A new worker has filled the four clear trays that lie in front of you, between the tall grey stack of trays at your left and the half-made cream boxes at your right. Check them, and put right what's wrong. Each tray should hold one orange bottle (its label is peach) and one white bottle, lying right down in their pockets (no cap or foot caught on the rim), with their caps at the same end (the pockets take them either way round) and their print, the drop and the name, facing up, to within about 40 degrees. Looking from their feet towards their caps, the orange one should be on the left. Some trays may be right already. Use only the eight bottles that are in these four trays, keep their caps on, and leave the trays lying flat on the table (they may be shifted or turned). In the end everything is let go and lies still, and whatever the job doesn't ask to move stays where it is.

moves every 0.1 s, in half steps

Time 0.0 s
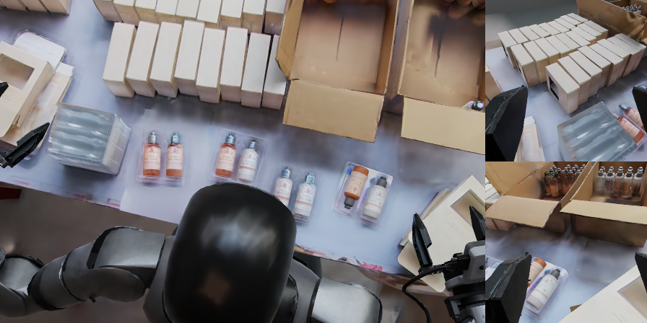C580 R580706267484527595599506515080e549713206 L429690303565526571574500433080e423696240

R498502500499494496460
R497504503500490492460
R491508506498480484466
R487510507499472476485e518478480
R486512509498466472495e526472478
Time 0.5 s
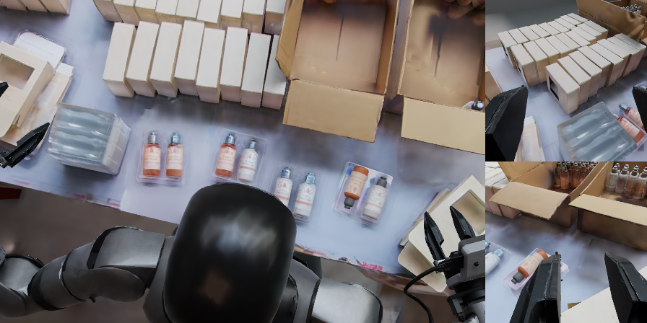C580 R578708268475531592596497528033e551711205 L429690303565526571574500433080e423696240

R482510510500462473500
R482508512502462473500
R484510510500464471500
R486512509497464470500e532476497
R487512507497464470500e535470492
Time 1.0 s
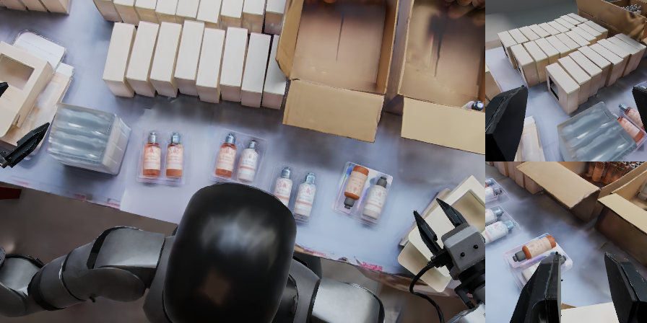C580 R574710270457540581582478554033e557707205 L429690303565526571574500433080e423696240

R485512507500464471500
R486508509503464475500
R486510509500464471500
R488512509500464471500e536470506
R487514507500466471500e535464502
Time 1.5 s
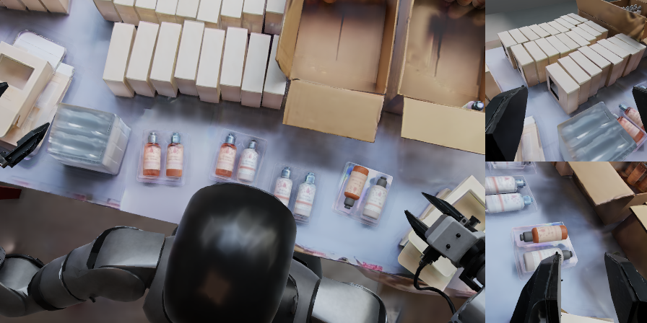C580 R571713272446551566557465574033e564703207 L429690303565526571574500433080e423696240

R488510509500464473500
R486508511503466475500
R488510509500464471500
R489512507500464471500e532468515
R491510506499464469500e534460515
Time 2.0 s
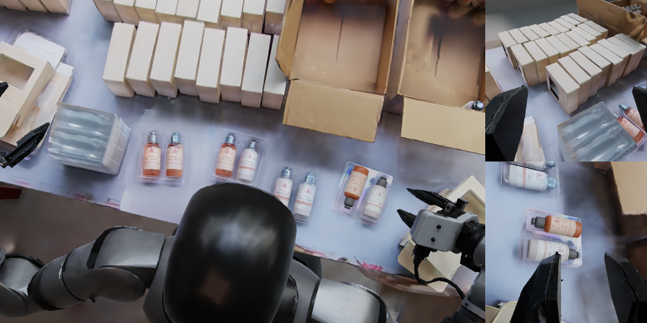C580 R567717273441564549526458587033e570698210 L429690303565526571574500433080e423696240

R490510508500466473500
R487508513503466475500
R490510512502466473500
R492510508500464471500e528462525
R492510508498466472500e528452525
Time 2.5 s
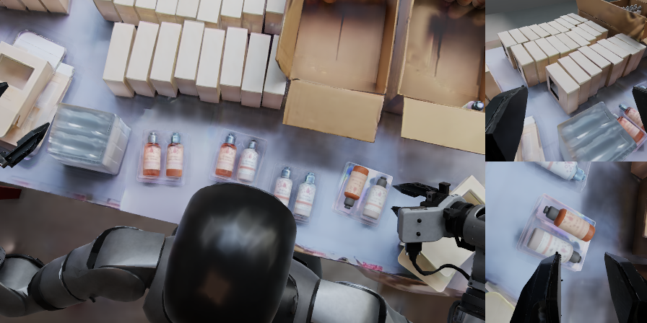C580 R563719275444577532493457590033e576693216 L429690303565526571574500433080e423696240

R490510510500466471500
R489510513503466475500
R490510512502464473500
R492510510500464471500e518464535
R492510508499464469500e518458535
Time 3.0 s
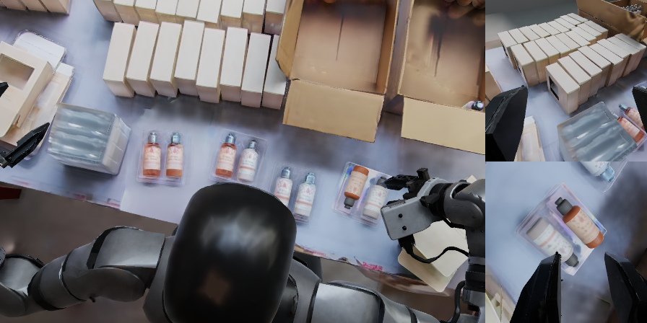C580 R560723277455587517460463584033e580687223 L429690303565526571574500433080e423696240

R490510508500464471500
R486510511501464475500
R490510510500466471500
R492512508498466472500e506484538
R492510510498466472500e505482540
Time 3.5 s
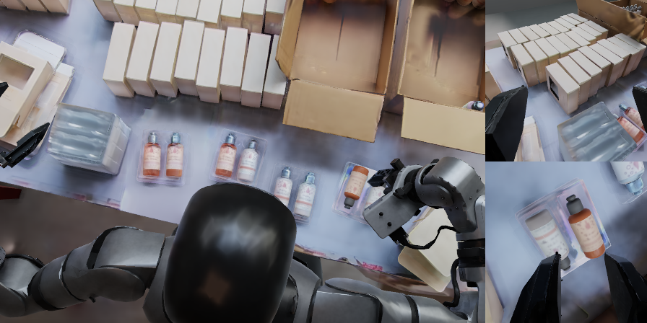C580 R556726278470595505432475569033e581684231 L429690303565526571574500433080e423696240

R494512510498466472500
R490512508498466474500
R493510508500468473500
R498504509502478479500e500486527
R498502511502482483500e501478524
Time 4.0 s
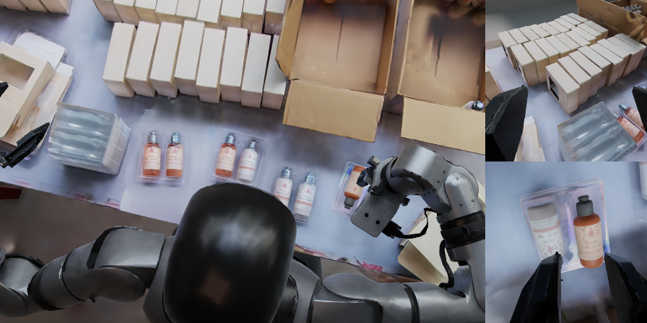C580 R554729279486599498415489551033e581684239 L429690303565526571574500433080e423696240

R498502511501482485500
R494504510501482485500
R496500511501484487500
R499496513503486487500e498482519
R499496515504486489500e500476520
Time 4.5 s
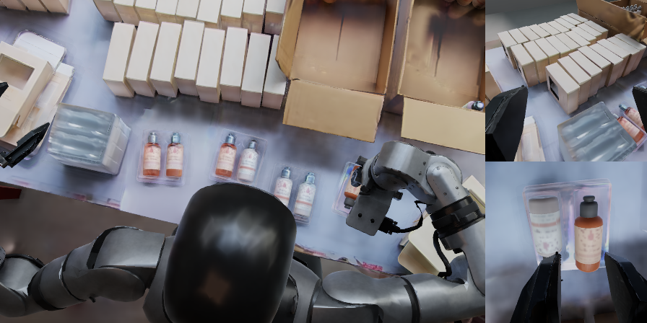C580 R553730279498600496408499538033e581683244 L429690303565526571574500433080e423696240

R500496510505492493500
R501498506
R502492510
R503492512
R503492512
R503490512
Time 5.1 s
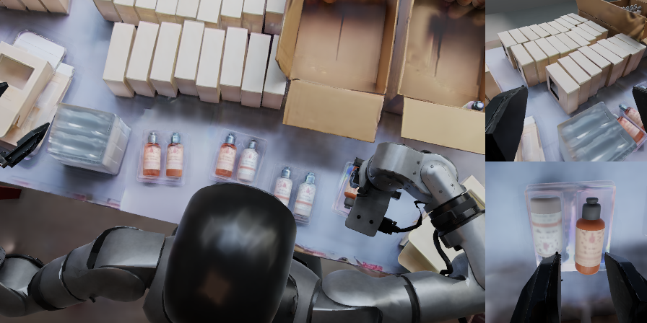C580 R553731279500600496406501535033e581681245 L429690303565526571574500433080e423696240

R502492510
R502494508
R501496506
R501498504
hold
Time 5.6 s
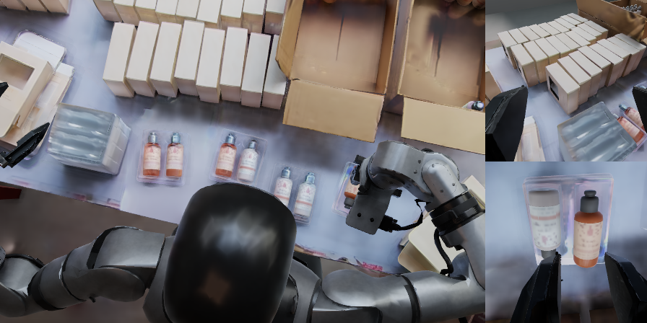C580 R553730280500600498407501536033e581681245 L429690303565526571574500433080e423696240

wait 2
R494510501
R490520500
R484530500
R483532496e496502511
R487522497e498492511
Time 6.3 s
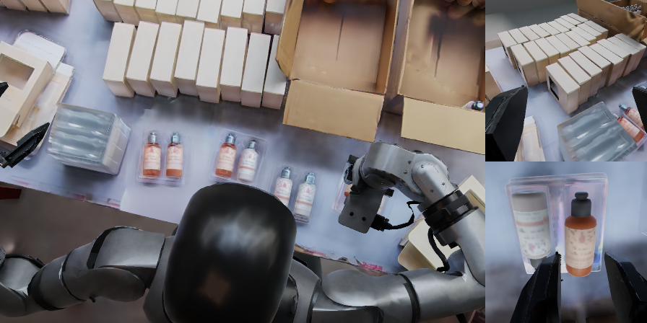C580 R551734281500600499407500536033e580682246 L429690303565526571574500433080e423696240

R494522493
R498524492
R499522494
R497516497
R497514497
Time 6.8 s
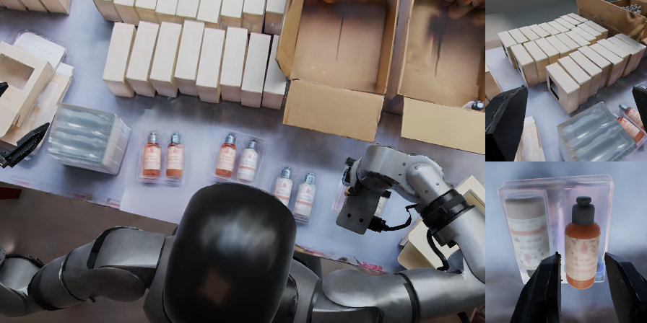C580 R551737281500600498407501536033e580682247 L429690303565526571574500433080e423696240

R497514497e499494506
R497516495e499494506
R499512494
R499514494
R499512496
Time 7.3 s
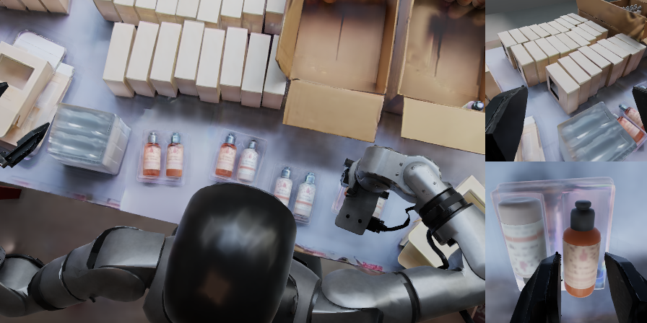C580 R550739280500600498407500536033e580682247 L429690303565526571574500433080e423696240

R499512496498500500468
R497510495498500500468
R494510493496500501474
R494510493496500501474
R494510493496500501474
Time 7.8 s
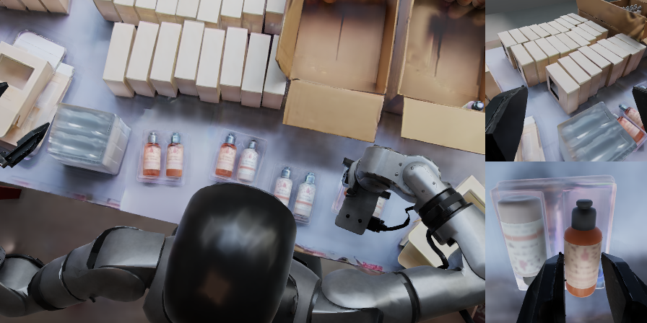C580 R551739281500600499406501535027e580681247 L429690303565526571574500433080e423696239

R494508493
R494508493
R494508493
R496508493
R496510493
R494510493
R494508493
R494508493
R494510493
R494508493
R494508493
R494508493
R496508493
R496506493
R494502493
R496488493
R497474495 Le497482484
R495458495 Le496478480
R491448496498496502490 L504496501
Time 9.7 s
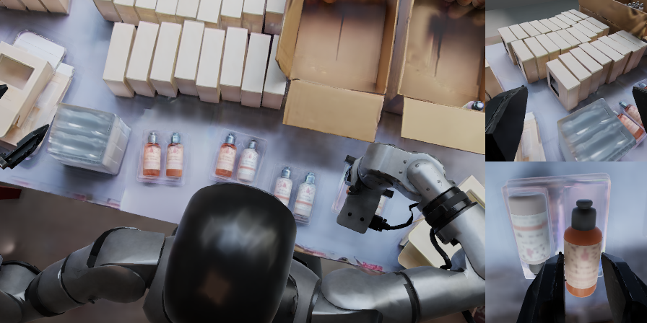C580 R551734281501600498407501537027e580679247 L429691303565527571574499433080e423694237

R485452497503486505490 L505492503
R479460498506478507490
R473472500510468508490e500476502
R467478501512462510490e499480504 Le497480484
R469486497510458510490 Le497478484
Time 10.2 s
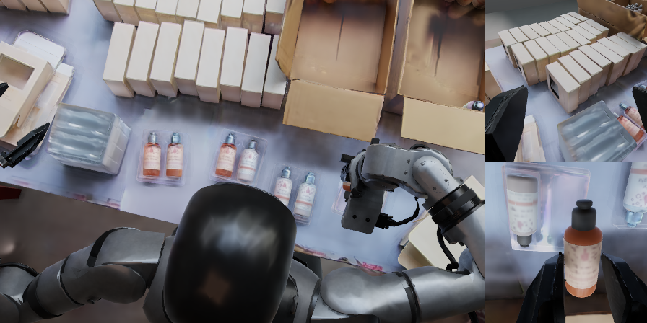C580 R547726282495600506402494518027e581674247 L429690303565527571574500433080e423693236

R469488497510458510490
R470484503514456509490
R466482505517456511490
R466482505515456511490 L512506497498506500466
R466482503514456509490 L528508496498512500466
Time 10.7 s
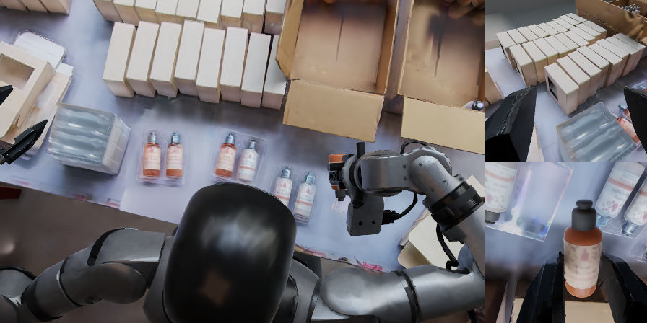C580 R541723282485598513402486486028e580674248 L430690303566527570573500431058e423692236

R468484503514460509490 L556512492498522498480e500492490
R472486504514462507490 L573516488498530498500e500494490
R476488503510470506490 L565514490500528498500
R478490501508472507490 L567514489499528496500
R478488503510472508490 L573516488499530496500
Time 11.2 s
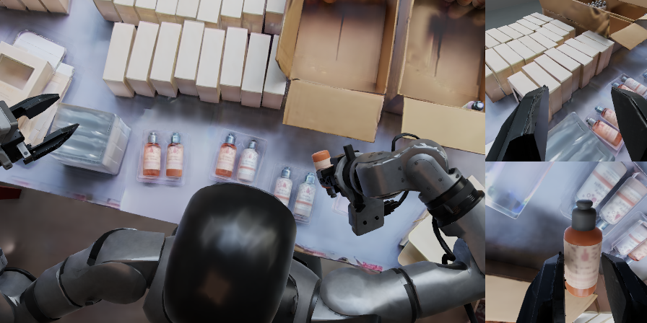C580 R536720282475595517410484460028e580675251 L444693301580527554557498418047e423692236

R480490502510474506490 L567516487497528497500
R480490502510472506490 L569518489498528498500
R476488503510470508490 L573518488498530498500
R480490502510474506490 L569516489498528498500e494494511
R482490504510474506490 L571516486497528497500e493492516
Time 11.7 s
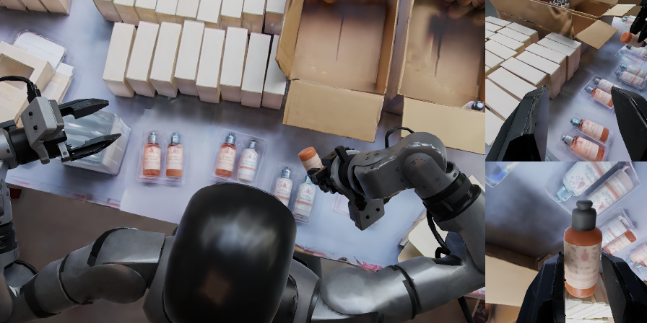C580 R532717283467592519421483441028e578677253 L459697298590527535537497407047e422693239

R480488502510470506490 L575516487497532497500
R480490502508474507490 L569514489499528496500
R482490504510474506490 L569516487497528497500
R480488502510472506490 L573518486495530497500
R482488504510474506490 L567516487497528497500
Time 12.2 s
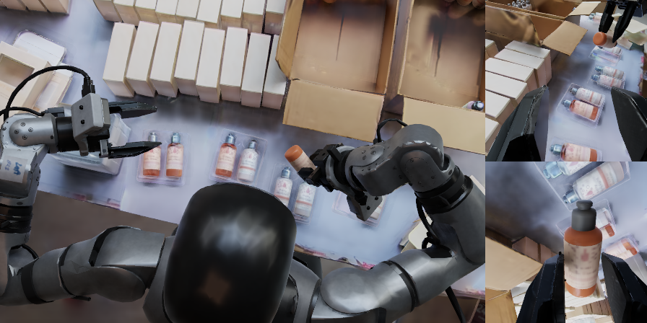C580 R527715283457589517436484425028e576682257 L474700296595527513515496401047e421692246

R484490503510474506490 L569518487495528497500
R483488506513472505490 L573520486495530495500
R483490506513474503490 L566518485495528497500
R481490508513474503490 L566520485493528495500
R479488507511472506490 L572520484493530497500
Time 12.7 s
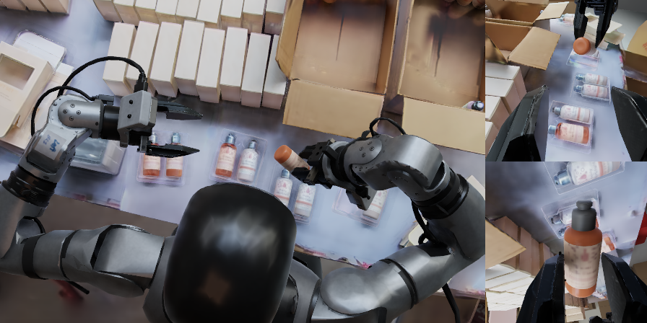C580 R524712284450585513453486413028e575682258 L489703294596525491492496400047e422693258

R481488508511476506490 L564520486493528497500
R488492509511484502490 L556524485492524500500
R489494507507488503490e508474492 L549524489492520500500
R492498502504490501490e512468489 L543522490494516501500
R492500500502492502490 L535520490494514501500
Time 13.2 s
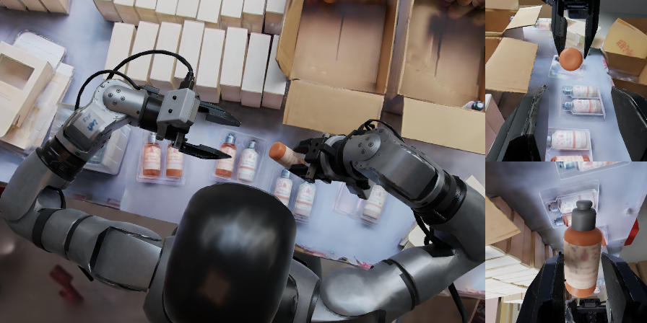C580 R522711285447584513463490408028e576678258 L501705292594523474475493404047e427696270

R489502498501492504490 L527516494496512501500
R494500501 L520510496498508500500
Re505478493 L516508497498506500500
Re506474490 L516504497500506500500
R495502497 L516502497500506498500
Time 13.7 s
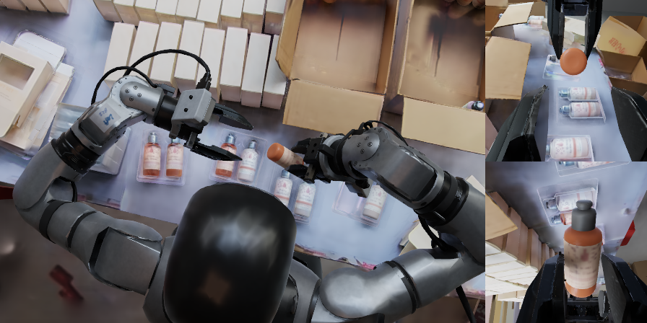C580 R522711285446583512466491406028e577675256 L505707291592523468469492405047e431699273

R493504497 L514502497500506498500
L514502497502506498500
L514500499502506500500
Re503478493 L514500499
Re503478493 L510500498
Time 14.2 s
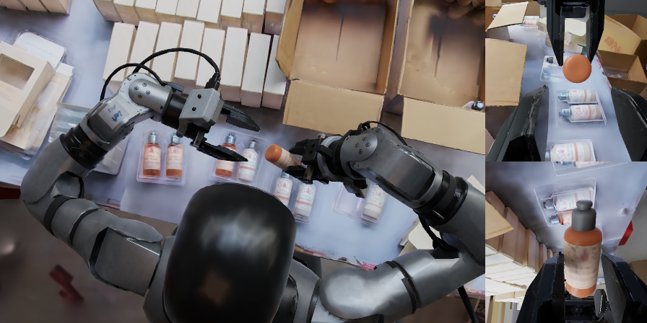C580 R521711285446583512466491406028e577674256 L507708291591523465466491406047e433700275

L506500499
L504498499
L504496499
L504496499
L504496499
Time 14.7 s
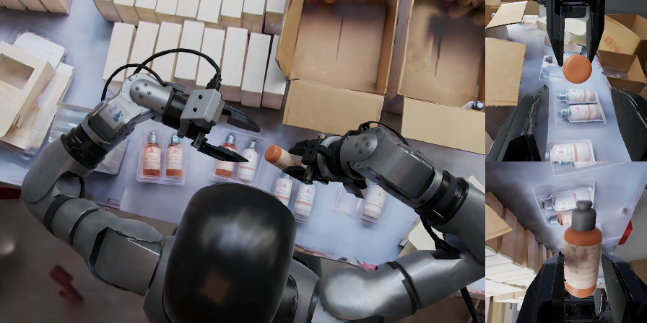C580 R521711285445583511466490406028e577673256 L507708290591523465466491406047e433700276

L504496499
L504496499
hold
hold
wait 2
L519504492
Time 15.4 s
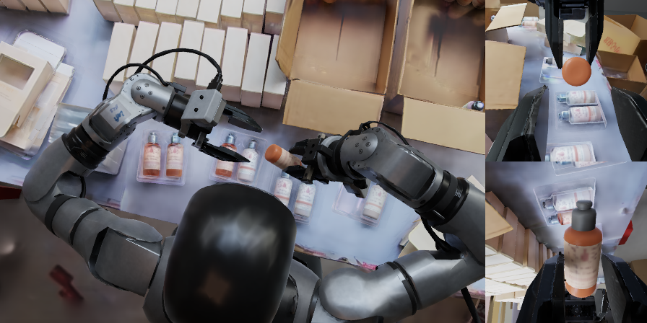C580 R521711285445583511466490406028e577673256 L508708290591523465466492406047e434701276

L539506483
L548510477
L544514478
L528512486
L519508492
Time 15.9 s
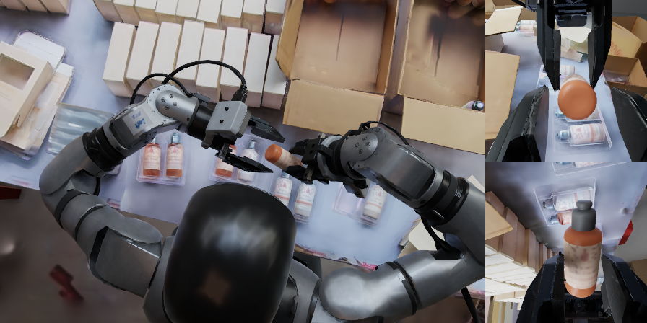C580 R521711285445583511466490406028e577673256 L517709286591522464465492407047e438704278

L515506495
L511504493
Re502490498 L505504497
Re502490498 L502502498500502500460
L500502500500502500460
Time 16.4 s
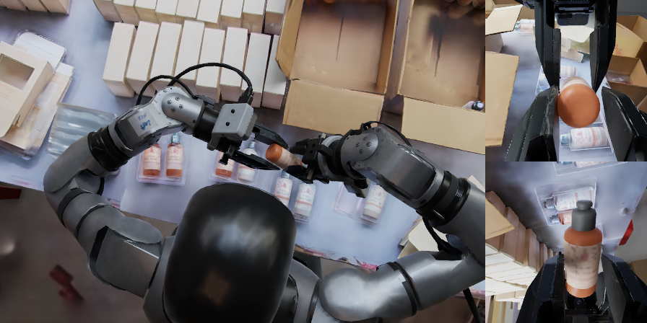C580 R521711285446583512466491406028e578671255 L518710286591523465466492406032e439704279

L500500500500500500469
L500500498498502498474
L500500498500502500474
L500500498500500500474
hold
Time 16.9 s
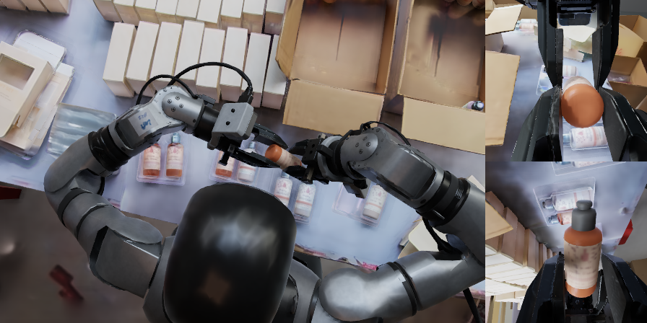C580 R521711285445583511466490406028e578672255 L519710286591523465466492406027e439705279

hold
hold
hold
R500498500502500500515
R500498500502500500515
R500498500500500500513
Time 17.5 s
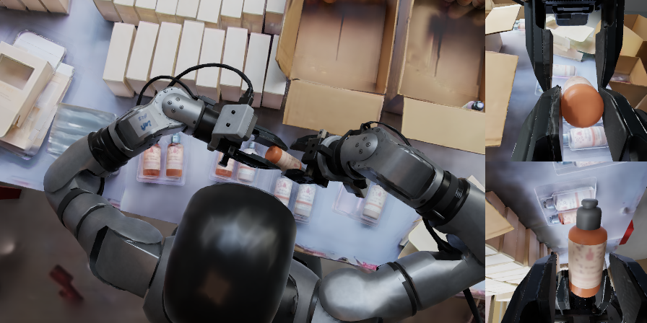C580 R521711285445583512466491407040e578671255 L519710286591523464465492407027e439705279

hold
hold
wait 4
R506492499
R510486498
R512482499
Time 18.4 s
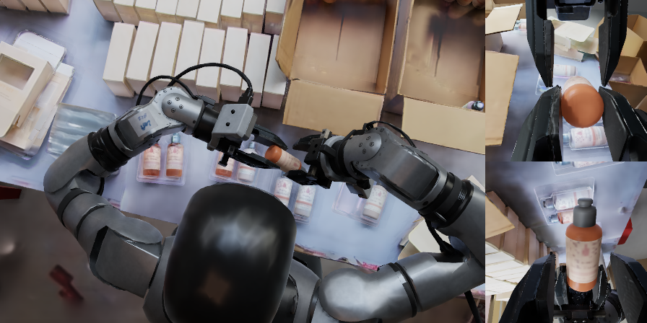C580 R522709284445583511466490406041e578670255 L518710286591523465466492406027e439705279

R508490500
R506492501
R507492503
R509490502
R509490502
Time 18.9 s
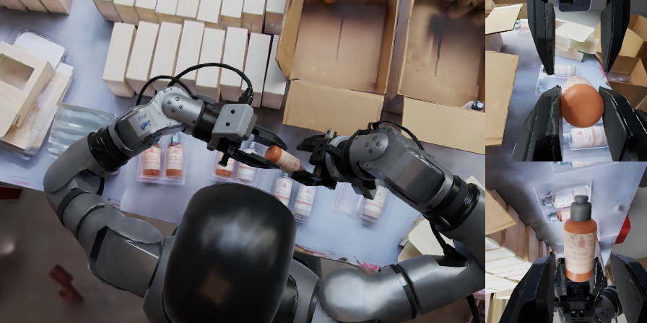C580 R524707284445583511466490406041e578669253 L518710286591523465466492406027e439705279

R509490502
R509492502
R507494503477538505500
R503498503451574511500e493480508
R499500494430596518500e495472503
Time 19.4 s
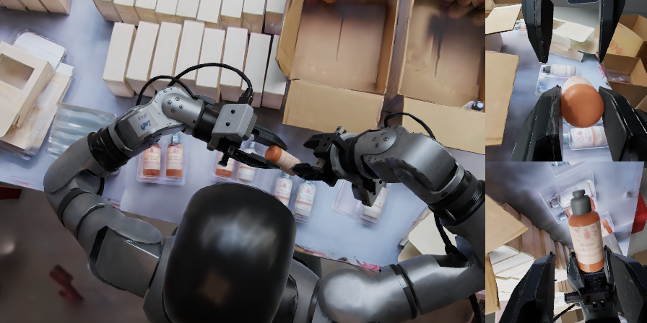C580 R525705285447583514443477421041e578666253 L518710286591523465466492406027e439705279

R500504490422602519500
R496504491421606522500
R496504493421606522500
R496506493421608522500
R496506493421608522500
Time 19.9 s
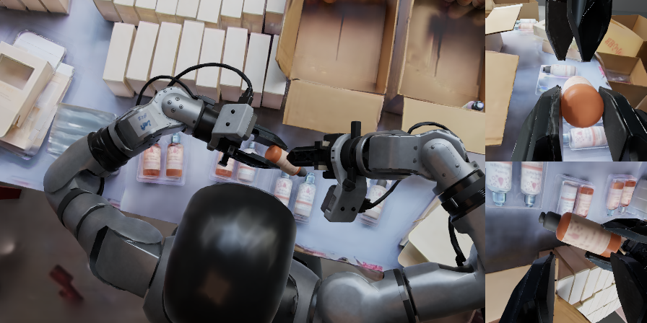C580 R524704286446583512416446495041e578661249 L518710286591523465466492406027e439705279

R496506493421608522500
R496506493423606521500
R496506493422606519500e505504485
R499506494422606517500e503504493
R499504494424606517500
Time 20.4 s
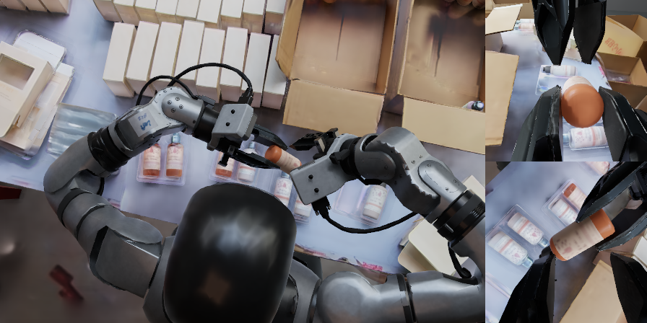C580 R523704288443582512465463586041e579660245 L518710286591523465466492406027e439705279

R501502494424604517500
R502508491422604517500
R502510489422604517500
R504508491447568510500
R504508489472532504500
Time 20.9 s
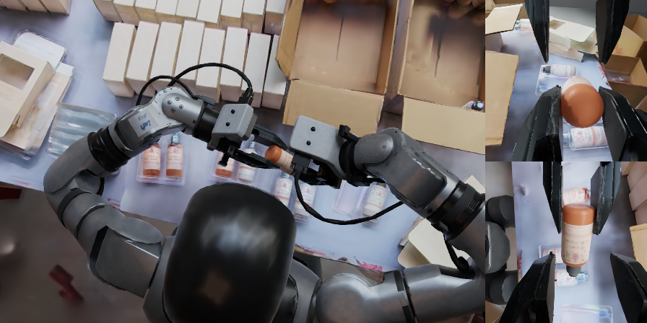C580 R524704288443582512531508595041e577657248 L518710286591523465466492406027e439705279

R501504496490508502500
hold
hold
hold
hold
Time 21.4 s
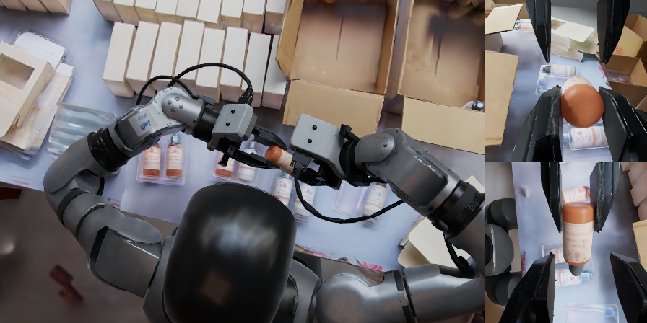C580 R524705288443582512534510594041e577657248 L518710286591523465466492406027e439705279

hold
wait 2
R494510501
R486518503
R483524506
R481522506
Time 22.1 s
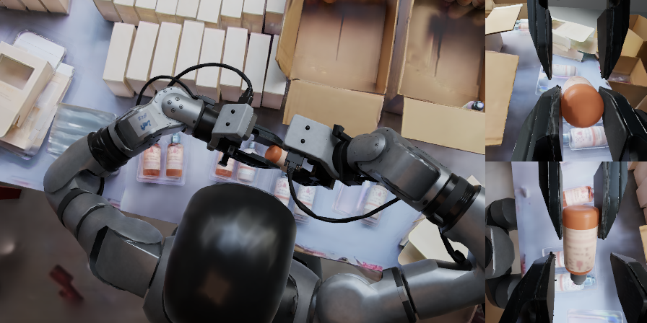C580 R522708288443582510533511594041e577659251 L518710286591523465466492406027e439705279

R483520506502500500495
R487518505502500500495
R493512504
R496504501
R498500500502500500463
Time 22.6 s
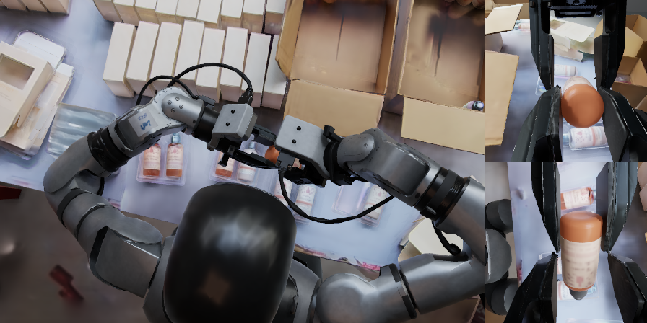C580 R520711289443582511533511594032e576660254 L518710286591523465466492406027e439705279

R498500500500500500463
R498500500502500500474
R498500500502500500474
R500498500502500500474
hold
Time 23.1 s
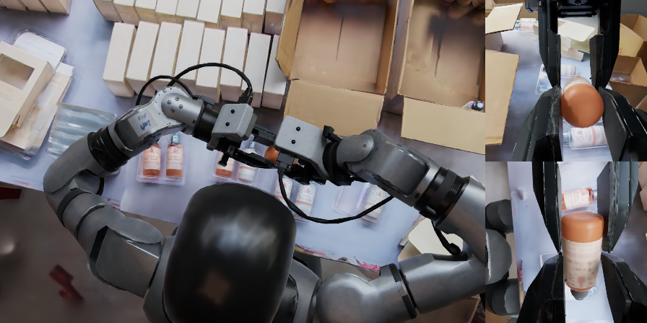C580 R520711289444582511534510594027e576660254 L518710286591523465466492406027e439704279

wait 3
L500500500500502500520
L500500500500502500520
L500500500500500500516
hold
hold
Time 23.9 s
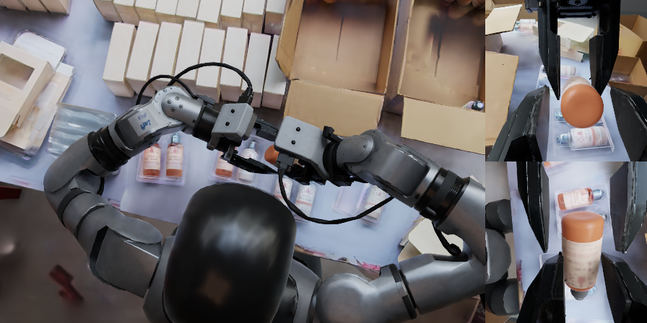C580 R520711289444582511533510594027e576660254 L518710286591523464465492407046e439705279

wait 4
L481496508
L461490517
R510502498 L440484526
R517506494500498500490 L433478529
R528512488501488496490 L455482520
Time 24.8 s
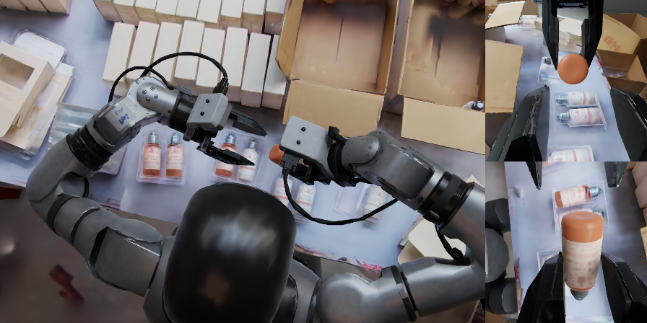C580 R522711289444582512533509594027e577660252 L509708290590524465466492406046e434701276

R531518485503478493490 L482488510
R532520489506468489490 L497494503
R528520490507462486490 L497498503
R527520492509458484490 L497498503
R527520494509458484490 L497498505
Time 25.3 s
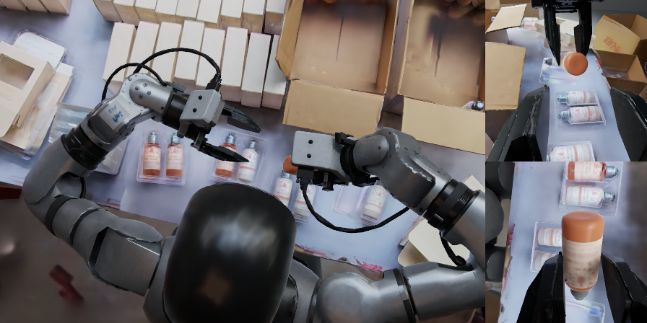C580 R528714286449586503509502600027e578661250 L507707290591523465465492406046e433700276

R528520496509458484490
R528520496509458484490
R527522494509458484490
R527522494509458484490
R525522492509458484490e503520503
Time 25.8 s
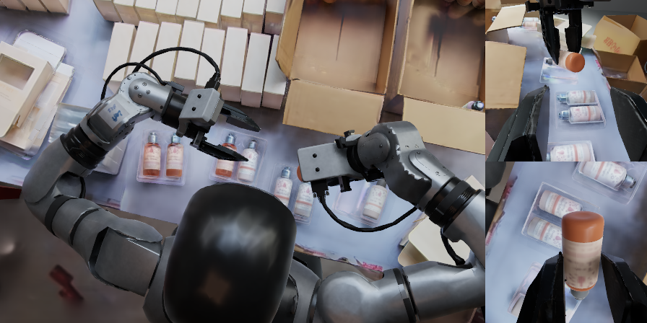C580 R533718285459591495478495597027e578662250 L507707291591523465466492406046e433700276

R525520492507458484490e503520503
R524516497511458483490
R525514501513458485490
R526518496509458484490
R527520494507458484490
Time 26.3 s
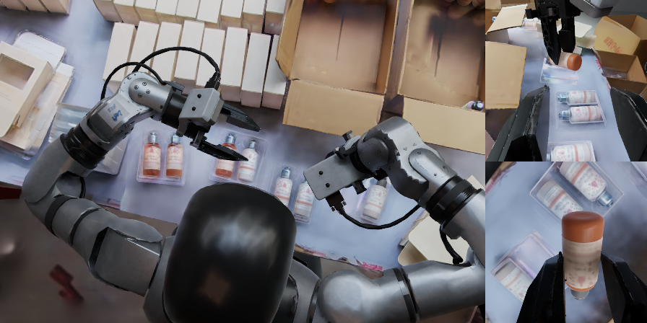C580 R538721284472596492448492585027e579665250 L507707291591523465466492406046e433700276

R527520492507458484490
R527522492507458484490
R525522492507458484490
R525520492507458484490
R525520492507460484490
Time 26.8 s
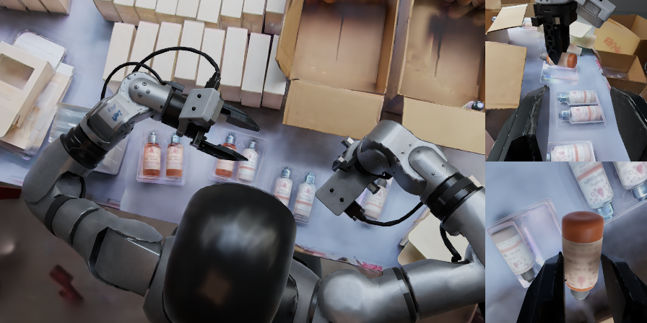C580 R543725283484598492426493567027e579666251 L507707291591523465466492406046e433700276

R523518493505462487490
R517516492504472489490
R515514493502478491490
R511512493503480493490
R509512494503480493490
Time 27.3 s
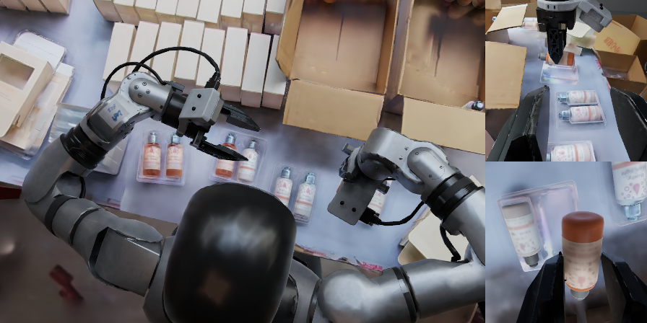C580 R547727282495600495412498547027e579667251 L507707291591523465466492406046e433700276

R509510496503482493490
R507510494501488496490
R507510492499488496490e502512498
R509510494501486496490
R506504499501490496490
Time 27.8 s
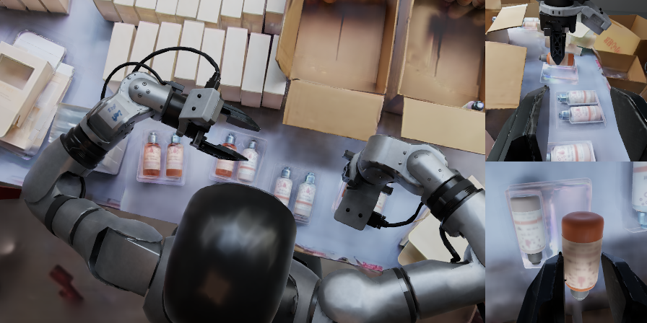C580 R549729281498600496408500539027e579668250 L507707291591523465466492406046e433700276

R502500502502494498490
hold
hold
hold
R498502498
R498502498
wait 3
R505520493511500495490
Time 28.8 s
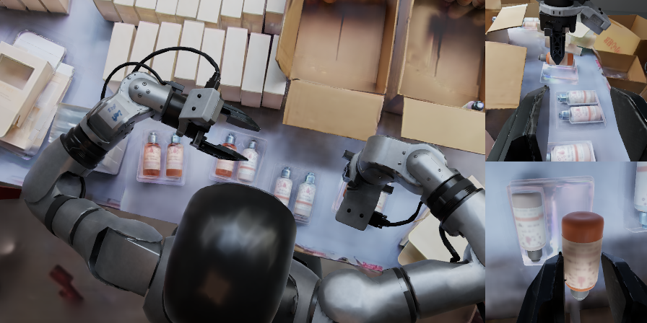C580 R549730281500600497407501536027e579668250 L507707291591523465466492406046e433700276

R511540487525500490490
R508542488523498491490
R501534494513498495490
R494520491
R489512480
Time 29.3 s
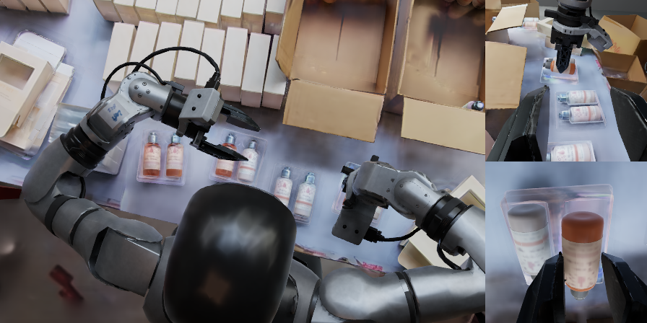C580 R550737278504600507407501537027e581671247 L507707291591523465466492406046e433700276

R492508483498498500490
R498508490496500501490
R501510496490500502490
R502512498489500505490
R499512496485500505490
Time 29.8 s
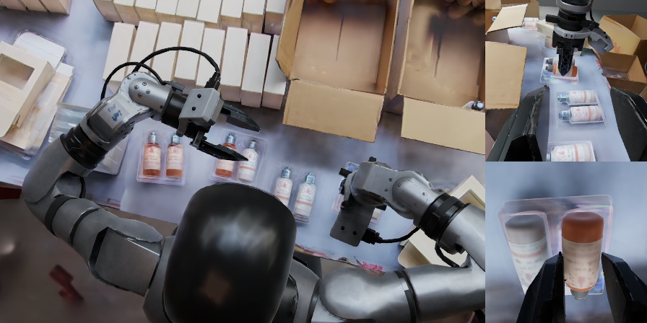C580 R549739277503600503407501537027e580672248 L507707291591523465466492406046e433700276

R500510498487500507490
R499506496491500504514
R499504494495500503511
R499502494496500501508
R500504492
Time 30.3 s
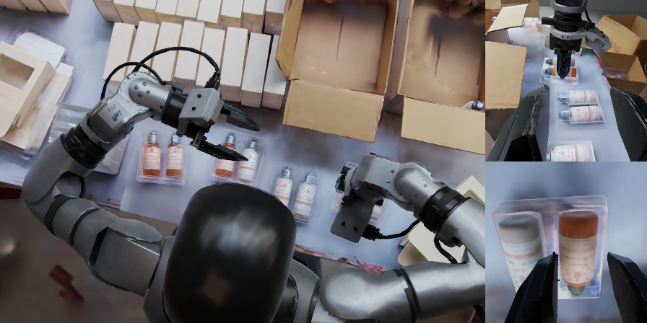C580 R549739278499600499407500536037e580672249 L507707291591523465466492406046e433700276

R503504493
R501504494
R501504494
R501502494
R501488494
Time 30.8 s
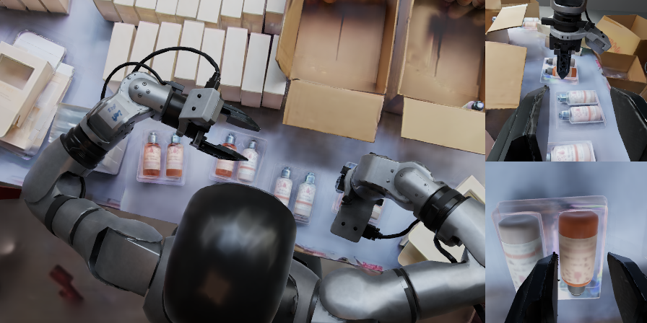C580 R549739278500600498407500536037e580672249 L507707291591523465466492406046e433700276

R501476494
R502454498
R497436505
R495452505
R493476504
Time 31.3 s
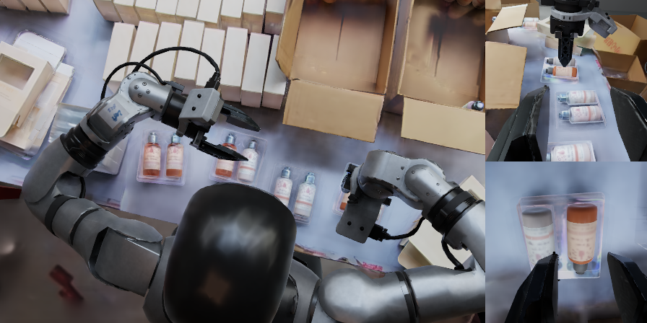C580 R550731277501600496407502537037e580668247 L507707291591523465466492406046e433700276

R495492503
R497492507
R497492507
R497494507
R497496507
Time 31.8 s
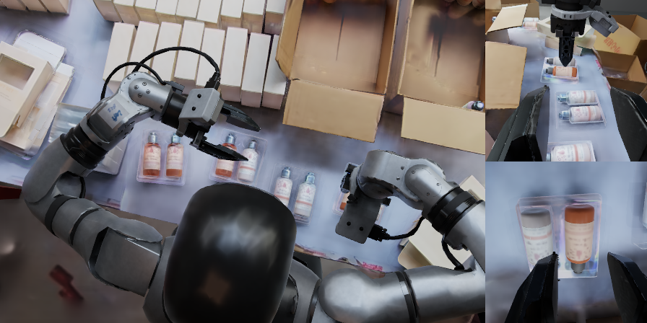C580 R549731277500600497407501537037e580668247 L507707291591523465466492406046e433700276

R499496504
R501498504
hold
hold
hold
R482500502500498500495 L496504499505504503486
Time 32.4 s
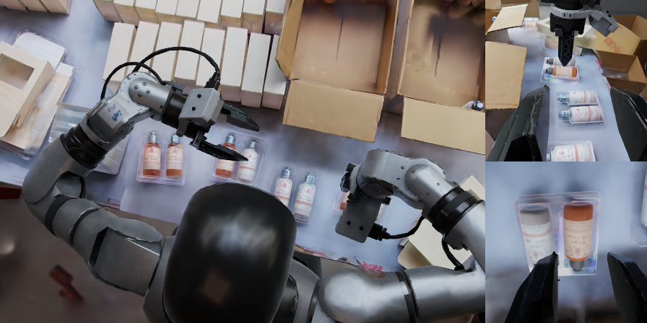C580 R549730277500600497407501536036e580668248 L507707291591523464465492407043e433700276

R464500502500494500495 L492506500509510504486
R437500504500490500500 L486514501516514509492
R425500504500488500500 L482520502519516512500
R423500505500488500500 L480522500520516514500
R425500504500490500500 L480520500520518514500
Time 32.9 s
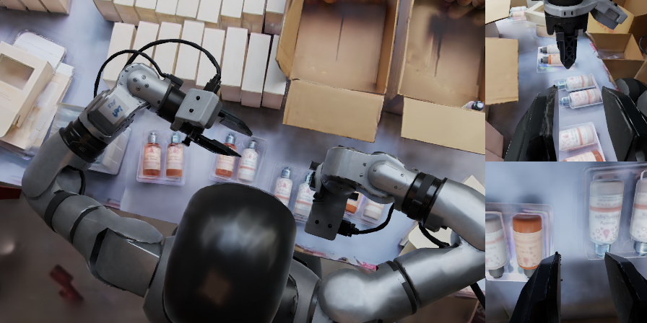C580 R534730278500600498404500527033e576672258 L504709291584533458455501411032e433698278

R423500503500490500500 L478522501521518514500
R425500504500490500500 L480522502521518514500
R437500504500492498500 L476524501524522517500
R448500505500494498500 L472526502529524518500e497472513
R470500505 L468530503531526520500e494468511
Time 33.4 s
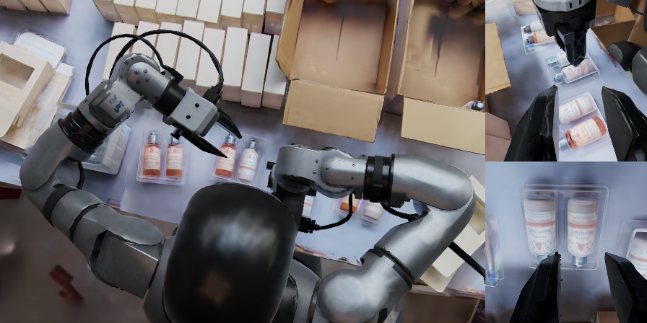C580 R520730279499600497402500519033e567676270 L499712291574548453442510419032e434695280

R490500502e485480514 L467530501531528520500
Re493472508 L469530501529528520500
R500502498 L466530503531528520500
R499506494 L466530505531528522500
R499502496 L466528505533528521500e495468507
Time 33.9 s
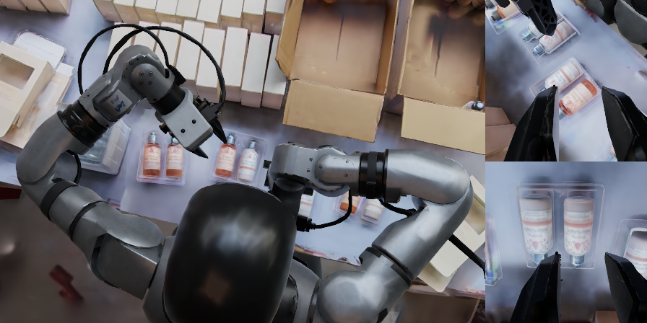C580 R519730279501600497402501520033e565673272 L491718292555569452424518438032e434692282

L466528505533528521500e493464506
L466530502531528520500
Re495482503 L471532498529530518500
Re495480503 L468528503531528520500
L466526505533528519500e494474499
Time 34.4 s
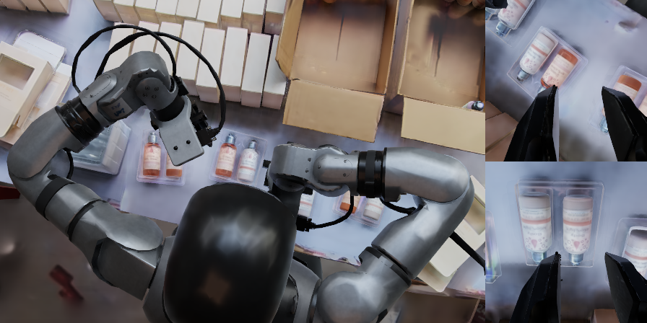C580 R519730279501600498402501519033e565671272 L483723294533587464409519463032e433686283

R502502498 L466524505533528519500e493470497
R500500500 L467526501531528520500
L469530499529530520500
L468526505531528520500
L471524507529526518500e495480495
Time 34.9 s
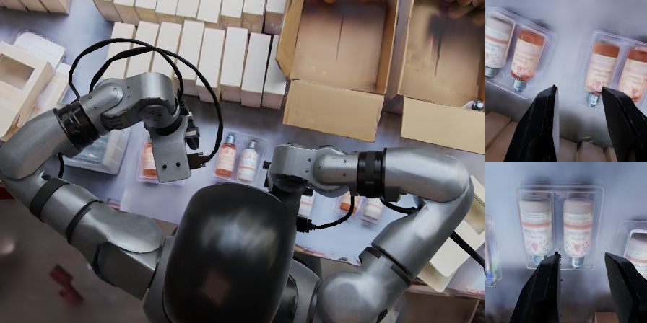C580 R519730279501600497402501520033e565671272 L477727296515597480402512486032e431682282

L479518505521518514500e495478495
L480518500515514511500
L483518498512512510500
Re497488503 L484514502512512510500
Re497488503 L486512501512510508500
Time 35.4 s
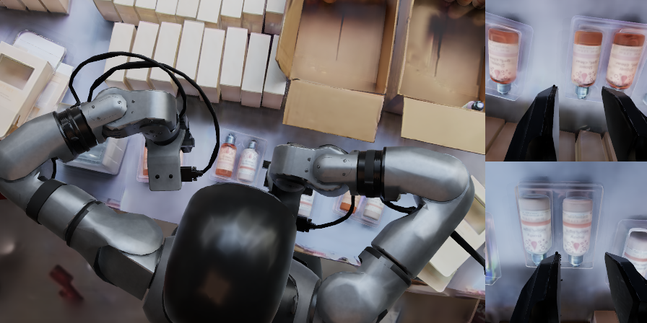C580 R519730279501600498402501519033e564670272 L473730297505600493400505500032e430679281

L488512501510508508500
L488512501510508508500
L488512503510508506500e500486498
L488510503508508507500e500484498
L490510500503504505500
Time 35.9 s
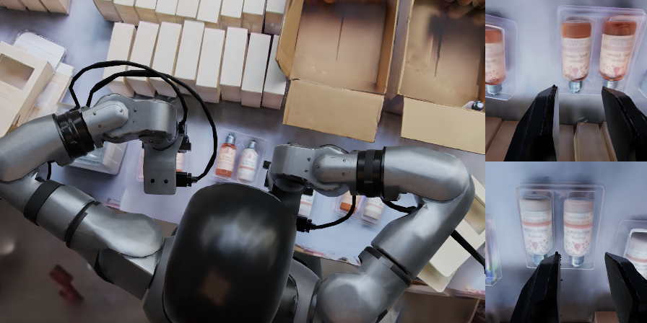C580 R519730279501600497402501519033e564669272 L472730298501600501400501506032e430677280

L495510495
L498506498
L498504498
L498504500
hold
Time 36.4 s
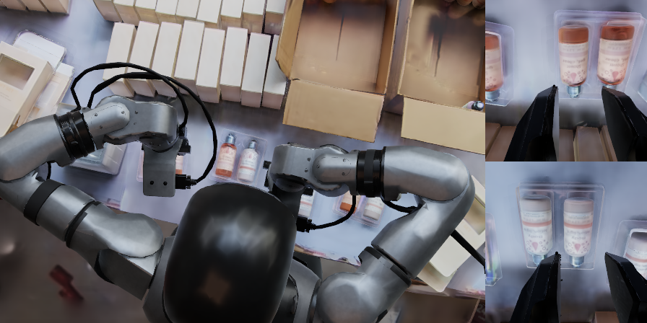C580 R519730279501600497402501520033e564669272 L471731297500600500400500508032e430677280

hold
hold
hold
R500516500 L502520498
R500530500500502500500 L503532497500496500500
R500536500 L502536498
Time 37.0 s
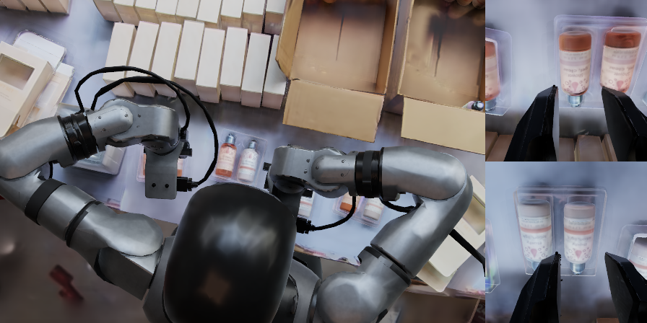C580 R519733278500600496402501520033e564671273 L471735296500600499400500507032e430678281

R498524502 L500524502
R498520500 L500520502
R500520500 L500518502
R500522498 L498518500
R500514500 L498512500
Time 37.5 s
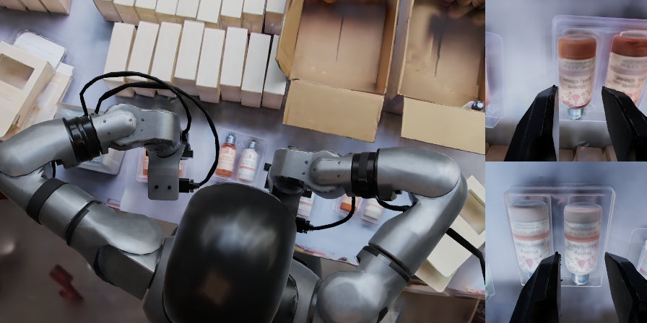C580 R519738279501600497402501521033e563673273 L471740297500600500400500506032e430681281

R498512498 L500510500
R498512498 L502510500
R497514497 L500512500
R498510498 L500508500
R498510498 L500508500
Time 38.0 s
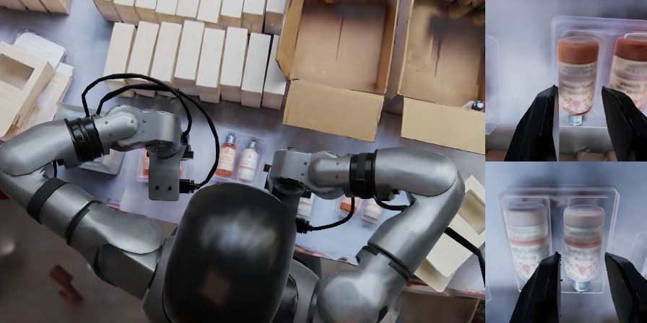C580 R519739279501600497402501521033e563674273 L471741297500600500400500506032e431682281

R498512498 L500512500
R497512497500498500468 L500510500500500500468
R497510495500498502468 L500508498500498500468
R499510494498500500474 L497508497498498500474
R499510494498500500474 L497508497498498500474
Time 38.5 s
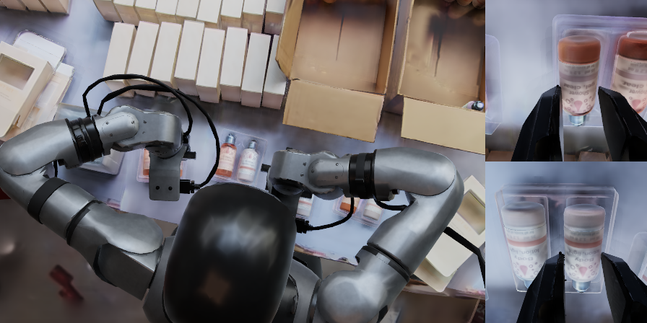C580 R519740279501600498402501520027e563675273 L472742297500600501400500507027e431682281

R499510494498500500474 L497508497498498500474
R499510494 L497508497
R499510494 L497508497
R499510494 L497508497
R499510494 L497508497
R499510494 L497508497
R499510494 L497508497
R499510494 L497508497
R499510494 L497508497
R499510494 L497508497
R499510494 L497508497
R499510494 L497508497
R499510494 L497508497
R499510494 L497508497
R499506494 L497504497
R499502494 L497500497
R499488494 L497484497
R499474494 L497468497
R501456496 L502450498
R503444493 L509440496
R528454488 L536452486498504498490
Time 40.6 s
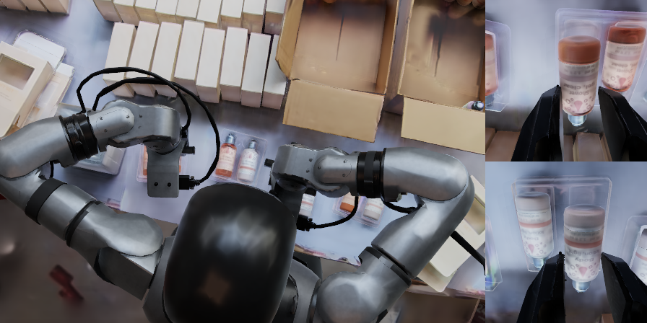C580 R521732280501600499403501523027e565670271 L472734297499600501400499506027e431679282

R551466482 L561466478498508498490
R544482484 L555482480498506498490
R544490484498494500490 L551490482498504500490
R555494482498494500490 L559494481498506502490e553506546
R574496482 L577496477500510500490e571506552
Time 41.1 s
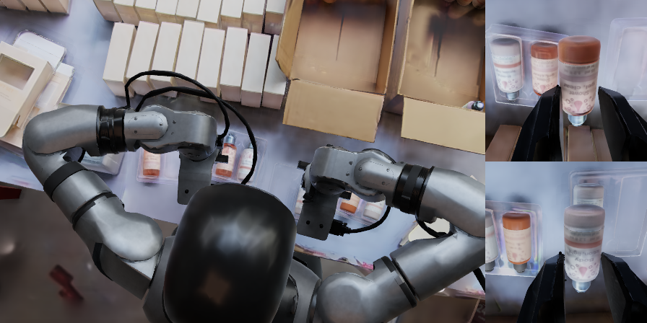C580 R532728278501600499403501525027e574665261 L486730294502600501401502513027e439682290

R546500484498492500490e526502453 L541500483
R546502484498492500490e521504456 L543504480497502505490
R555498490 L556500483500504502490
R574494490 L578498481502508500490e585494534
R547500490 L544498496e556476520
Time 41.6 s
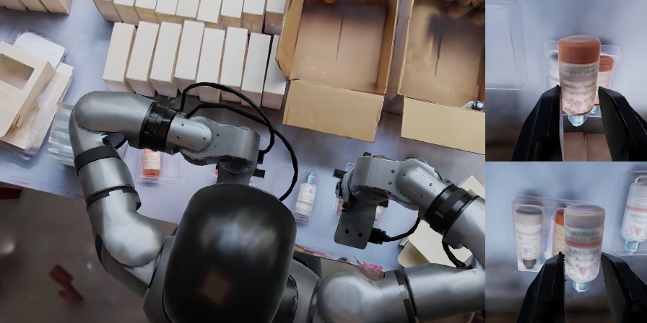C580 R547727275501600499403501522027e579663248 L501730289501600501402501520027e456684298

R531502491 L541500493500502502490
R521504491 L542502485497504503490
R525502490 L552498484
R521502491 L541496493502502500490e550476505
R517502492 L534496497502502500490e542468503
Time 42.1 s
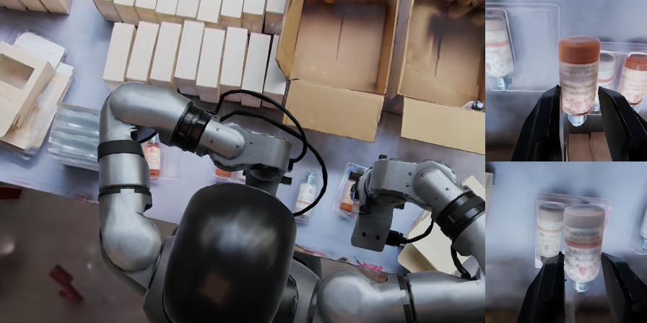C580 R552727274500600499402501521027e580662244 L511730286501600501403500523027e467681300

R511504493 L521498495
R507504494 L517500492
R503504495 L518498496500502500490
R503504495 L520496498e524468499
R503504495 L518494498e522462499
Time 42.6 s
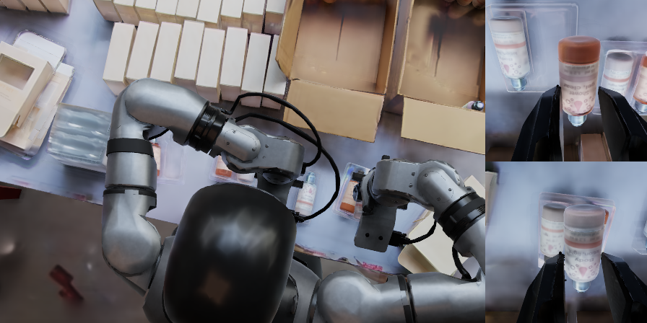C580 R552727274500600499402501520027e580662244 L515730285500600501403500525027e472677300

R503504495 L511496495
R502502498 L511500493
L514498497500502500490
L514496499e518476496
L510494500e512476497
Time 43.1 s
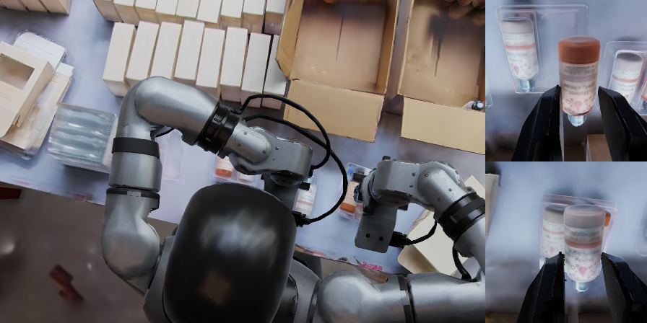C580 R553727273500600498402501521027e580662244 L517730285500600501403499525027e475674299

L504496499
L503498497
L504496499
L504496499
L502496500
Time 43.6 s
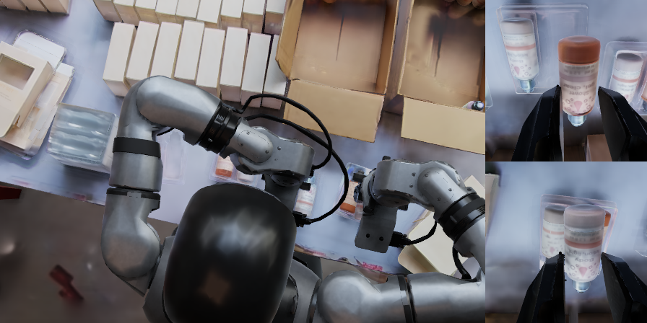C580 R553727273500600498402501521027e580662244 L517730285499600501403499525027e476672299

L502496500
hold
hold
hold
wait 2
L509520496512500497490
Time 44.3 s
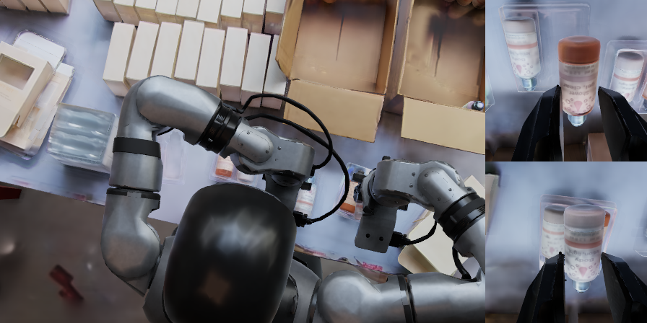C580 R553727273500600498402501521027e580662244 L518730285500600501403500525027e476672299

L518540490523498495490
L514546491521498495490
L503542497512496497490
L494528493
L494516481
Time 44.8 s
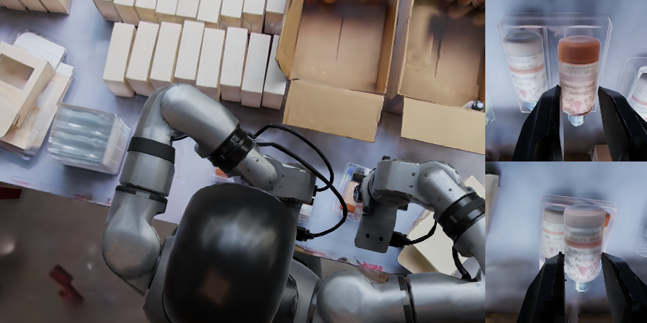C580 R553727273500600498402501521027e580662244 L519737281502599510403499524027e482676298

L495510487500502500490
L496512493496502501490
L498514500492500502490
L498514502488500503490
L498512502486500503490
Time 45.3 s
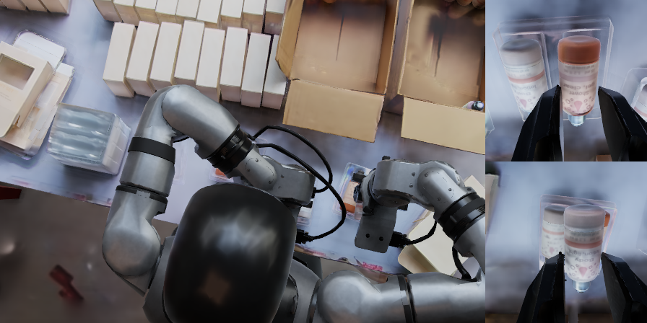C580 R553727273500600498402501521027e580662244 L519740280501600506403500524027e482678298

L498512500486500503490
L500508500490500502514
L498504500496500501512
L498502500498500500509
hold
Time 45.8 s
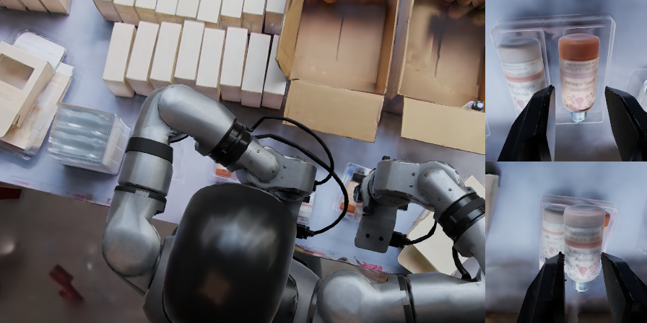C580 R553727273500600498402501521027e580662244 L519741281500600501403500524037e481678298

hold
hold
hold
L500502498
L500488498
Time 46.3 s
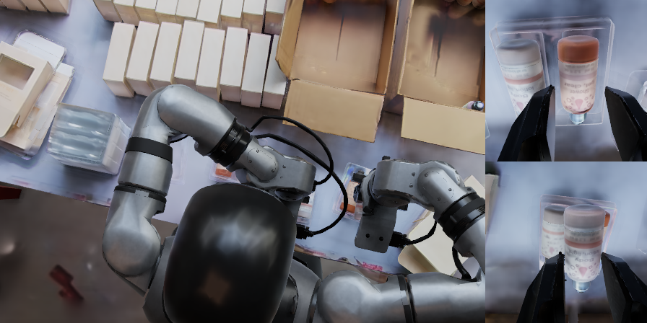C580 R553727273500600498402501521027e580662244 L519741280500600501403500524037e481678298

L500474500
L500450498
L500438498
L501456496
L501480496
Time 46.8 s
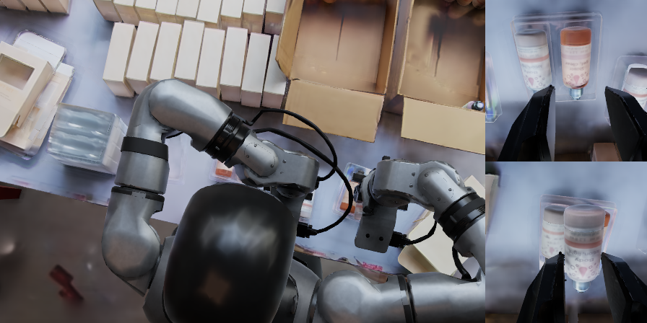C580 R553727273500600498402501521027e580662244 L519732280500600501403500524037e479674299

L500494498
hold
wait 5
L487496505499496496500
L472490510497492495500
R486500503 L452482515494486491500
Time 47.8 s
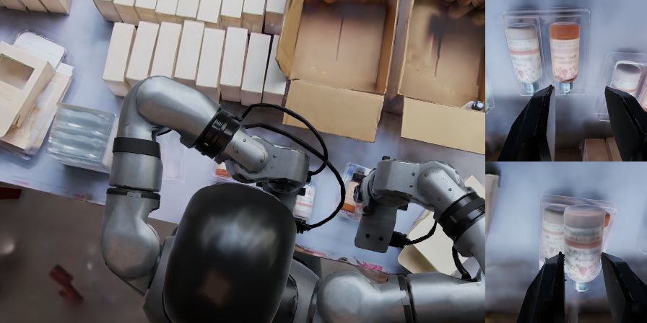C580 R553727273500600498402501521027e580662244 L517730282501600501402501522037e476673299

R475500508 L438480516492482490500
R471500508500500502490 L441482511492484490500
R454498514501496504490 L441482509490486490500
R435496521 L439478510489486488500
R427496522503496503490 L438478514490484490500
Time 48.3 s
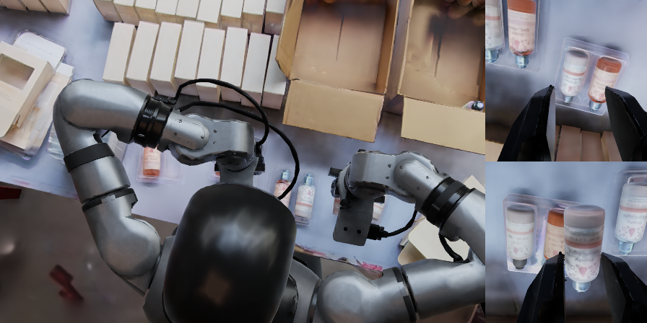C580 R542728276498600497402499517027e578664252 L501725288511599496401511502037e452670296

R429496522503498503490 L439480510490486490540
R428496524503498503490 L439480512489486488540
R426494527503498503490 L437480512489486488528
R426494527502498502490e464524557 L439480512489486488509
R426494529505498503490e457526555 L438480516489484488500
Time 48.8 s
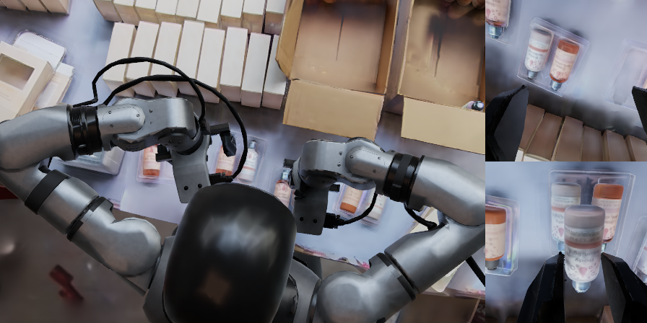C580 R525728280495600496401496512027e570668266 L485720292520598493403519487079e433667282

R427492531505498503490 L438480516487484489500
R429492530505498503490 L438480516487484489500
R427492531505498503490 L436480516487482489500
R427492533505500503490 L436482516487480489500
R427492533505500505490 L434486515487480487500
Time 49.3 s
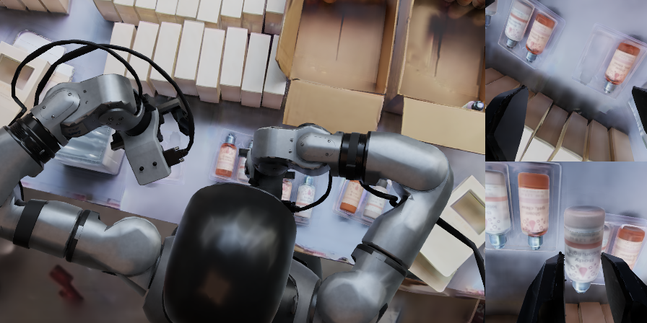C580 R509728284493600496401494508027e559672276 L472715296528596492407525473079e426666270

R425492533505500505490 L430488516487480487500
R425492533505498505490 L430490516487480487500
R426494535505498505490 L430490518487478487500
R424496535505498505490 L428492518487478487500
R429496532503498505490 L434492517489478486500
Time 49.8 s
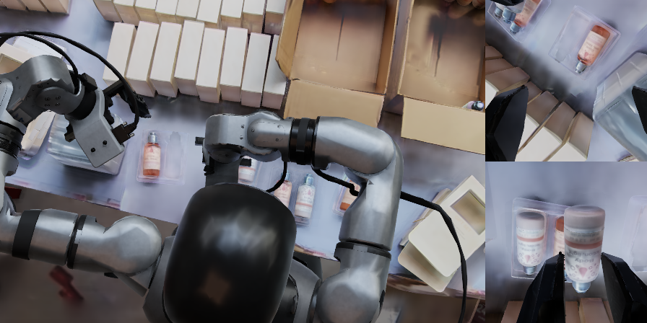C580 R491729289491600497401491505027e542674282 L455712301539591489416531455079e424665265

R437496530503498505490 L451494511492484490500
R447496530503498505490 L469496507494488491500
R452496525505498505490 L480500502494492493500
R462494523 L484502502495494495500
R469494519 L488502501495496497500
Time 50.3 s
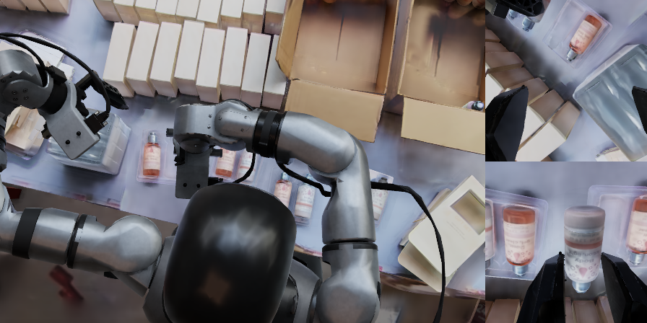C580 R481730293489599497401489503027e532676283 L449711302544589490421533449079e424666266

R479492515503498503490 L492502500495496497500
R480492513 L496504499495496497500
R482492512 L498504498
R482494510 L500504498
R486494509 L500504498
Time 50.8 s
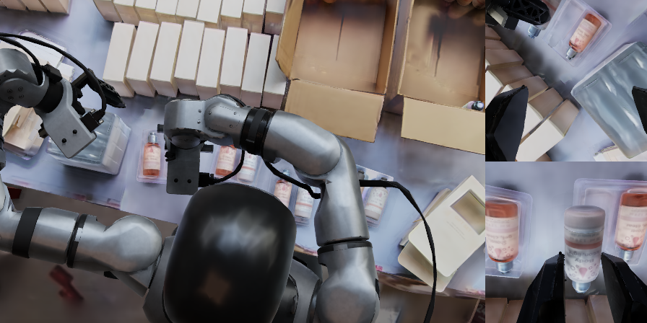C580 R477730294489599497401489503027e527676282 L448711303545589490422534448079e424666266

R483494508 L500506498
R484492510 L498504498
R486492509503498503490
R490492508
R493492506
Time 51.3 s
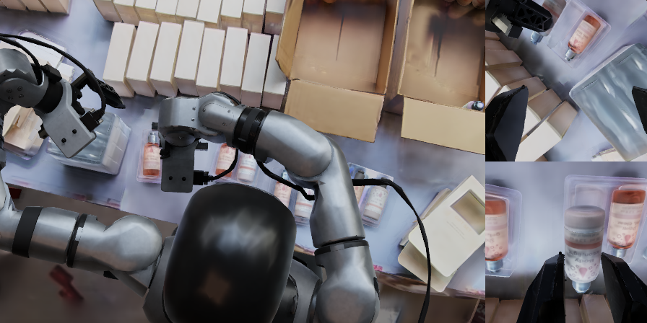C580 R475730295488599497401488502027e525677281 L448711302545589489422533447079e424666266

R495492503
R497492503
R497492505
R497492505
R497494505
R499496504
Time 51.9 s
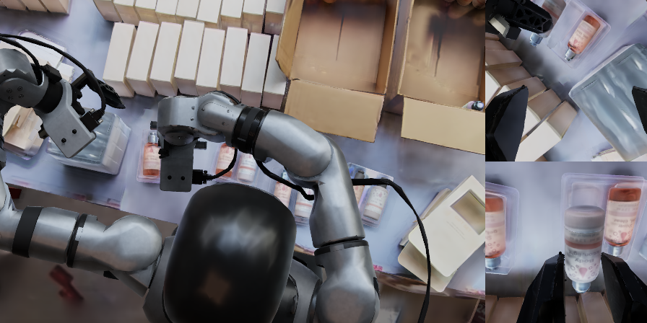C580 R474730296487599498401487502027e525676281 L448711302545589489422533447079e424666266

hold
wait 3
R490520500512500499490
R480540500524502499490
R484546493520502498490
R492542490510500498490
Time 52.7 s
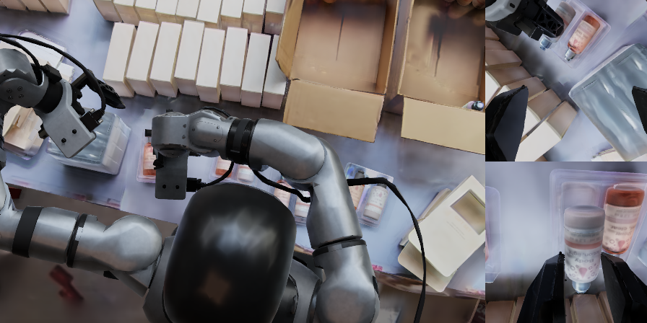C580 R471735295487599508401487501027e523678281 L448711302545589489422533447079e424666266

R498528484
R499518476
R500512480
R502512489496500501490
R502514498490500500490
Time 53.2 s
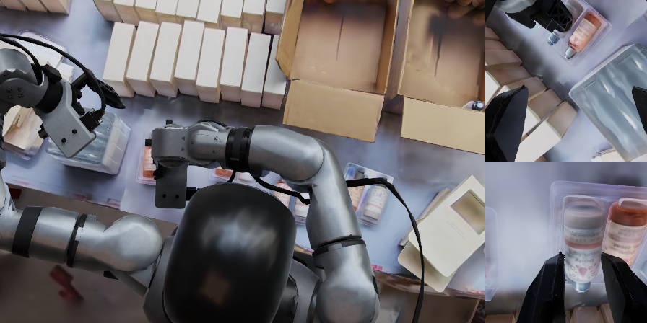C580 R471738293487599508401487501027e523680281 L448711302545589489422533447079e424666266

R502514498486500501490
R502514498484500500490
R498512492484500502490
R496510493488500501514
R498508492492500500511
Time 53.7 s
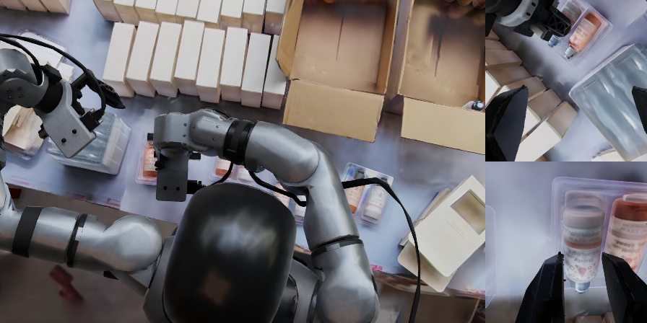C580 R471739294487599501401487502028e522681280 L448711302545589489422533447079e424666266

R500508492496500499508
R504510491
R504510491
R507510492
R505508493
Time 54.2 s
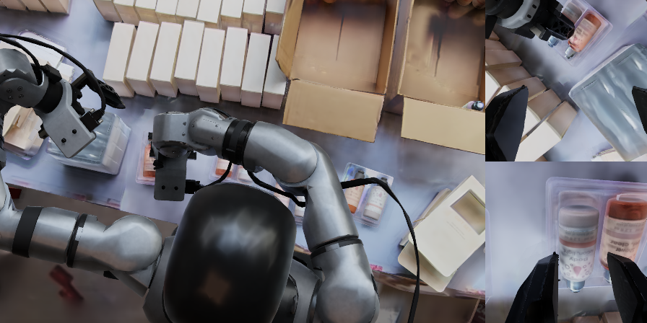C580 R470739294485599500401485503037e521681280 L448711302545589489422533447079e424666266

R505508493
R505494495
R505480493
R508458492
R505438495
R503452495
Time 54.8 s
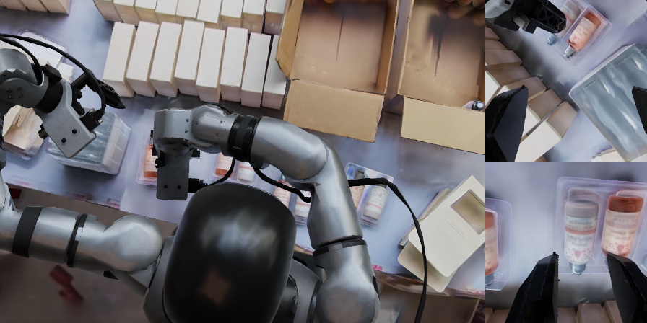C580 R473733293488599499401488502037e524678281 L448711302545589489422533447079e424666266

R496476493
R495490497
R496492501
R496494501
R496494501
R497494503
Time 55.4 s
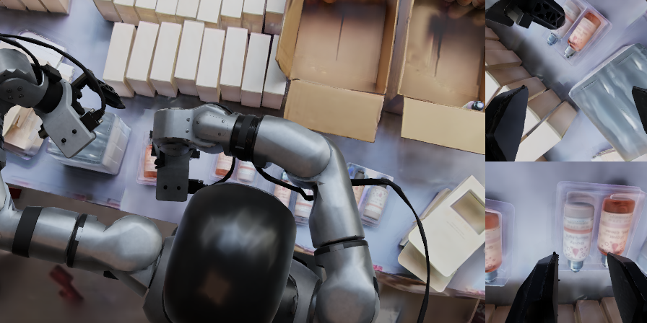C580 R473731292488599499401488502037e525677281 L448711302545589489422533447079e424666266

R498496502
hold
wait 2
R506492499
R514484497
R539478489
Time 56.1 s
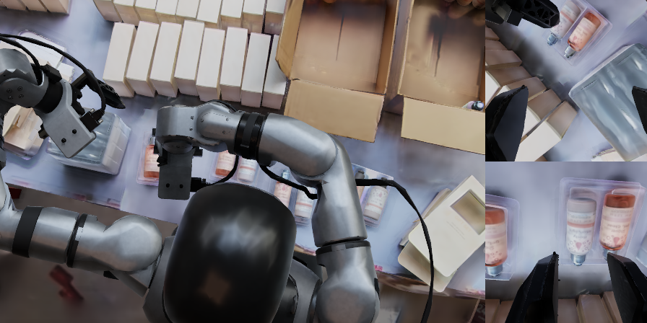C580 R475729293487599499401487503037e527676282 L448711302545589489422533447079e424666266

R558476483
R553482480
R552486474498494500500
R560486474
R569484477
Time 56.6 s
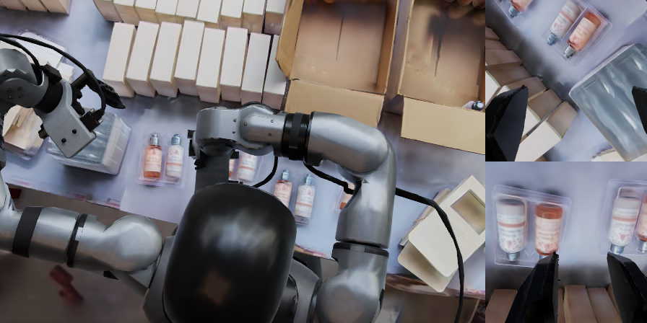C580 R488725291487599500401487504037e541673282 L448711302545589489422533447079e424666266

R568484473
R568484475
R566486475
R566486473498494500540
R568484475498494500540
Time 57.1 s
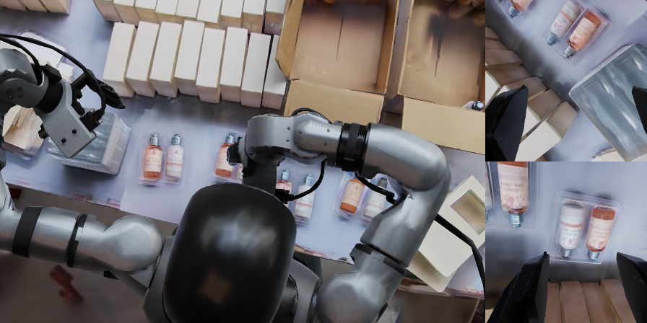C580 R505721288487599500401487505051e557669277 L448711302545589489422533447079e424666266

R566484475498496500529
R566486475498494502510
R570486474498494502500
R569486477498494500500
R564486475496494501500
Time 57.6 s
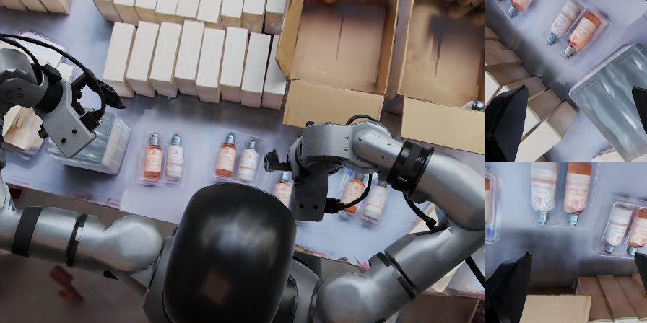C580 R522717284488599500401488505079e571666265 L448711302545589489422533447079e424666266

R566486475497494503500
R567486477497496503500
R569486479497496503500
R569486480
R569488480
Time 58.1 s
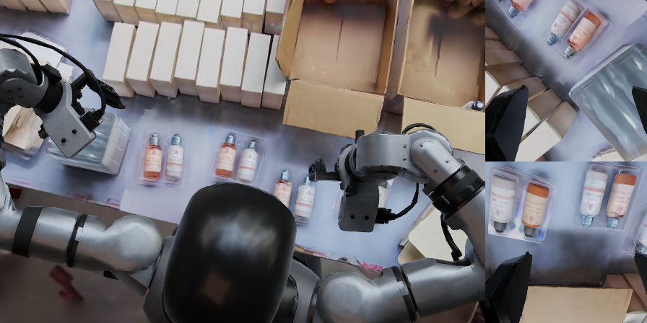C580 R539713280488599499401488504079e578663252 L448711302545589489422533447079e424666266

R562488482
R554490484
R546492486
R538494487
R530496489
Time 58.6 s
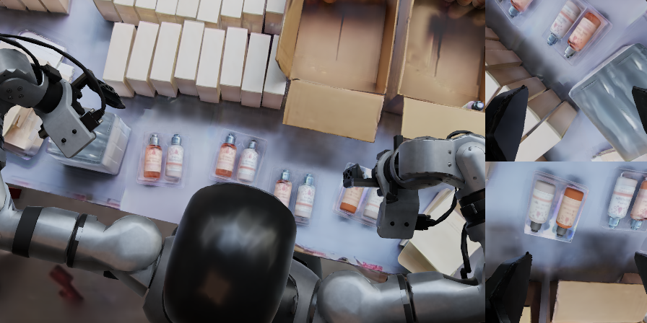C580 R551710277488599499401488502079e580661244 L448711302545589489422533447079e424666266

R521498491
R517500492
R515500493
R513500493
R513500495
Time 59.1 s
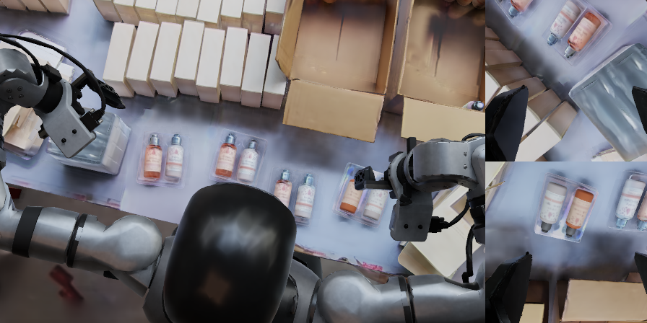C580 R555709276487599499401487502079e580661243 L448711302545589489422533447079e424666266

R511502495
R511502493
R511502493
R509502494
R505502497
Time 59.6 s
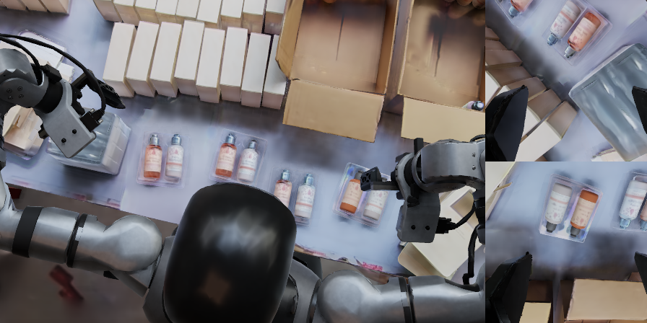C580 R557709276487599498401487502079e580661242 L448711302545589489422533447079e424666266

R503504497
R503504495
R501504496
R501504496
R502504498
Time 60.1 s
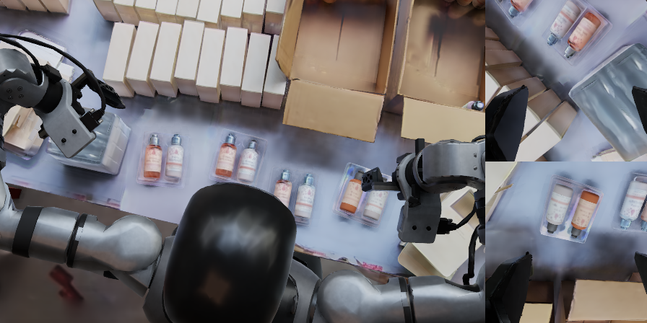C580 R557709276487599498401487502079e580661242 L448711302545589489422533447079e424666266

hold
hold
hold
hold
hold
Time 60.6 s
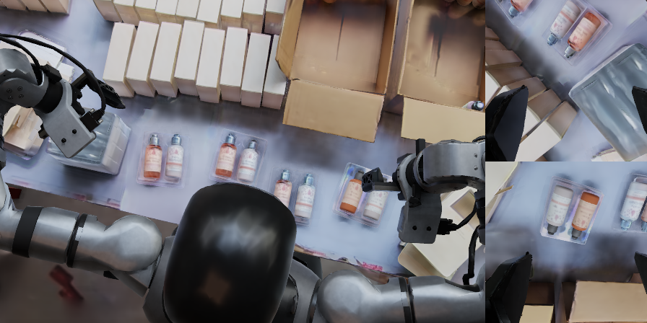C580 R557709275487599498401487503079e580661242 L448711302545589489422533447079e424666266

hold
hold
hold
hold
hold
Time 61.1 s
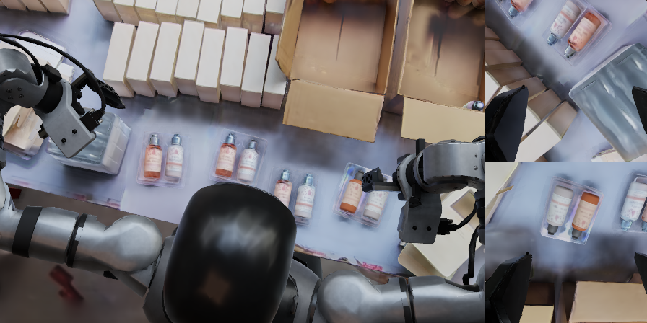C580 R558709275487599498401487503079e580661242 L448711302545589489422533447079e424666266

hold
hold
hold
hold
hold
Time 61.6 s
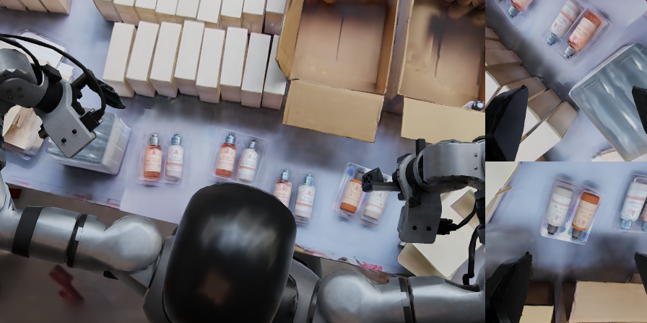C580 R558709275487599498401487503079e580661242 L448711302545589489422533447079e424666266

done
